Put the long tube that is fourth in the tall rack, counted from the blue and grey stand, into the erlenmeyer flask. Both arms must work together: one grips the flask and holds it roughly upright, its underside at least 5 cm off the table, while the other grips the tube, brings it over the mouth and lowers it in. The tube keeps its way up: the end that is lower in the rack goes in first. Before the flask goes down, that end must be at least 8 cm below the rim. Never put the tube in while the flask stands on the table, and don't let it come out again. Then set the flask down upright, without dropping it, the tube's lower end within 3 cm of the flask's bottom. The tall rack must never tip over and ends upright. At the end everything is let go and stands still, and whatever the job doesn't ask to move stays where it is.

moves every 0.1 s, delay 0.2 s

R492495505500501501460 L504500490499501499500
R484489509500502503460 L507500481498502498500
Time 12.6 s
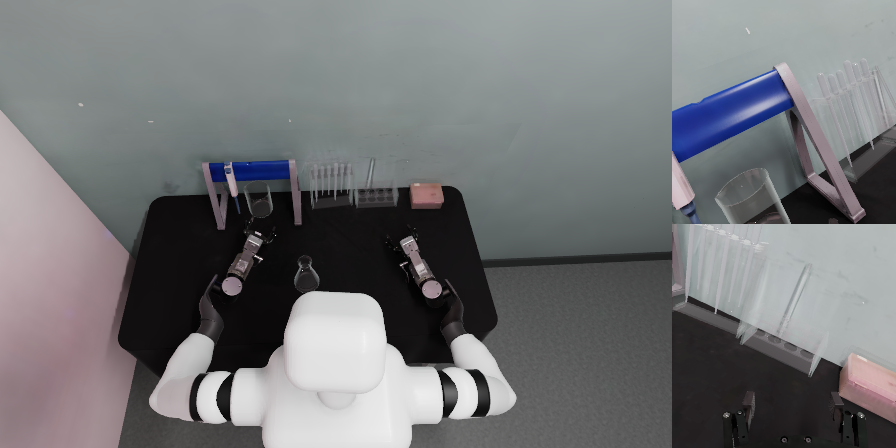C556 R556792438468512594588468534071e600763303 L443783438527507596590534472070e407762299

R475483513500502504461 L509502473498503497500
R473481515500502505480 L510501469498503496500
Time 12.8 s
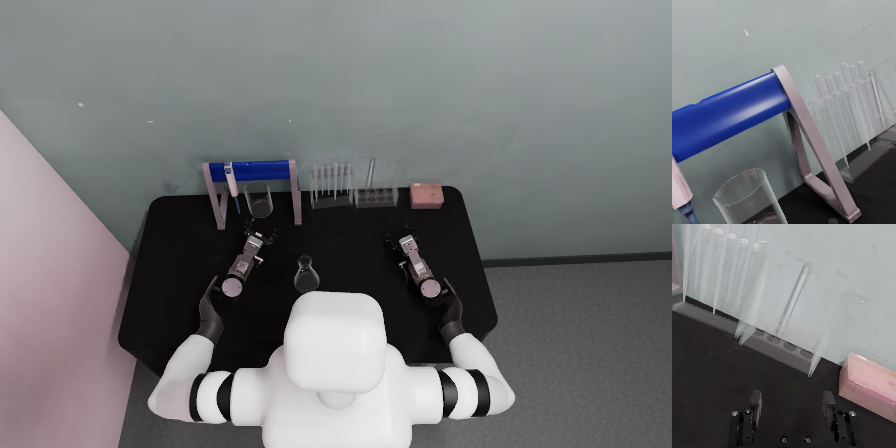C556 R555791439469512594589468533049e599763304 L444782436528507596590533471070e406762298

R472480516500502505491 L511502468497504496500
R472480516500502505500 L511501468497504497500
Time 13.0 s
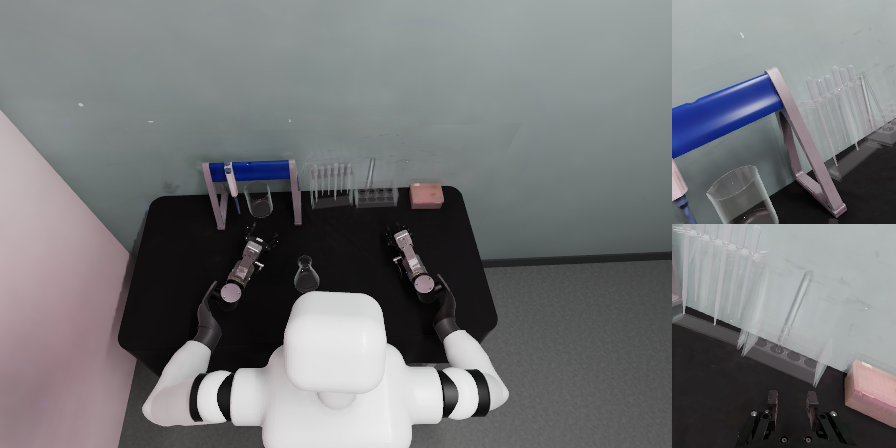C556 R550789442471512595590471532025e596764306 L446783430530508595590530469070e404761293

R472480515500502505500 L511501468497503497500
R472481515500502505500 L511501468497503497500
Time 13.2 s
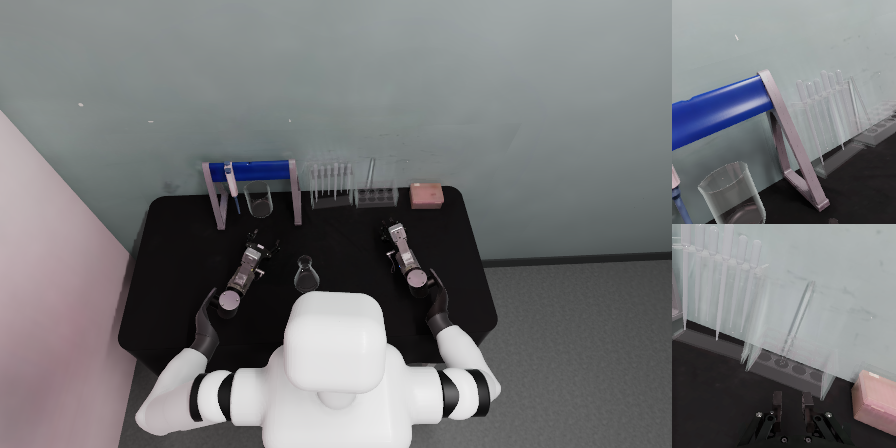C556 R545785445472511595592474530020e592766309 L448783424533509594590527466070e402759288

R473482515499502505500 L511502468497504497500
R473482516499502504500 L511501468498504496500
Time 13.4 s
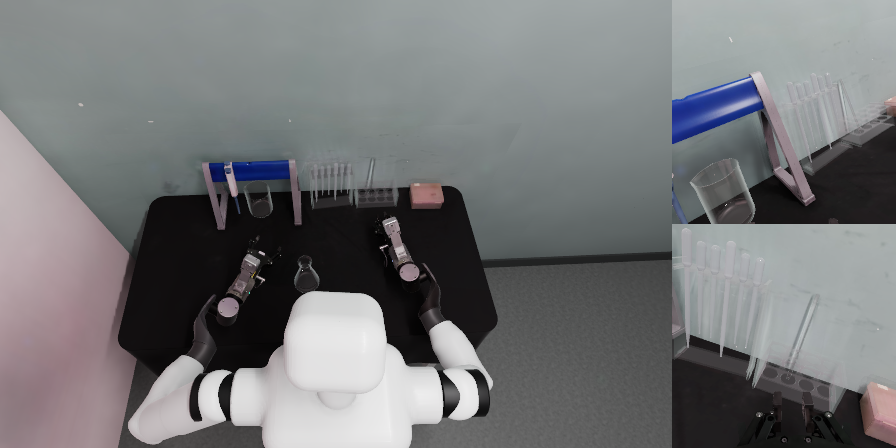C556 R540781448473510596593477528020e588766313 L450783417535510593590524463070e400758284

R473481516500502504500 L511501468498504496500
R473481516500502505500 L511502468497503497500
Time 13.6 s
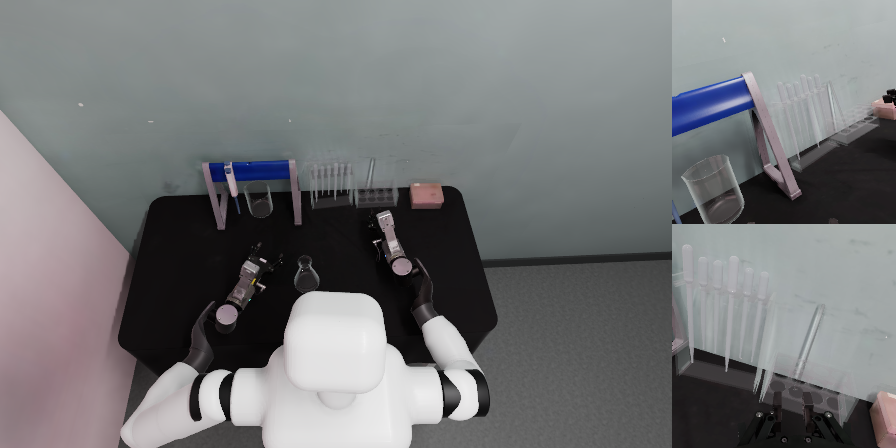C556 R535778452475510596594481527020e584767316 L452783411538511592589522460070e398755280

R473482516500503505500 L511501468497503497500
R473482515500503504500 L512501468497504496500
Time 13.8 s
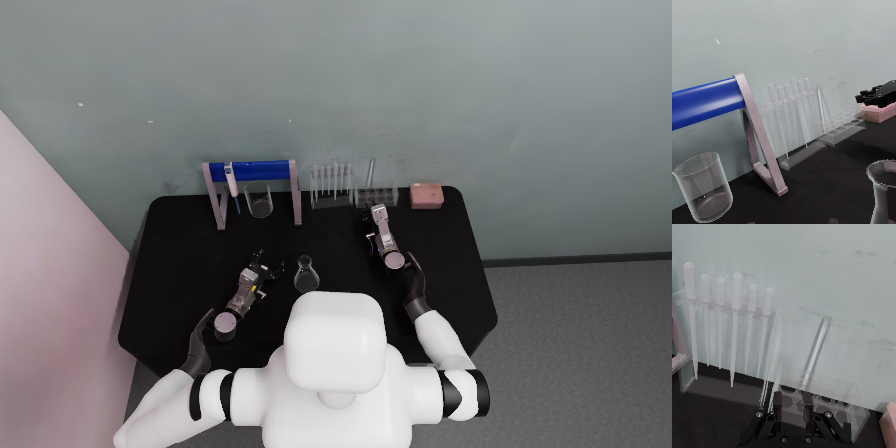C556 R530774455476510597595483525020e579767320 L454783405541511591589519458070e396753276

R472482515499502504500 L513501469497504496500
R473482516499502505500 L515501469497504496500
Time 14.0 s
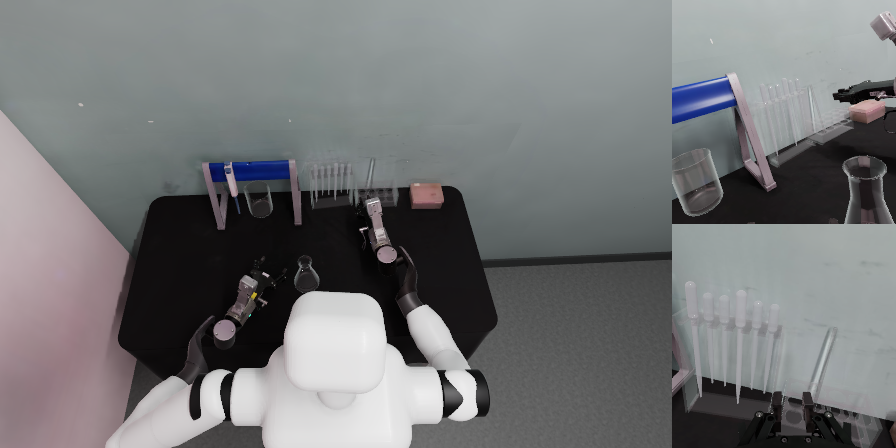C556 R525771458478509597596487523020e574766323 L456783398543512589588515456070e395750272

R473482516500502505500 L520501475496505495500
R474483515500502504500 L523502482496506494500
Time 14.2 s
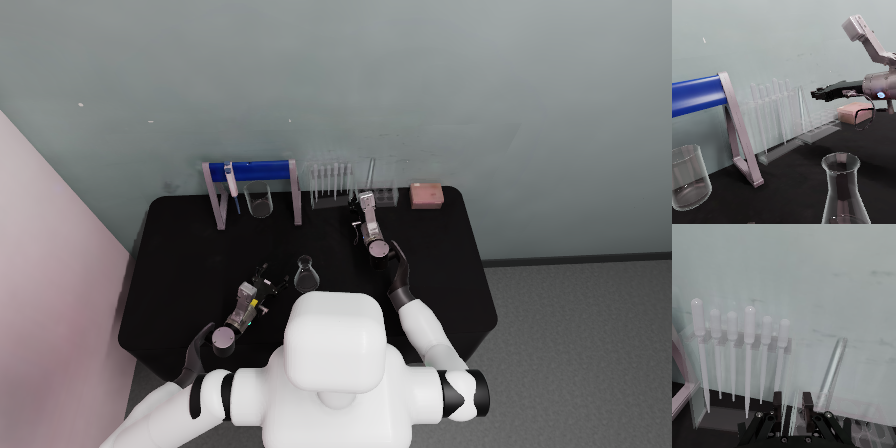C556 R519768462479509597597490522020e569765327 L459783392546513588587512453070e393747269

R484488509 L517501490497504496500
R486490507500501502500e495490514 L513501502498503497500
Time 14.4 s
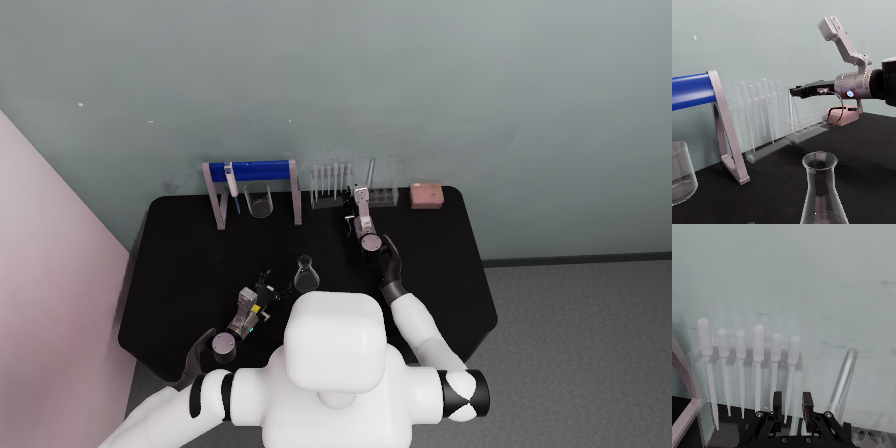C556 R514764465481509598598493520019e565763330 L463783387550513586586508449070e393746267

R487492508499502502500e495489515 L513500509498503497500
R485489509500501501500 L512499511498503497500
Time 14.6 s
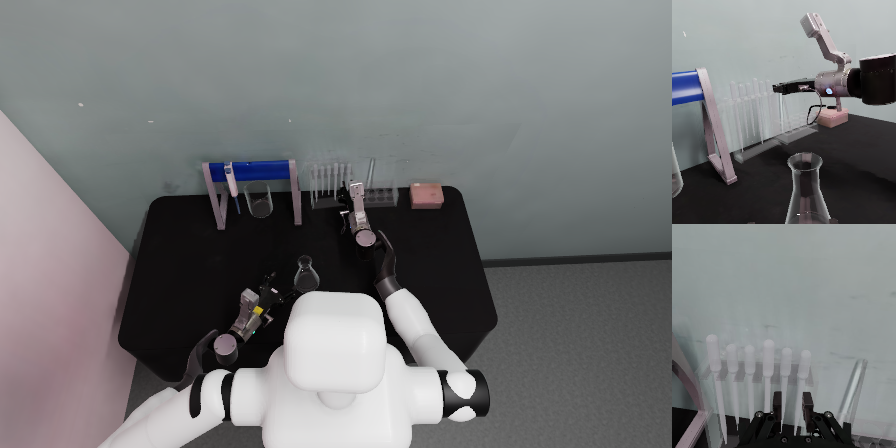C556 R511762467481508598598495519019e562762333 L466783386552514584585504447070e393746267

R488491507 L510500509498502497500
R491494505500501502500 L506500507
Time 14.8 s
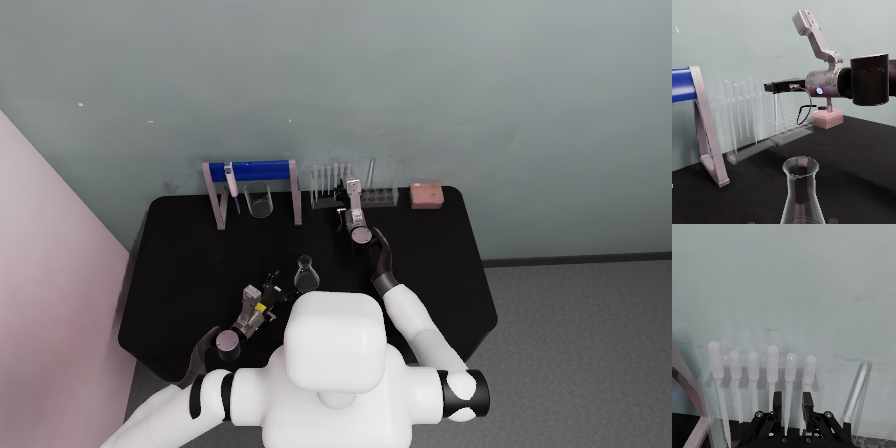C556 R509761468483509598598496518019e561760335 L468783388554514583583502445070e394748269

R493495504 L504500505
R493495504e502491510 L503501504
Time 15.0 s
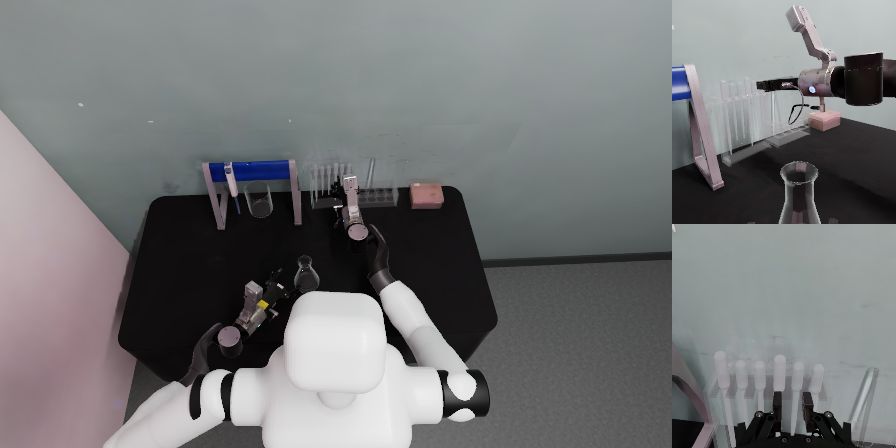C556 R507759470483508598598497517019e559758337 L470783389555514582583500444070e395750271

R495495504500501501500e504490511 L503501503
R496494505 L504501503
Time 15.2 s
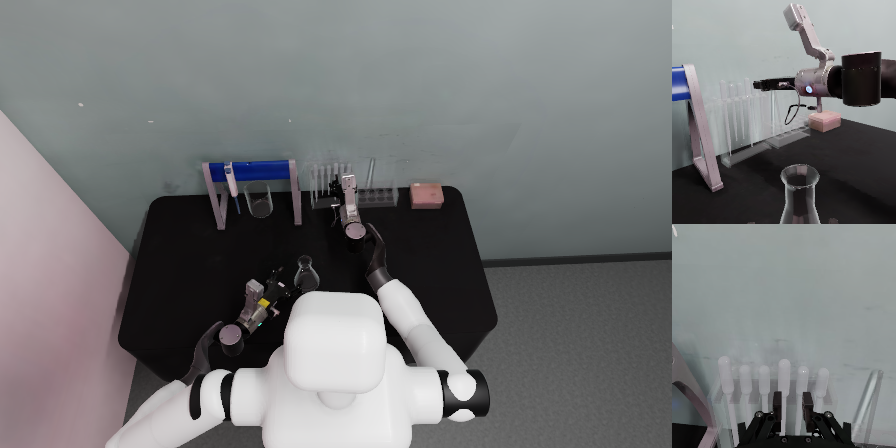C556 R505758470483509598599499517019e558757338 L471783391555514582583500444070e395751271

R495495504500500501500 L504501504
R495497503 L502501503
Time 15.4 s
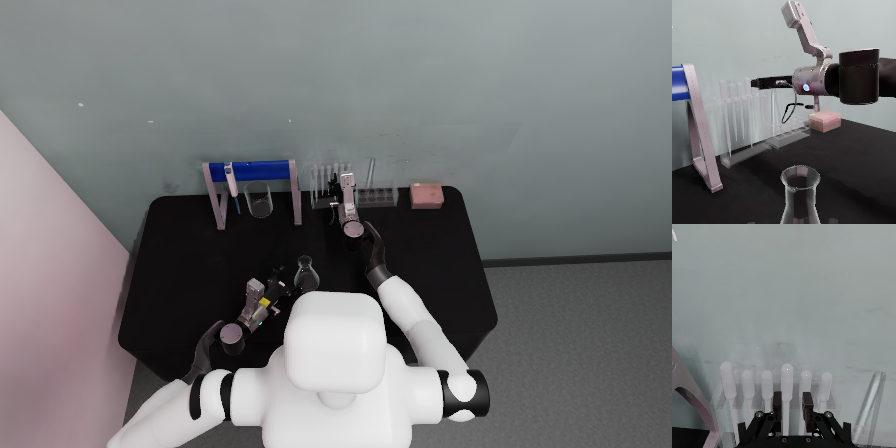C556 R504757471484508598599499516019e558756340 L471783391555514582583499444070e396751272

R498498501
Re503497503
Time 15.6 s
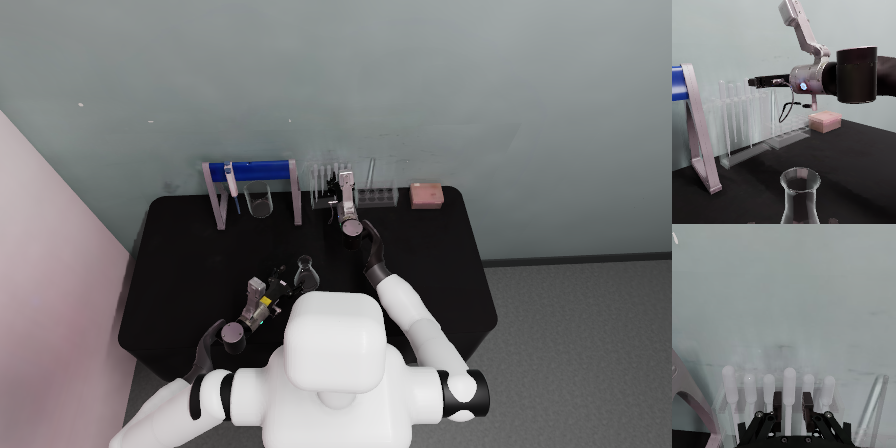C556 R503757472484508598599499516019e558755341 L472783392555514582583499444070e396752272

Re504497503
R500498501
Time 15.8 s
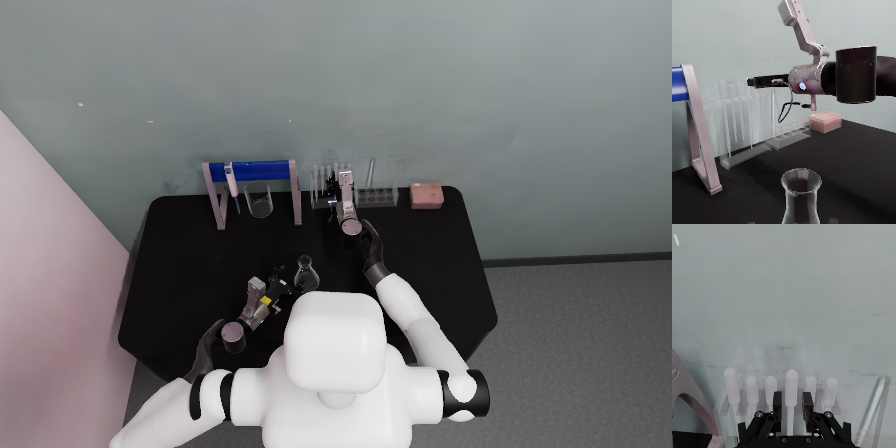C556 R503757472484509598599500516019e558754341 L472783392555514582583499444070e396752273

R500498501
hold
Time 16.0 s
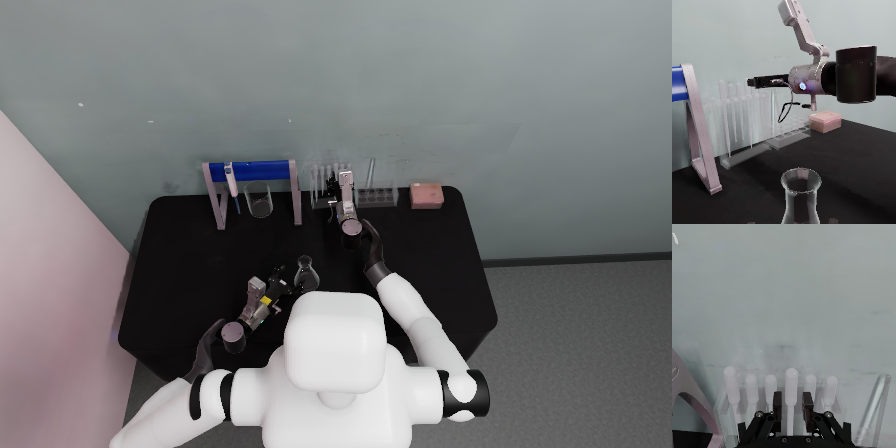C556 R503757472484509598599500516019e558754342 L472783392555514582583499444070e396752273

hold
hold
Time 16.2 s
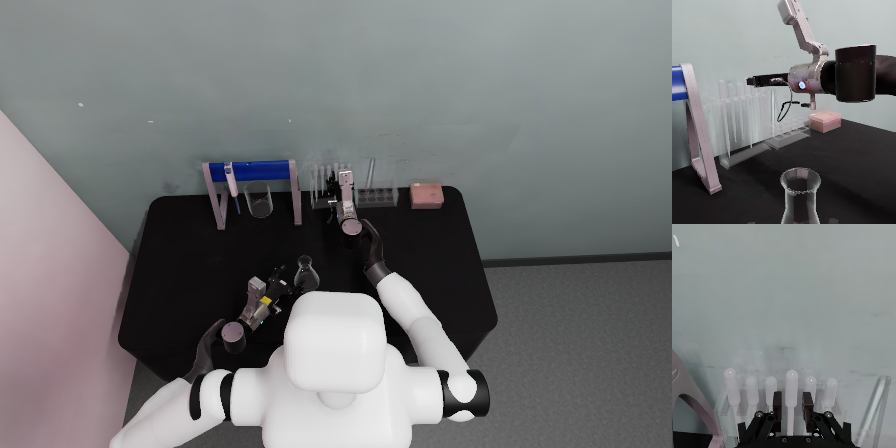C556 R503756472484508598599500516019e558754342 L472783392556514582583499444070e397752273

R499500507 L506500505
R498500513500499500500 L512500511
R497498510 L509498509
R498498509 L507498508
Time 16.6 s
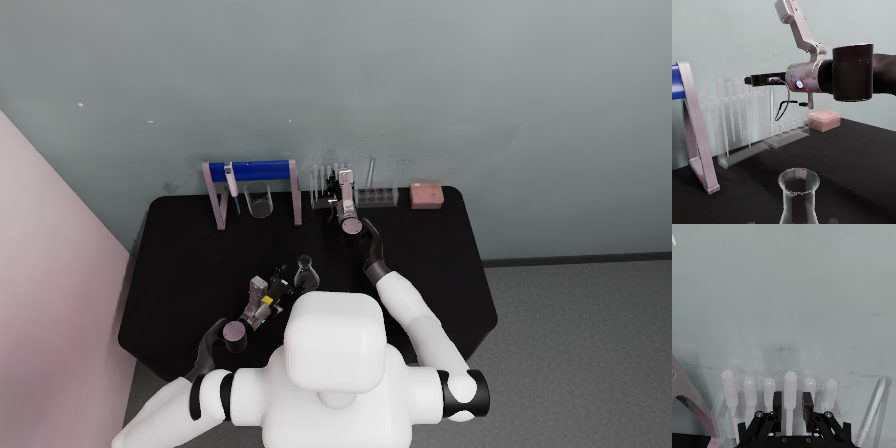C556 R503757474484508598599500516019e558753343 L473783393556514582583499444070e397753274

R497499510500499500500e499487511 L507500509
R498499511e501486511 L508499509
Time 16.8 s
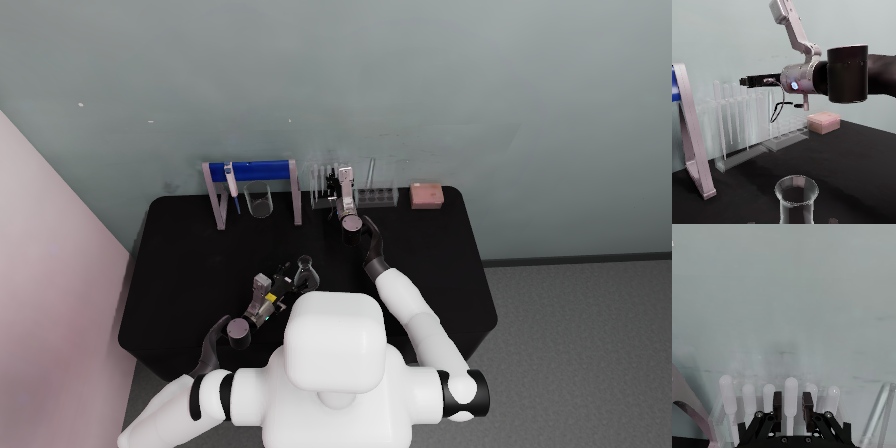C556 R502757476483508598599500517019e557751344 L475783395556514582583499444070e399755275

R500497510 L506499508
R499498507500499500500 L505499506
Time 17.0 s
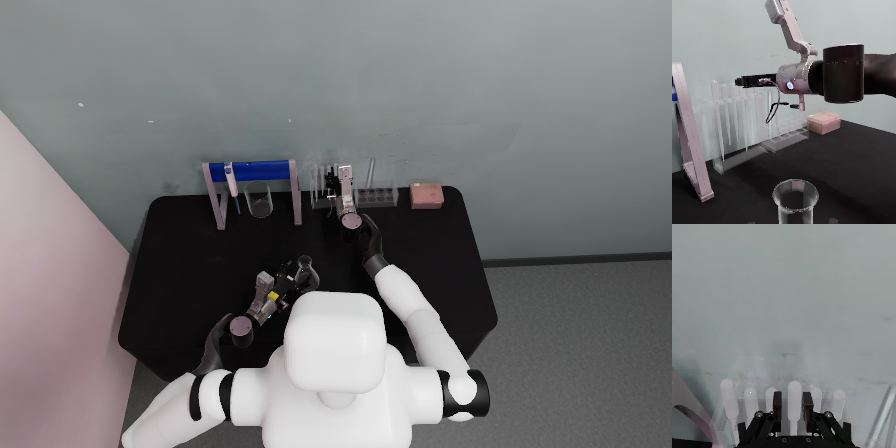C556 R502757478482509598598501518019e556749346 L477783396556514582583499444070e400757276

R497499505 L504499505501500500486
R498499506 L504500505501500500486
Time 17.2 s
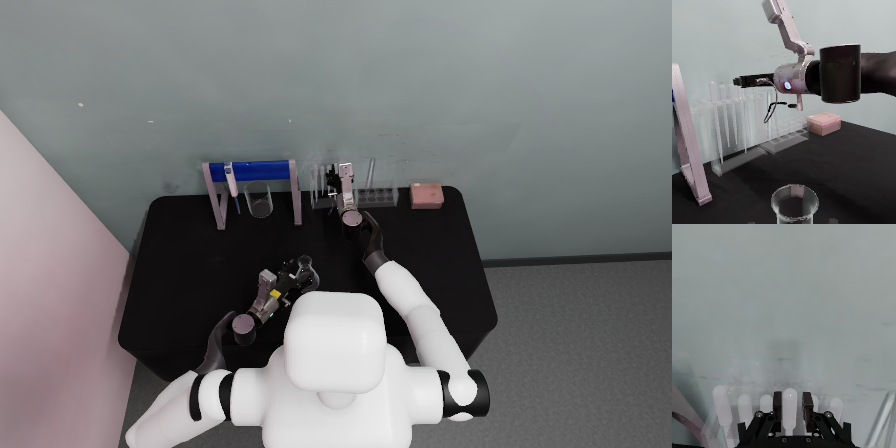C556 R502756480482508598598500518019e556747348 L478783398556514582583499444070e401758278

R498499507 L505500506500500500490
R498498507 L505499505
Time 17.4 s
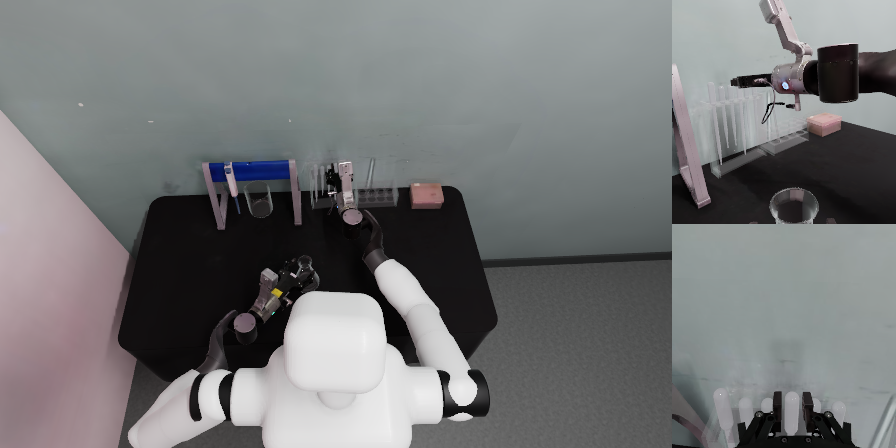C556 R502756481481509598598500519019e555746349 L479783399556514582583500444062e402759279

R499499504500500500480e500492505 L502499503500500500460
R499499501500500500480e503495504 L500500501500500500460
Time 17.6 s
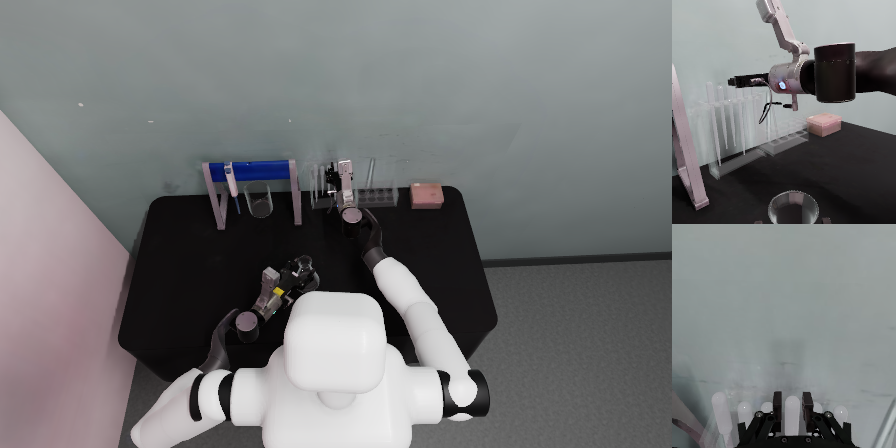C556 R501756482481509598598500519019e554744349 L480783400556514582583500444057e403760279

R500499500501500499491 L500500500500500500460
R501499500501500500493 L500500500500500500466
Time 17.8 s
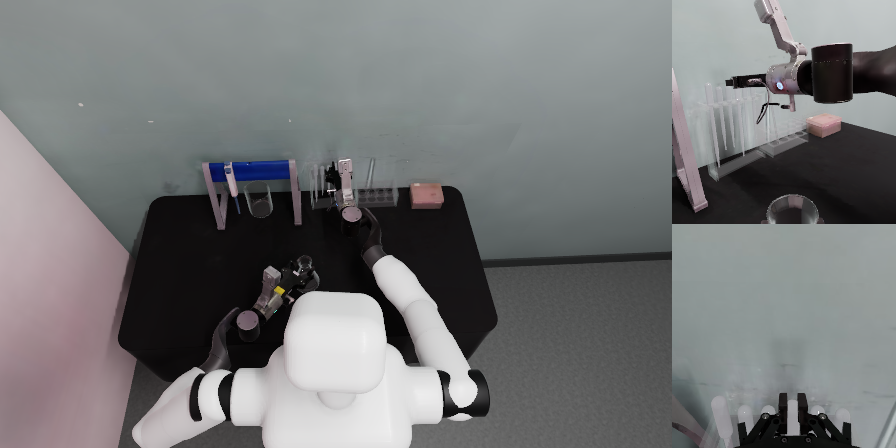C556 R501756483481509598598501519008e554743350 L481783400556514582583500444040e403760280

R501500500500500500493 L500500500500500500466
R501501500500500499493 L500500500500500500466
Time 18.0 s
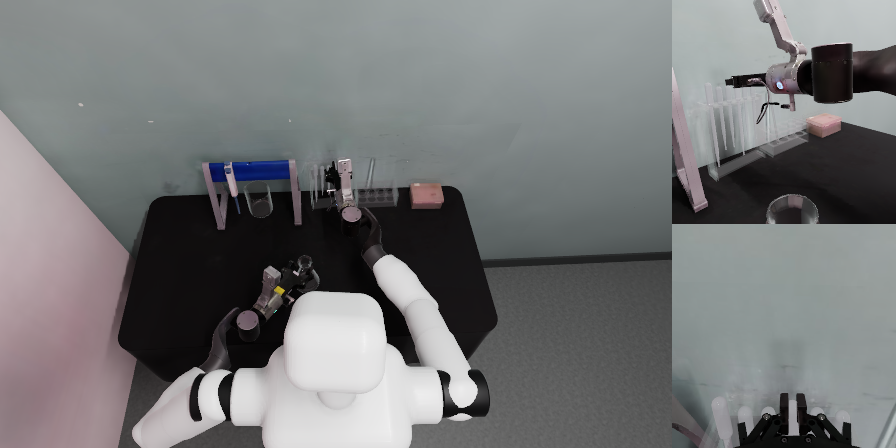C556 R501756483481508598598500519008e554742351 L481783400556514582583500444035e403760280

hold
hold
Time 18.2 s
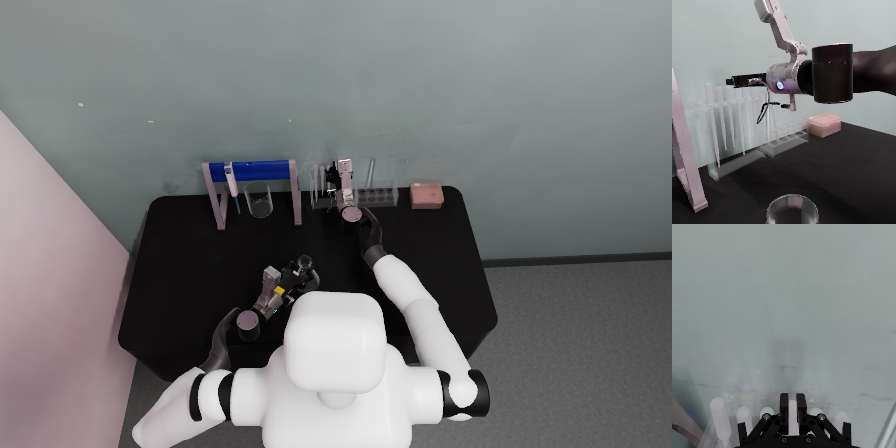C556 R501756483481508598598500519007e554742351 L481783400556514582583500443035e403760280

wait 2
R501497496 L500493500
R502494492 L500486500
R503492488 L499476501
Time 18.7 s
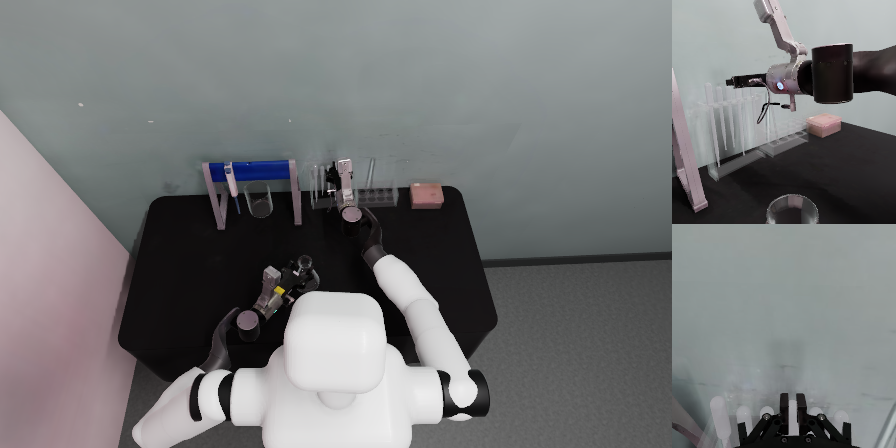C556 R501756483481508598598500519007e555743350 L481783400556514582582500443035e403760280

R504492487 L498472502
R503493488 L499474501
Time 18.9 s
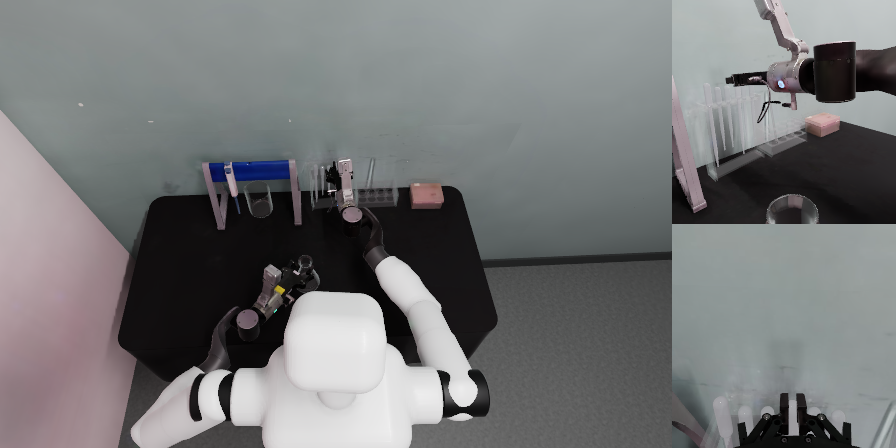C556 R502754481482508598598499519007e557744350 L481781400556515581582499443035e402759280

R502496492 L499482501
R501496493e511499501 L499485501
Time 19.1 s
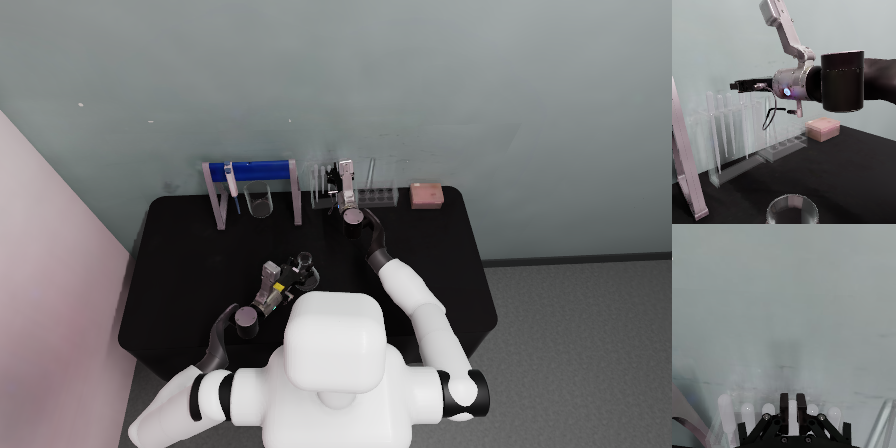C556 R502752478482508598598499519008e560746348 L481776400556515581582499443035e401758280

R502496494e511498501 L498486501
R501494495 L499485501
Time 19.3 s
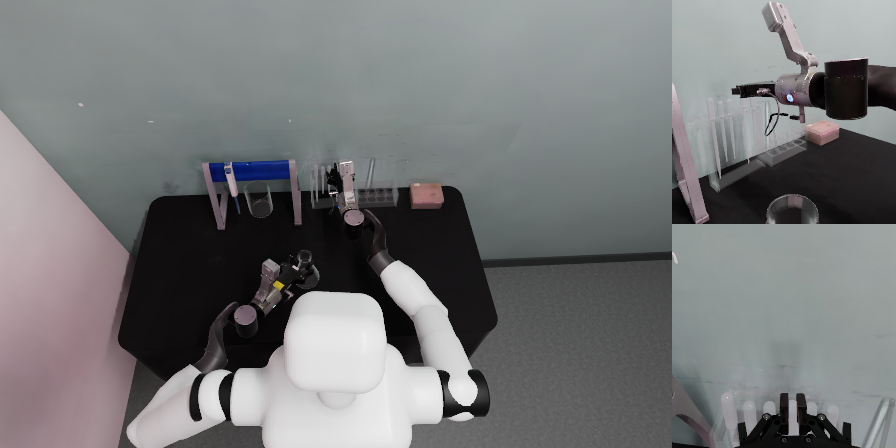C556 R503752477482508598598500519008e562747348 L481773400556515581582499443035e400758280

R500495495 L499487501
R500498495 L499487502
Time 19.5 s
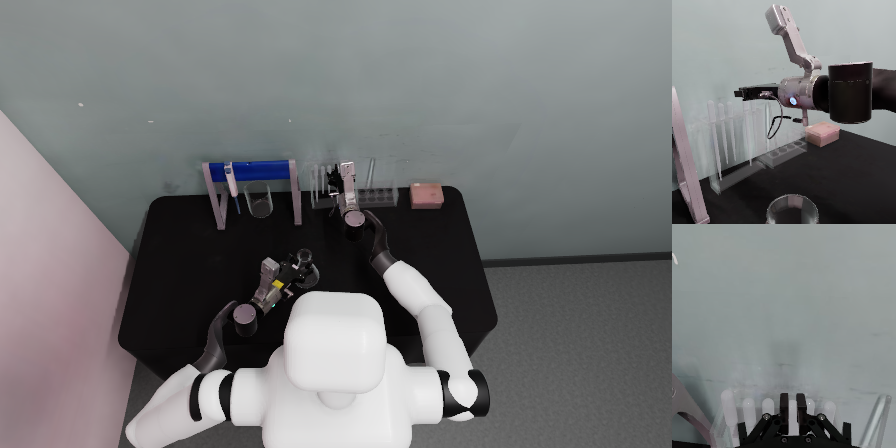C556 R503751476482508598598499518008e564747348 L481772400556515581582499443035e400757280

R501499496 L499489502
R501498496 L499488502
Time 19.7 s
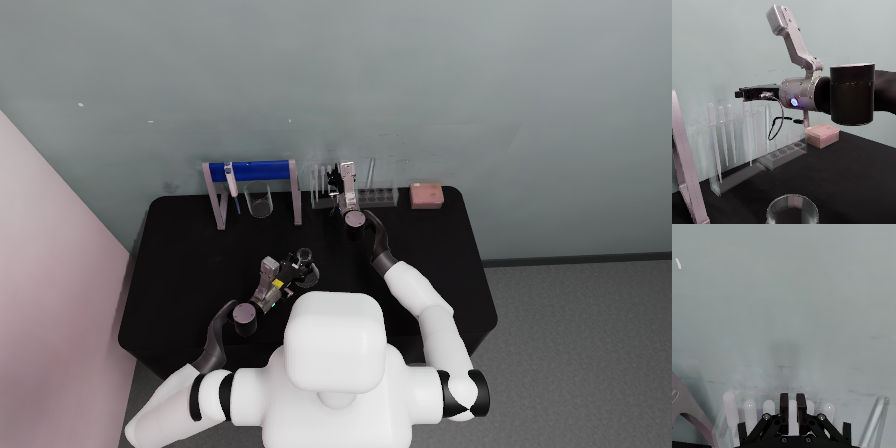C556 R503750475482508598598499519008e565747348 L481770400556515581582499443035e400757280

R501498496 L499488501
R500498497 L498490501
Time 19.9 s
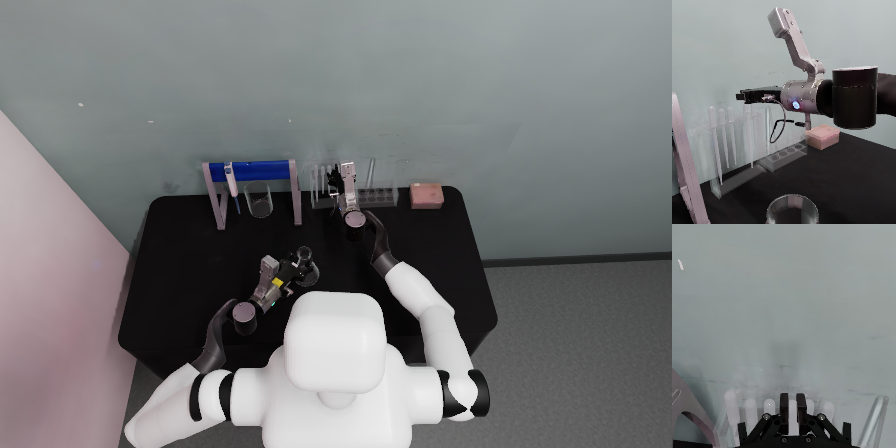C556 R503750474481508598598499519008e566747347 L481769400556515581582499443035e400757281

L499494501
Re503497502 L499496501
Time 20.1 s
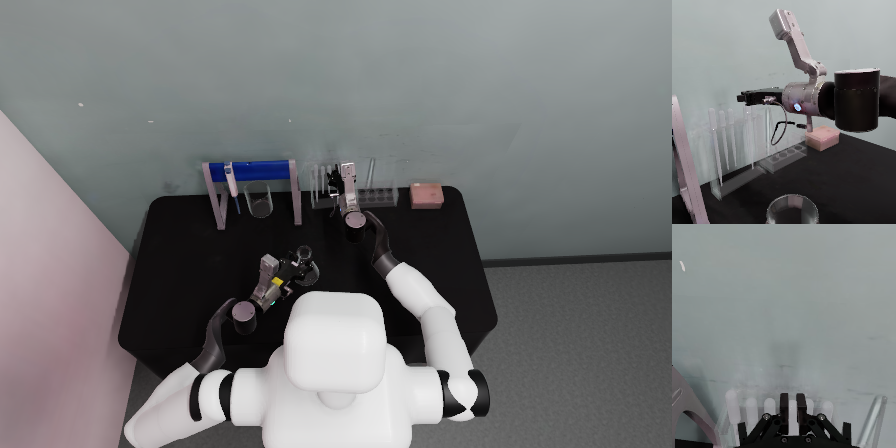C556 R503749473481508598598499519008e566747347 L481767400556515581582499443035e399757281

Re503497502 L499496501
L499496501
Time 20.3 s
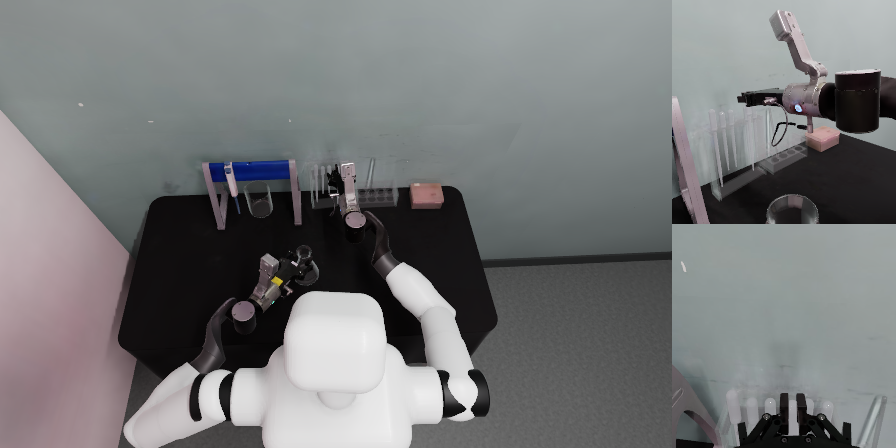C556 R503749473481508598598499519008e566747347 L481767400556515581582499443035e399757281

L499496501
L500496501
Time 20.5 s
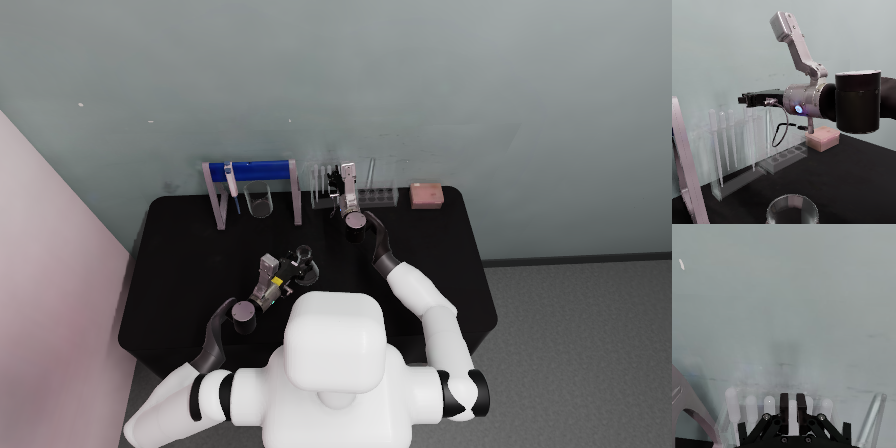C556 R504749473481508598598499519008e567747347 L481767400556515581582499443035e399757281

L500497501
L500498500
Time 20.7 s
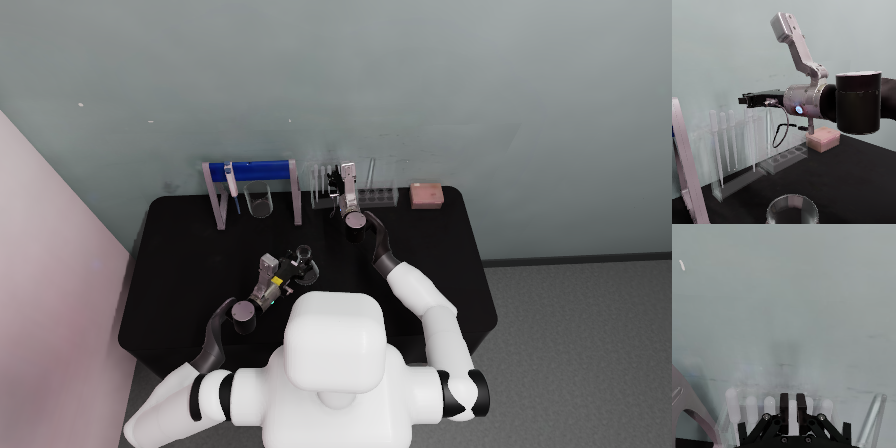C556 R504749473481508598598499519008e567747347 L481767400556515582582500443035e399757281

hold
hold
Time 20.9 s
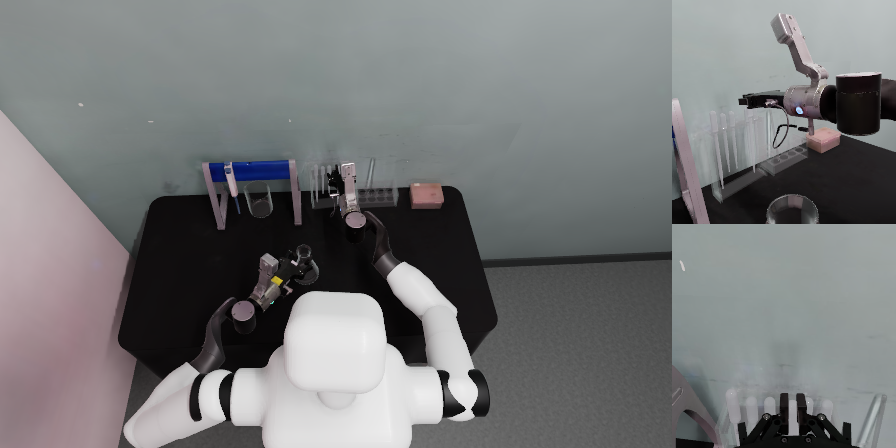C556 R504749473481508598598499519008e567747347 L481766400556514582582500443035e399757281

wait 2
R497494491500498500493
R494488482500495500493
R490480468500491500493
R489474459500489500493
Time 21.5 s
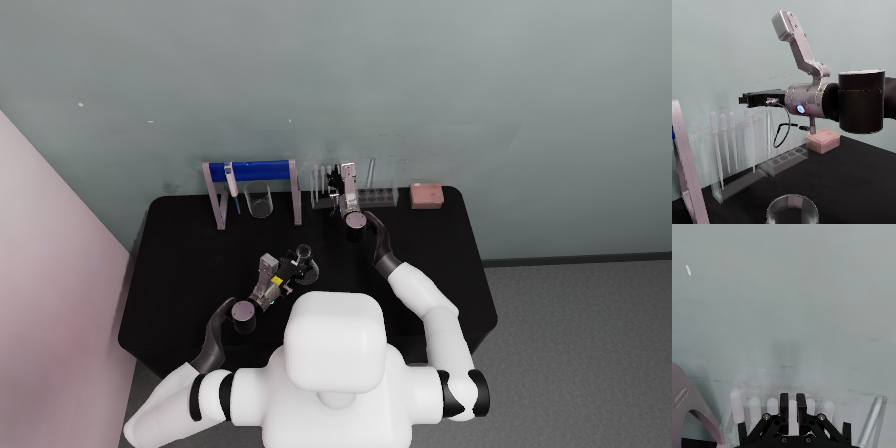C556 R503747471479508598598499521008e569747347 L481766400556514582582500443035e399757281

R487470455500489501493
R487470454500489501493
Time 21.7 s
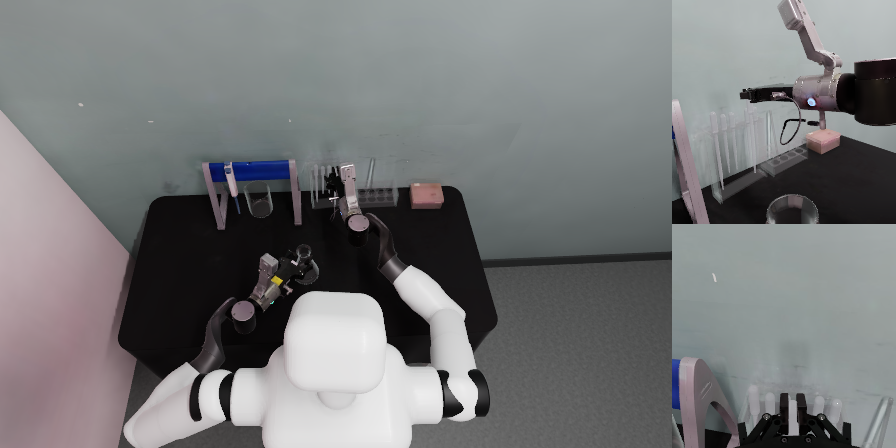C556 R500743464473508596596499527008e574748345 L481766400556514582582500443035e399757281

R487470454500488500493
R488469455500488500493
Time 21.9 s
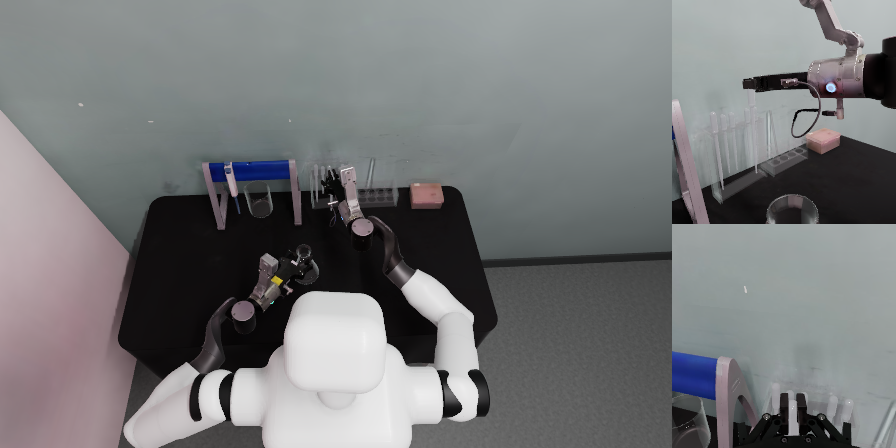C556 R497736455465508593594500535008e579749343 L481766400556514582582500443035e399757281

R488469455501489500493
R487469455501489500493
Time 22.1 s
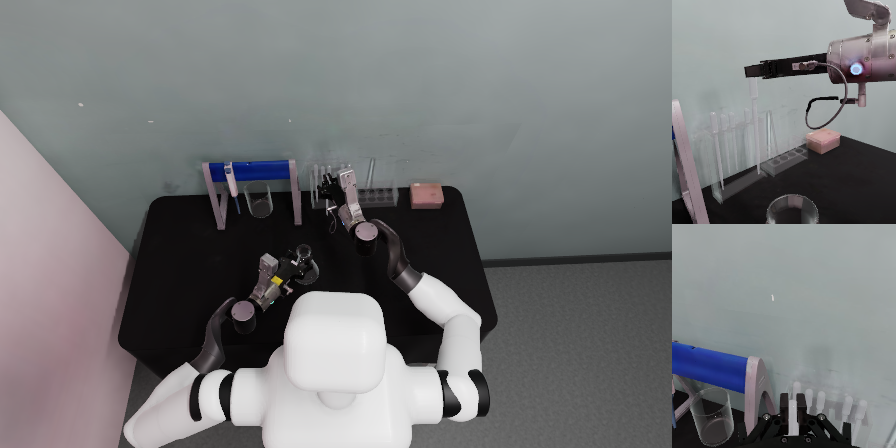C556 R494730445457509590590500543008e583749342 L481766400556514582582500443035e399757281

R487469455500489500493
R487468455500489500493
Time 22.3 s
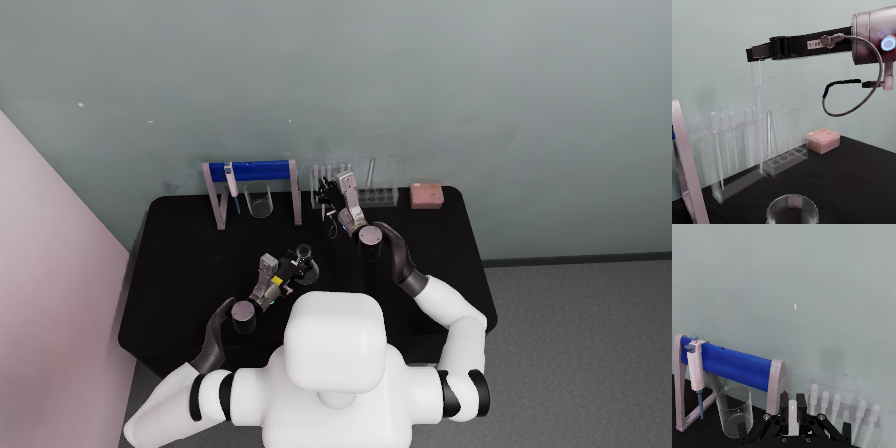C556 R491724436450508586586500550008e587748341 L481766400556514582582500443035e399757281

R488466455501489500493
R488466455501488501493
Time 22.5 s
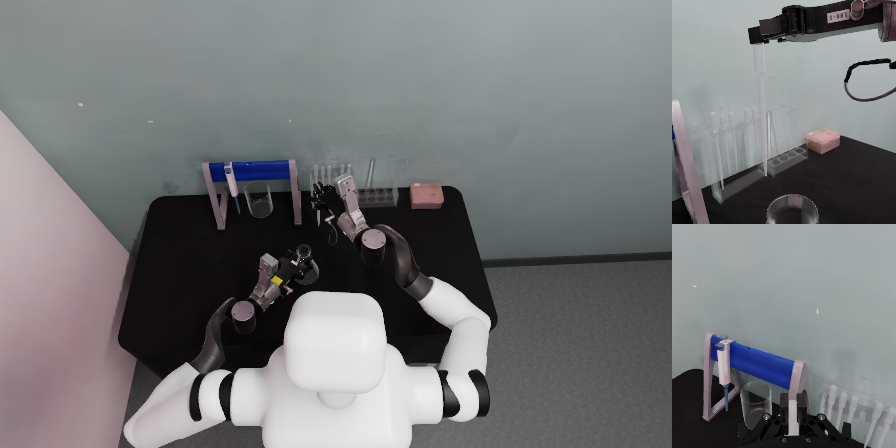C556 R487718427443509582582500557007e588748340 L481766400556514582582500443035e399757281

R488467456501489501493e496500502
R488468457501489500493e491500504
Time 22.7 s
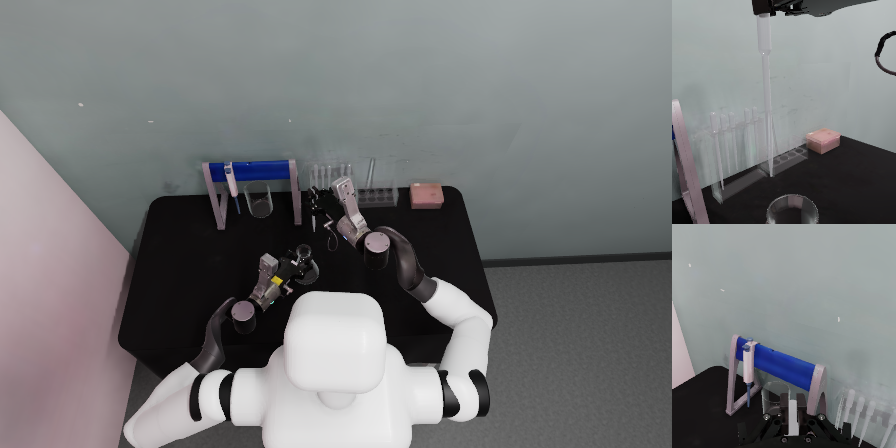C556 R484712417436509576577500564007e589747341 L481766400556514582582500443035e399757281

R489473465501491501493
R493479475501494501493
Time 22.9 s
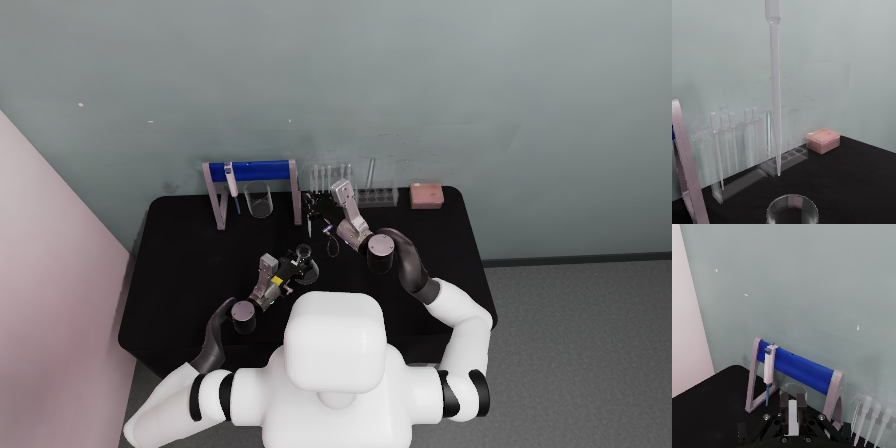C556 R482706408430509571571500570007e589746341 L481766400556514582582500443035e399757281

R497490488
R499495497
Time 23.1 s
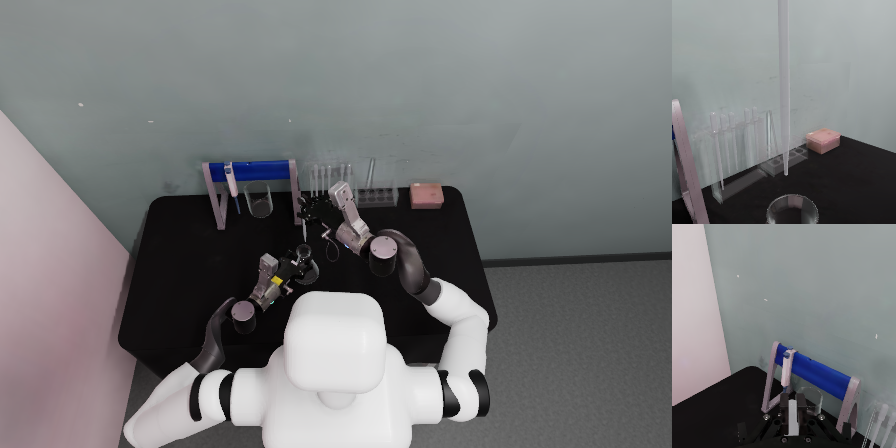C556 R479701402426509567567500574007e587746342 L481766400556514582582500443035e399757281

hold
hold
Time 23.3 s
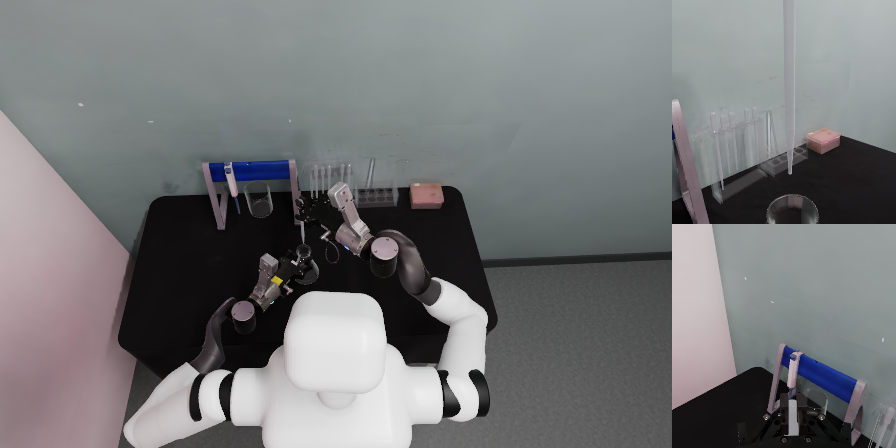C556 R479699400425508566566500575007e587746343 L481766400556514582582500443035e399757281

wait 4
R500511500
R500523500
R499535499
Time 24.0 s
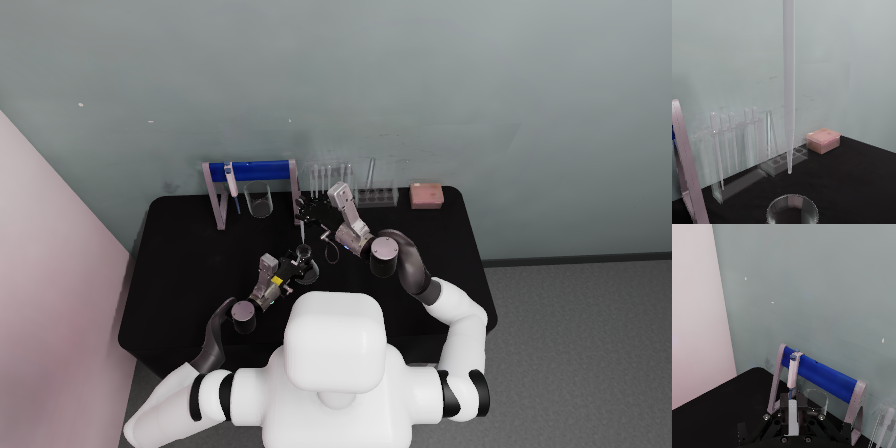C556 R479699400425508566566500575007e587746342 L481766400556514582582500443035e399757281

R499539498
R500541498
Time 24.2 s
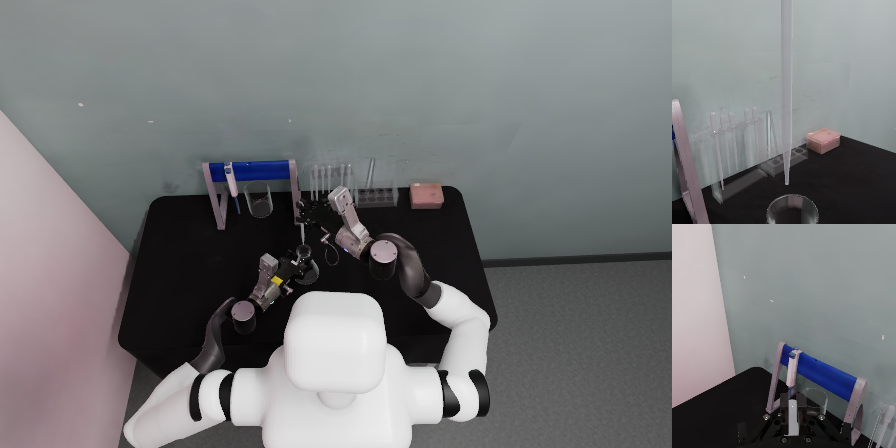C556 R479704400425507566566500575007e589748340 L481766400556514582582500443035e399757281

R500541498
R500541499
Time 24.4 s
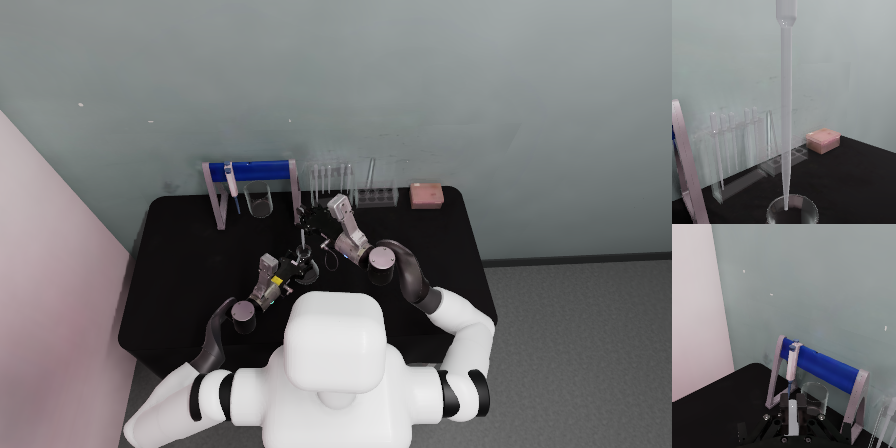C556 R479711400425507566566500575007e592750336 L481766400556514582582500443035e399757281

R500541499
R500541499
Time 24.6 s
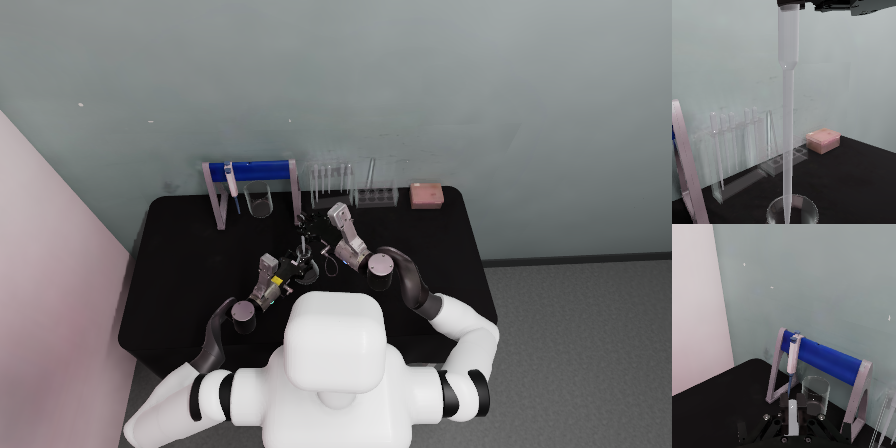C556 R479718400425507566566500575007e594751333 L481766400556514582582500443035e399757281

R500537499
R500527499
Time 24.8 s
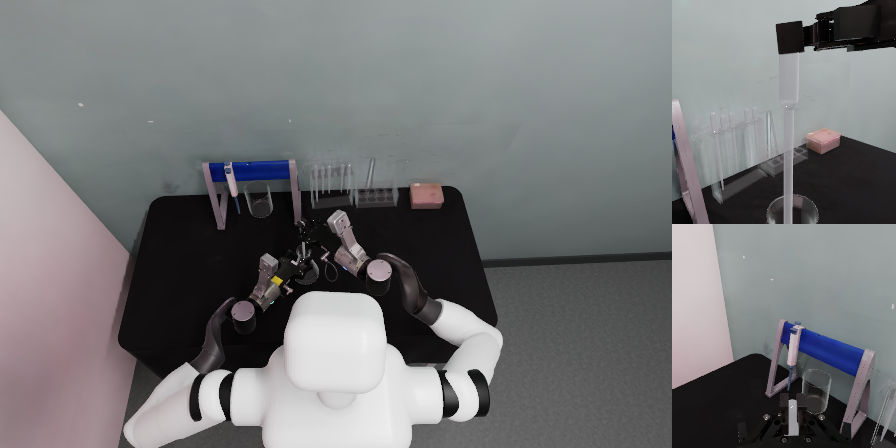C556 R478725400425507566566500575007e596752330 L481766400556514582582500443035e399757281

R500522499
R500519500
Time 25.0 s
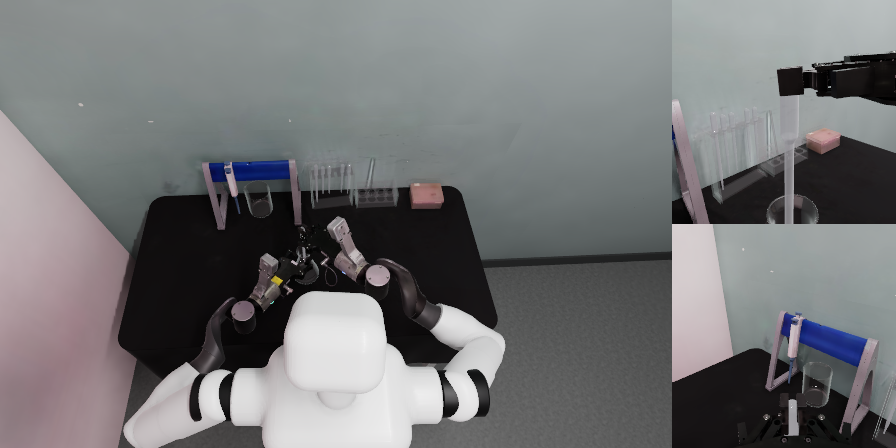C556 R478732400425507566566500575007e597753328 L481766400556514582582500443035e399757281

R500519500
R500515499
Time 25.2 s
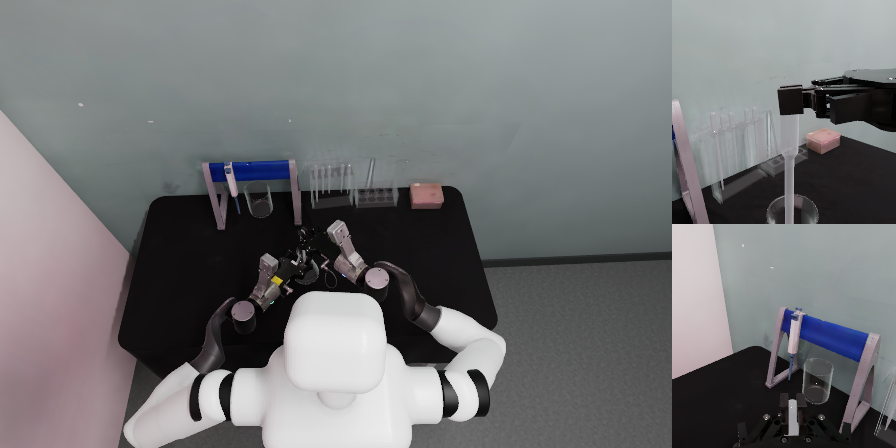C556 R478735400425507566566500575007e597754327 L481766400556514582582500443035e399757281

R501513499
R501509499
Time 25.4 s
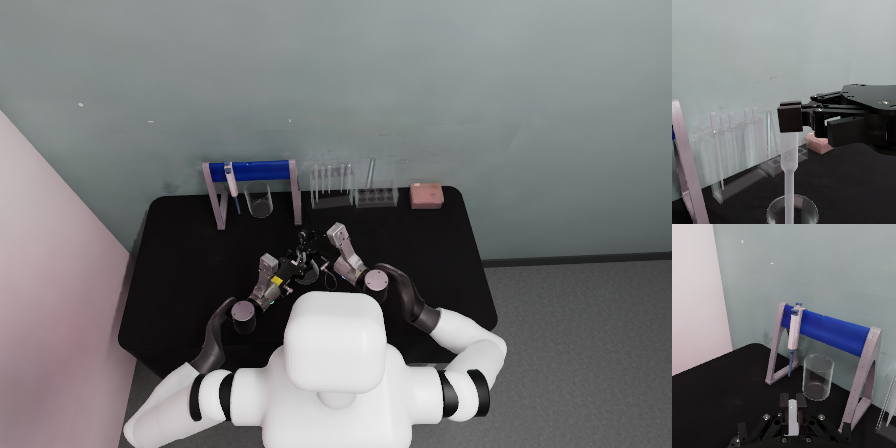C556 R478738400425508566566500575007e598754326 L481766400556514582582500443035e399757281

R501509500
R500509500
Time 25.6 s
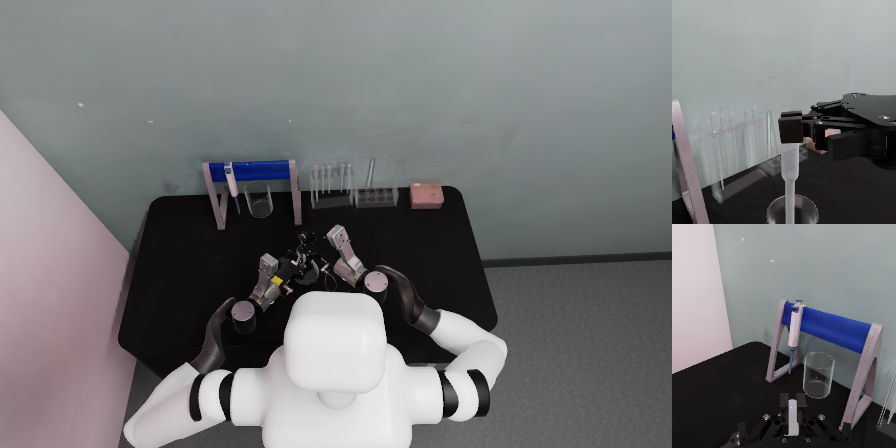C556 R478740400425508566566500575007e598755325 L481766400556514582582500443035e399757281

R500511499
R500510499
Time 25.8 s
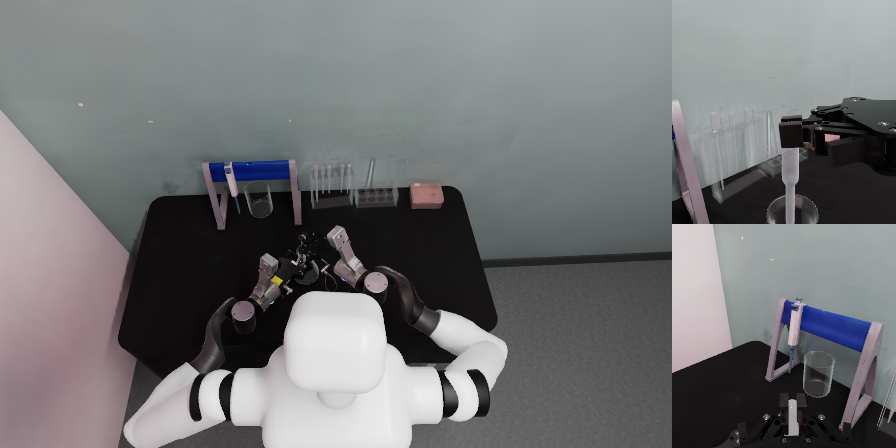C556 R478741400425508566566500575007e598755325 L481766400556514582582500443035e399757281

R500507499
R501504500
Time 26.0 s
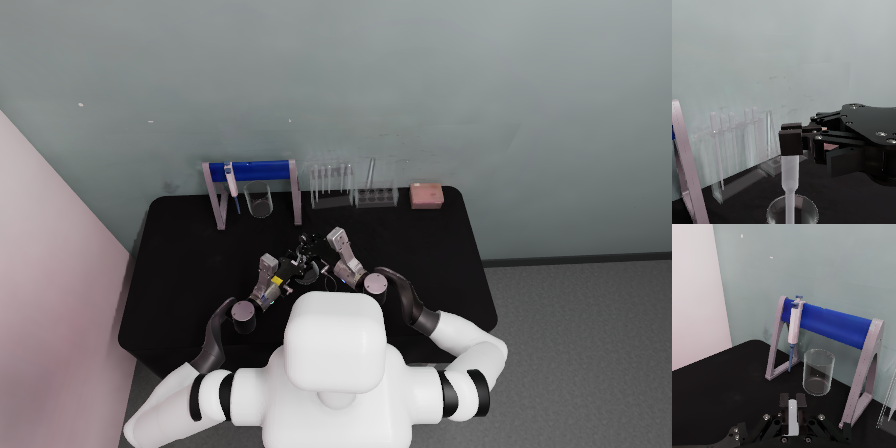C556 R478743400425508566566500575007e598755324 L481766400556514582582500443035e399757281

R501502499
R501502499
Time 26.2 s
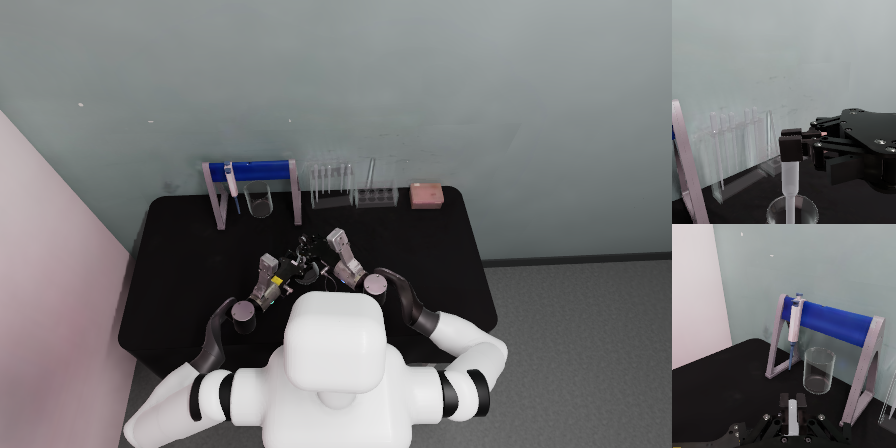C556 R478743400425508566566500575007e598755324 L481766400556514582582500443035e399757281

R500502499
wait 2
R500502499500500500540
R500503500500500500540
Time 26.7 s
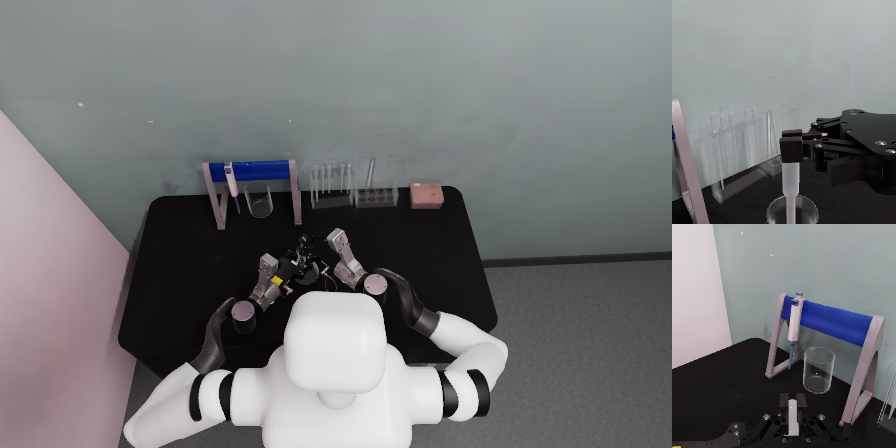C556 R478744400425508566566500575007e598755324 L481766400556514582582500443035e399757281

R504499497500500500540 L500510500
R507494494500500500535 L500520500
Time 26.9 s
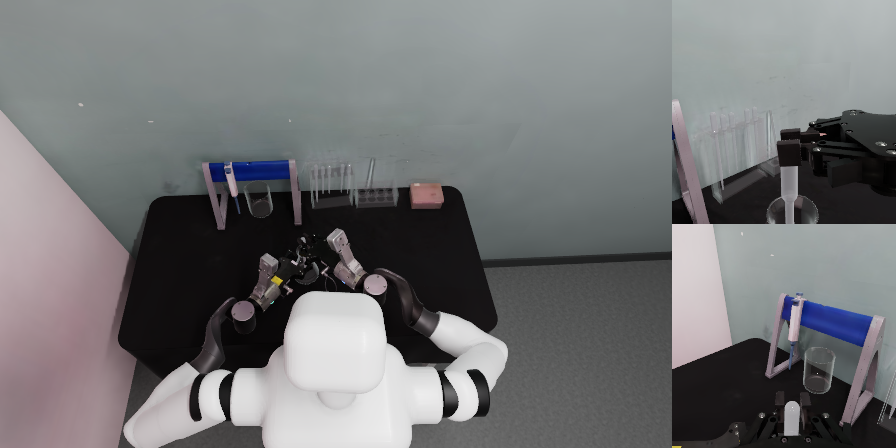C556 R478744400425508566566500575025e598755324 L481766400556514582582500443035e399757281

R511487491500500500522 L501530499
R513485490500500500511 L501529499
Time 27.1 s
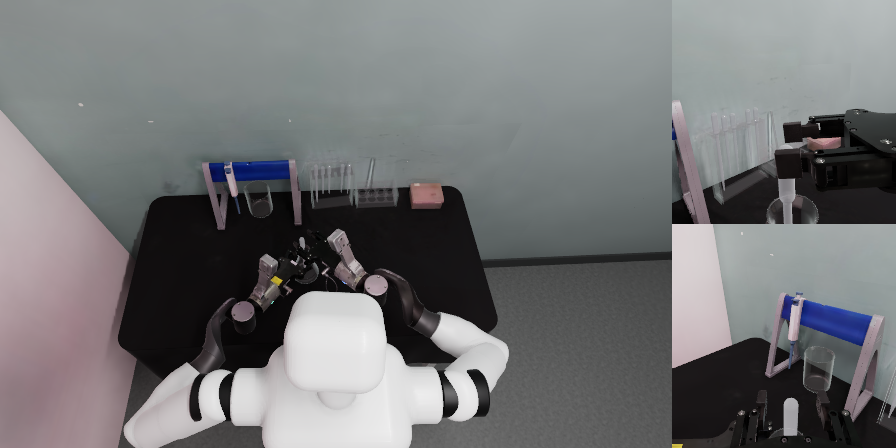C556 R479744399425508566566500575053e599755323 L480768400556513582583500444035e400757281

R512485490 L501525500
R507492494 L501515500
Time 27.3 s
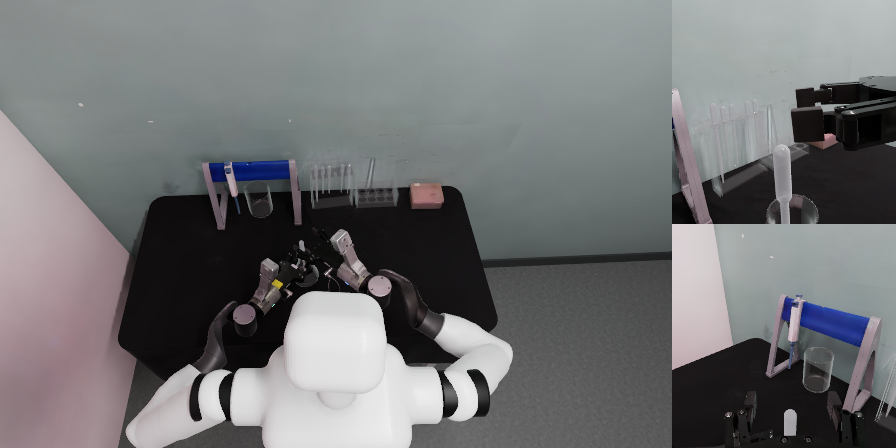C556 R481741397425508566566500575069e601754322 L480773400556513582583500444035e401758280

R506493495 L502510499
R507493494 L502508500
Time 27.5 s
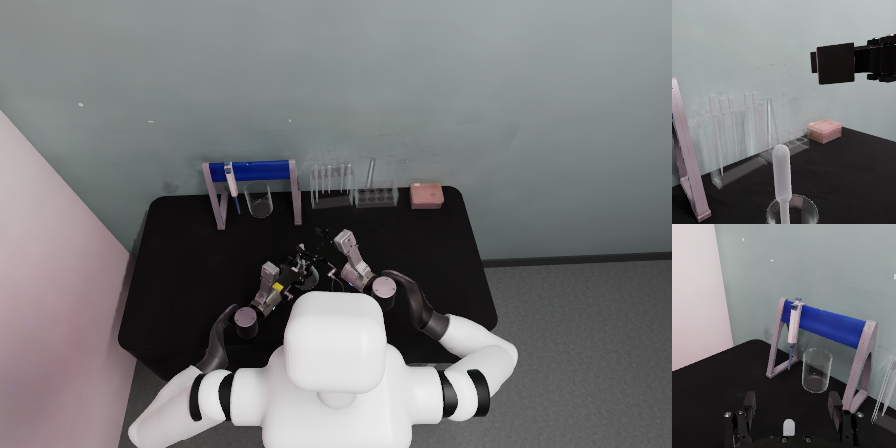C556 R483738396425508566566500575069e603753321 L480778400556514582583500444035e401759280

R507492494 L502509499
R506494495 L501507500
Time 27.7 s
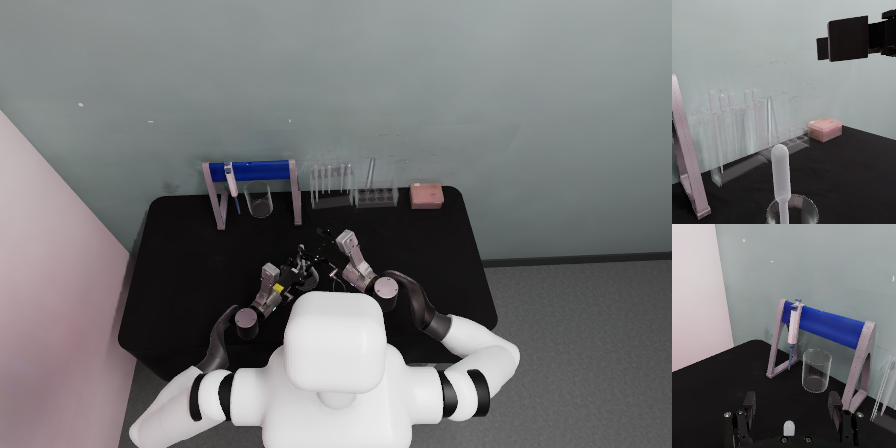C556 R484737395425508566566500575069e604752321 L480779400556514582583500444035e402759280

R505495496 L501507500
R504495496 L502507500
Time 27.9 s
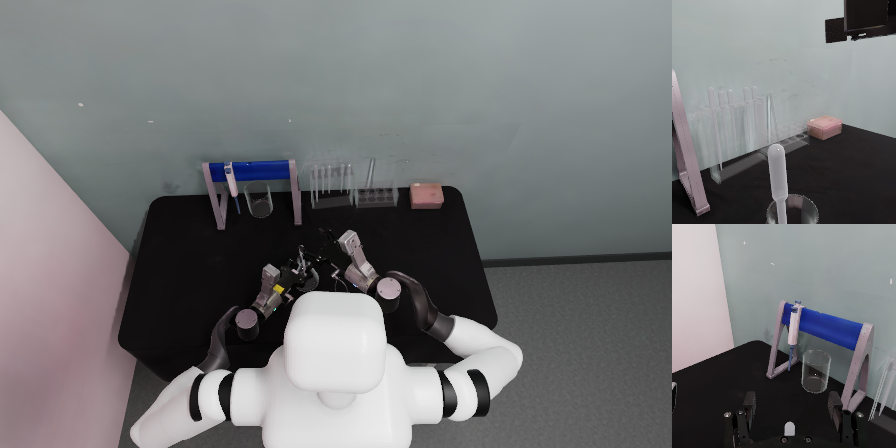C556 R485735394425508566566500575069e605752320 L480781400556514582583500444035e402759280

R504495496 L502505499
R505495496 L502503499
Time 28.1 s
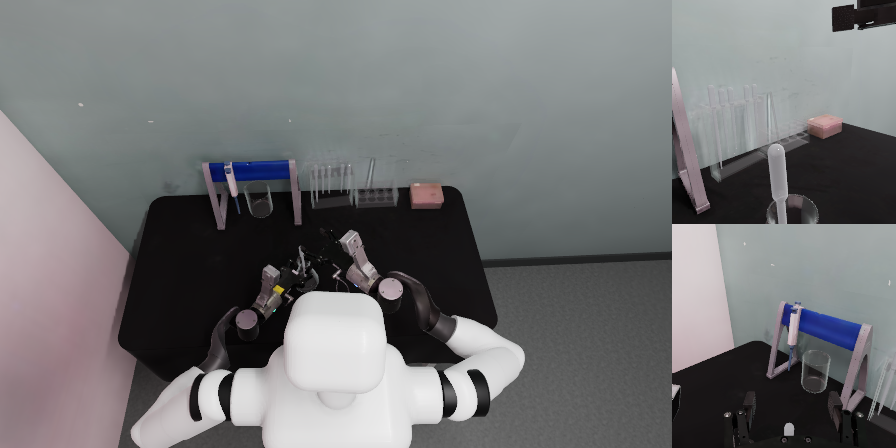C556 R486734393425508566566500575069e606751320 L480782400556514582583500444035e403759280

R504497497 L501502500
R502499499 L501502499
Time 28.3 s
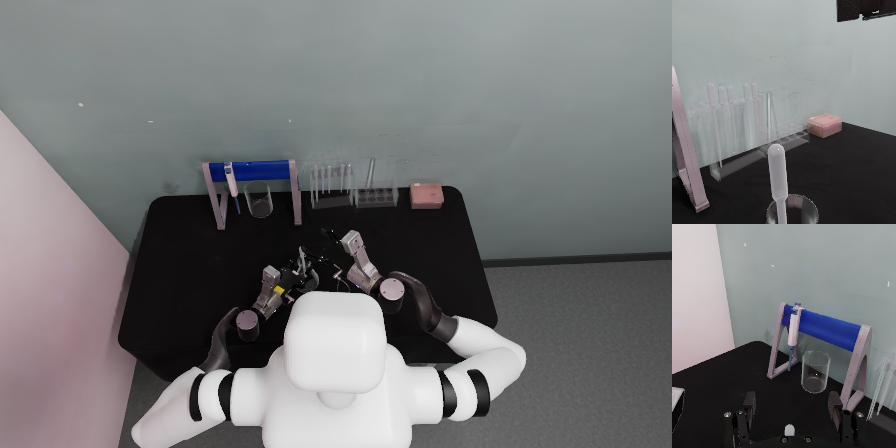C556 R487733392425508566566500575069e607751320 L480782400556514582583500444035e403760280

L502501499
L502501499
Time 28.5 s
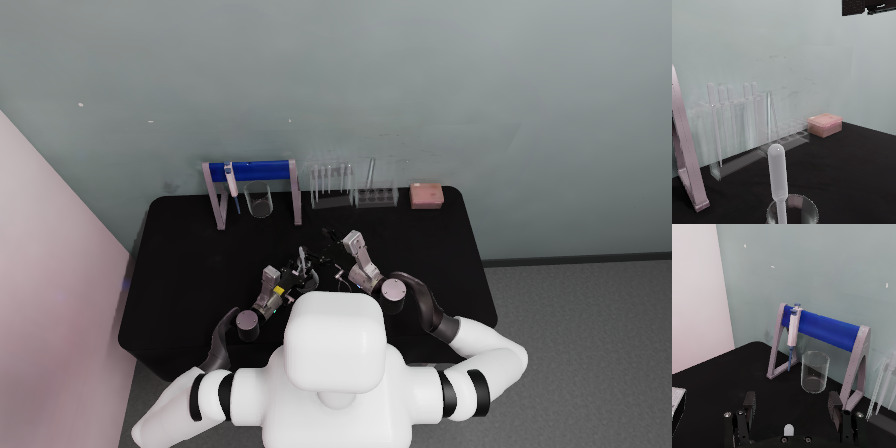C556 R488733392425508566566500575069e608750319 L480783400556514582583500444035e403760280

L502501500
L502501500
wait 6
L499500499500500500536
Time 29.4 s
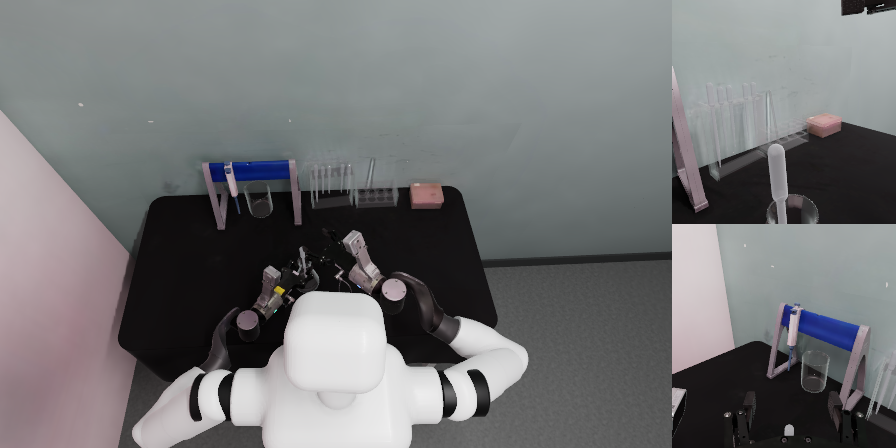C556 R488733392425508566566500575069e608750319 L481783400556514582583500444035e403760280

L499499498500500500536
L496496493500500500531
L492494488500499500512
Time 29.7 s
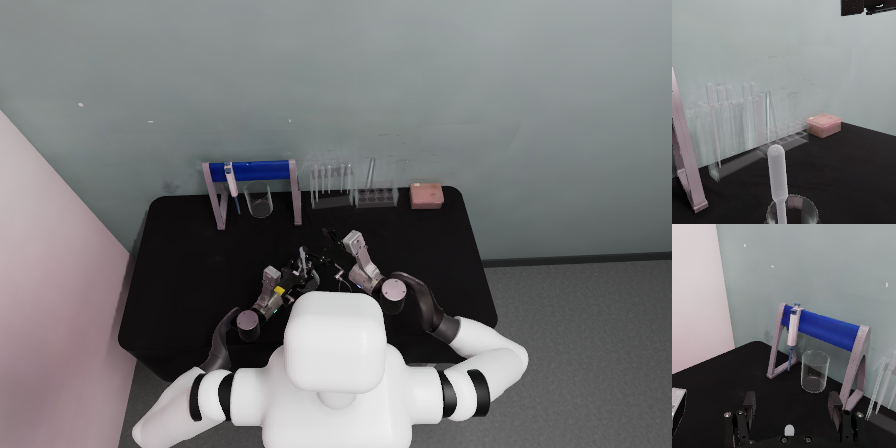C556 R488733392425508566566500575069e608750319 L481783400556514582582500443048e403760280

L486488481
L484484476
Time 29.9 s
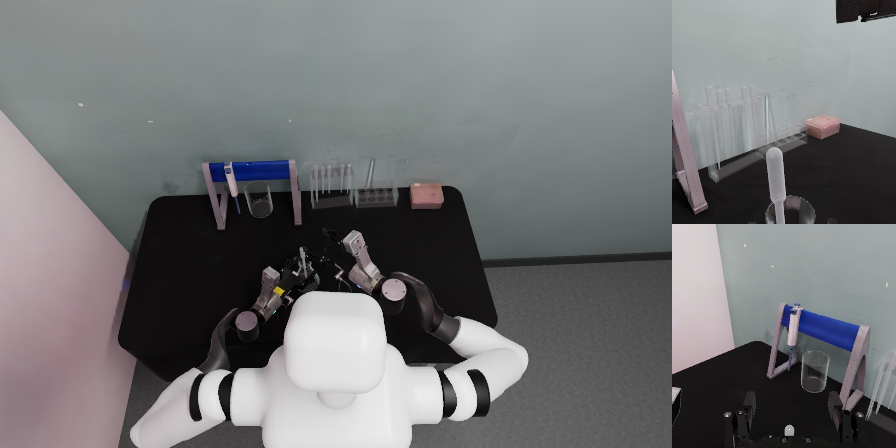C556 R488733392425508566566500575069e608750319 L480781399556513582582500443069e402758278

L484485477
L486488479
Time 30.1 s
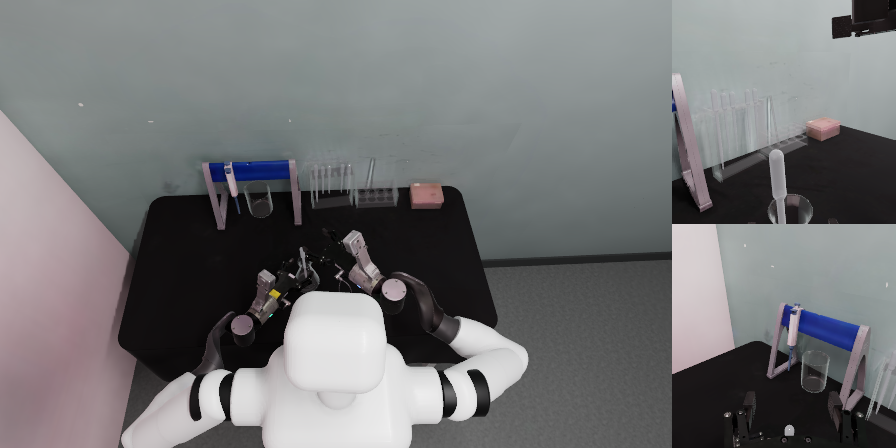C556 R488733392425508566566500575069e608750319 L477778395556513582583499444070e399755275

L490493485
L494497491
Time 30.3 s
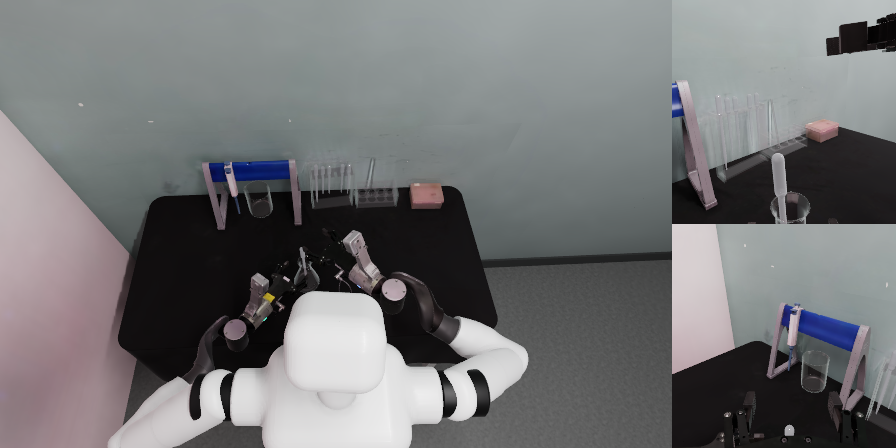C556 R488733392425508566566500575069e608750319 L474774391556513582583500444070e395750272

L497500496
L498501498
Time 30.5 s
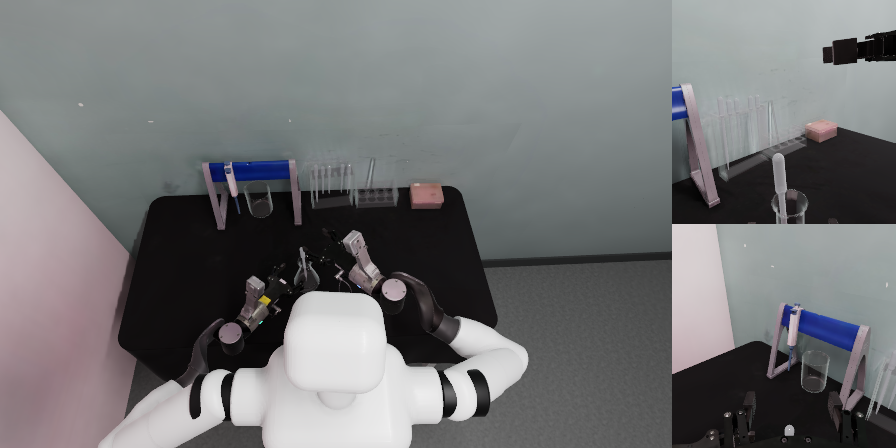C556 R488733392425508566566500575069e608750319 L473773388556513582583500444070e393747270

hold
hold
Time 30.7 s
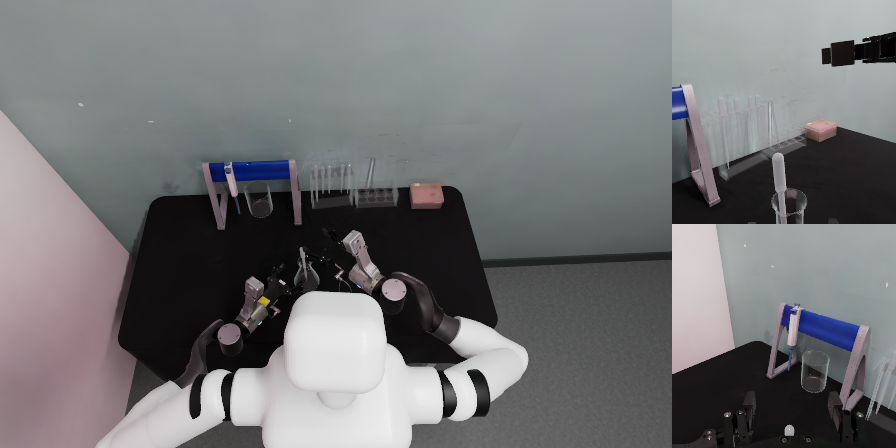C556 R488733392425508566566500575069e608750319 L472773388556513582583500444070e392746270

hold
hold
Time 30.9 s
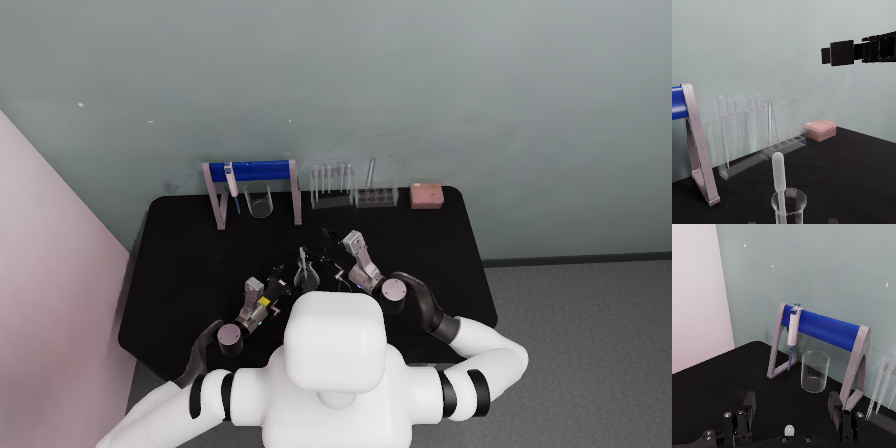C556 R488733392425508566566500575069e608750319 L472773387556513582583500444070e392746269

hold
hold
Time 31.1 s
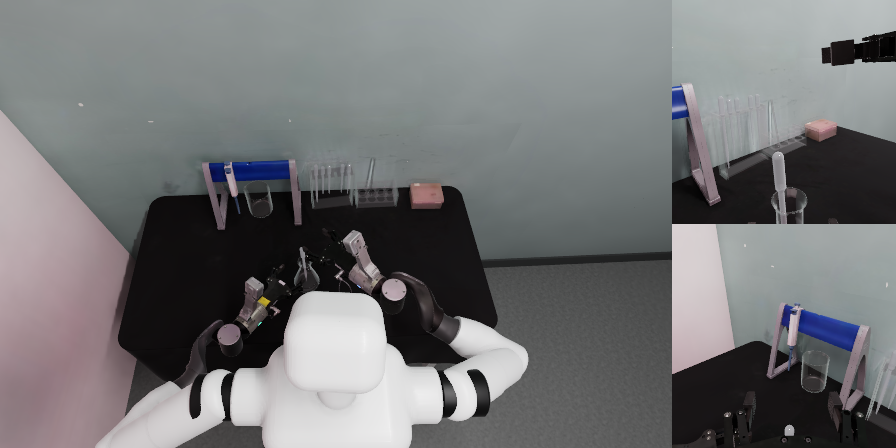C556 R488733392425508566566500575069e608750319 L472773387556513582583500444070e392746269

hold
hold
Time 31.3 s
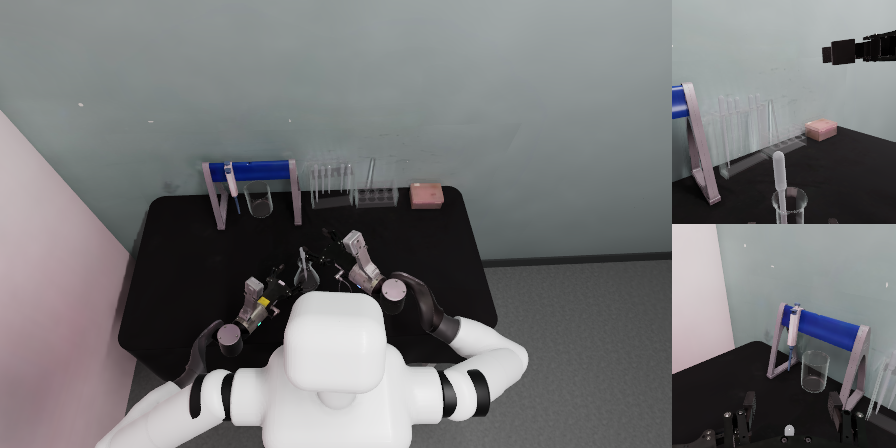C556 R488733392425508566566500575069e608750319 L472773387556513582583500444070e392746269

hold
hold
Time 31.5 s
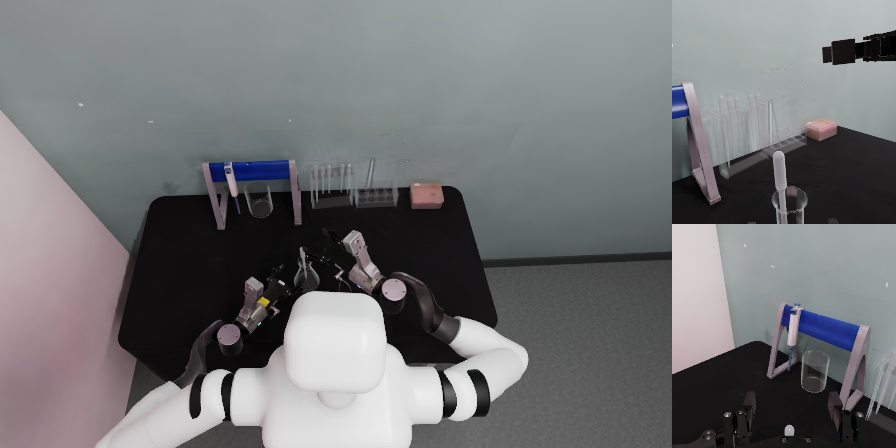C556 R488733392425508566566500575069e608750319 L472773387555513582583500444070e392746269

hold
hold
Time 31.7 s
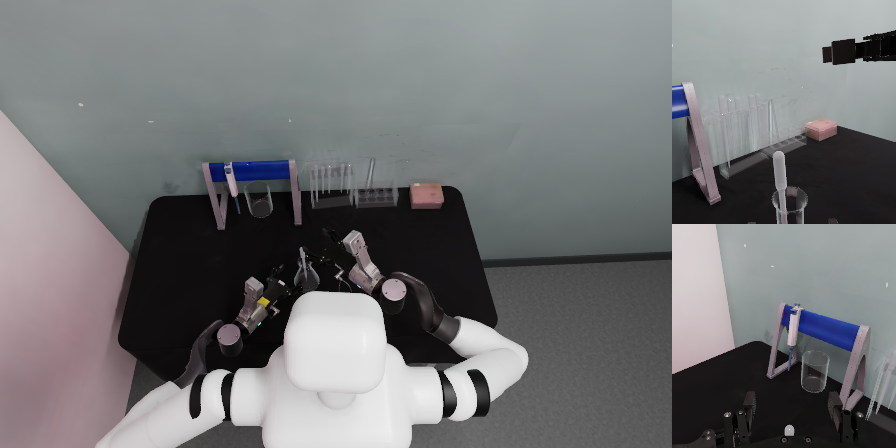C556 R488733392425508566566500575069e608750319 L472773387555513582583500444070e392746269

hold
hold
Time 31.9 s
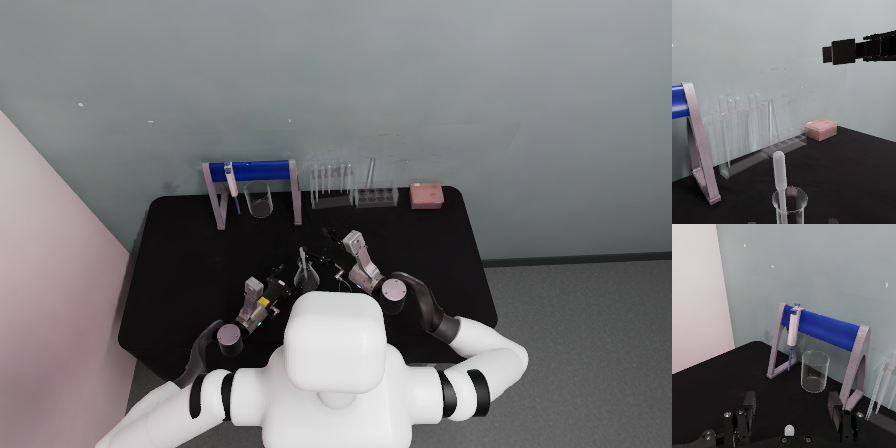C556 R488733392425508566566500575069e608750319 L472773387555513582583500444070e392746269

done
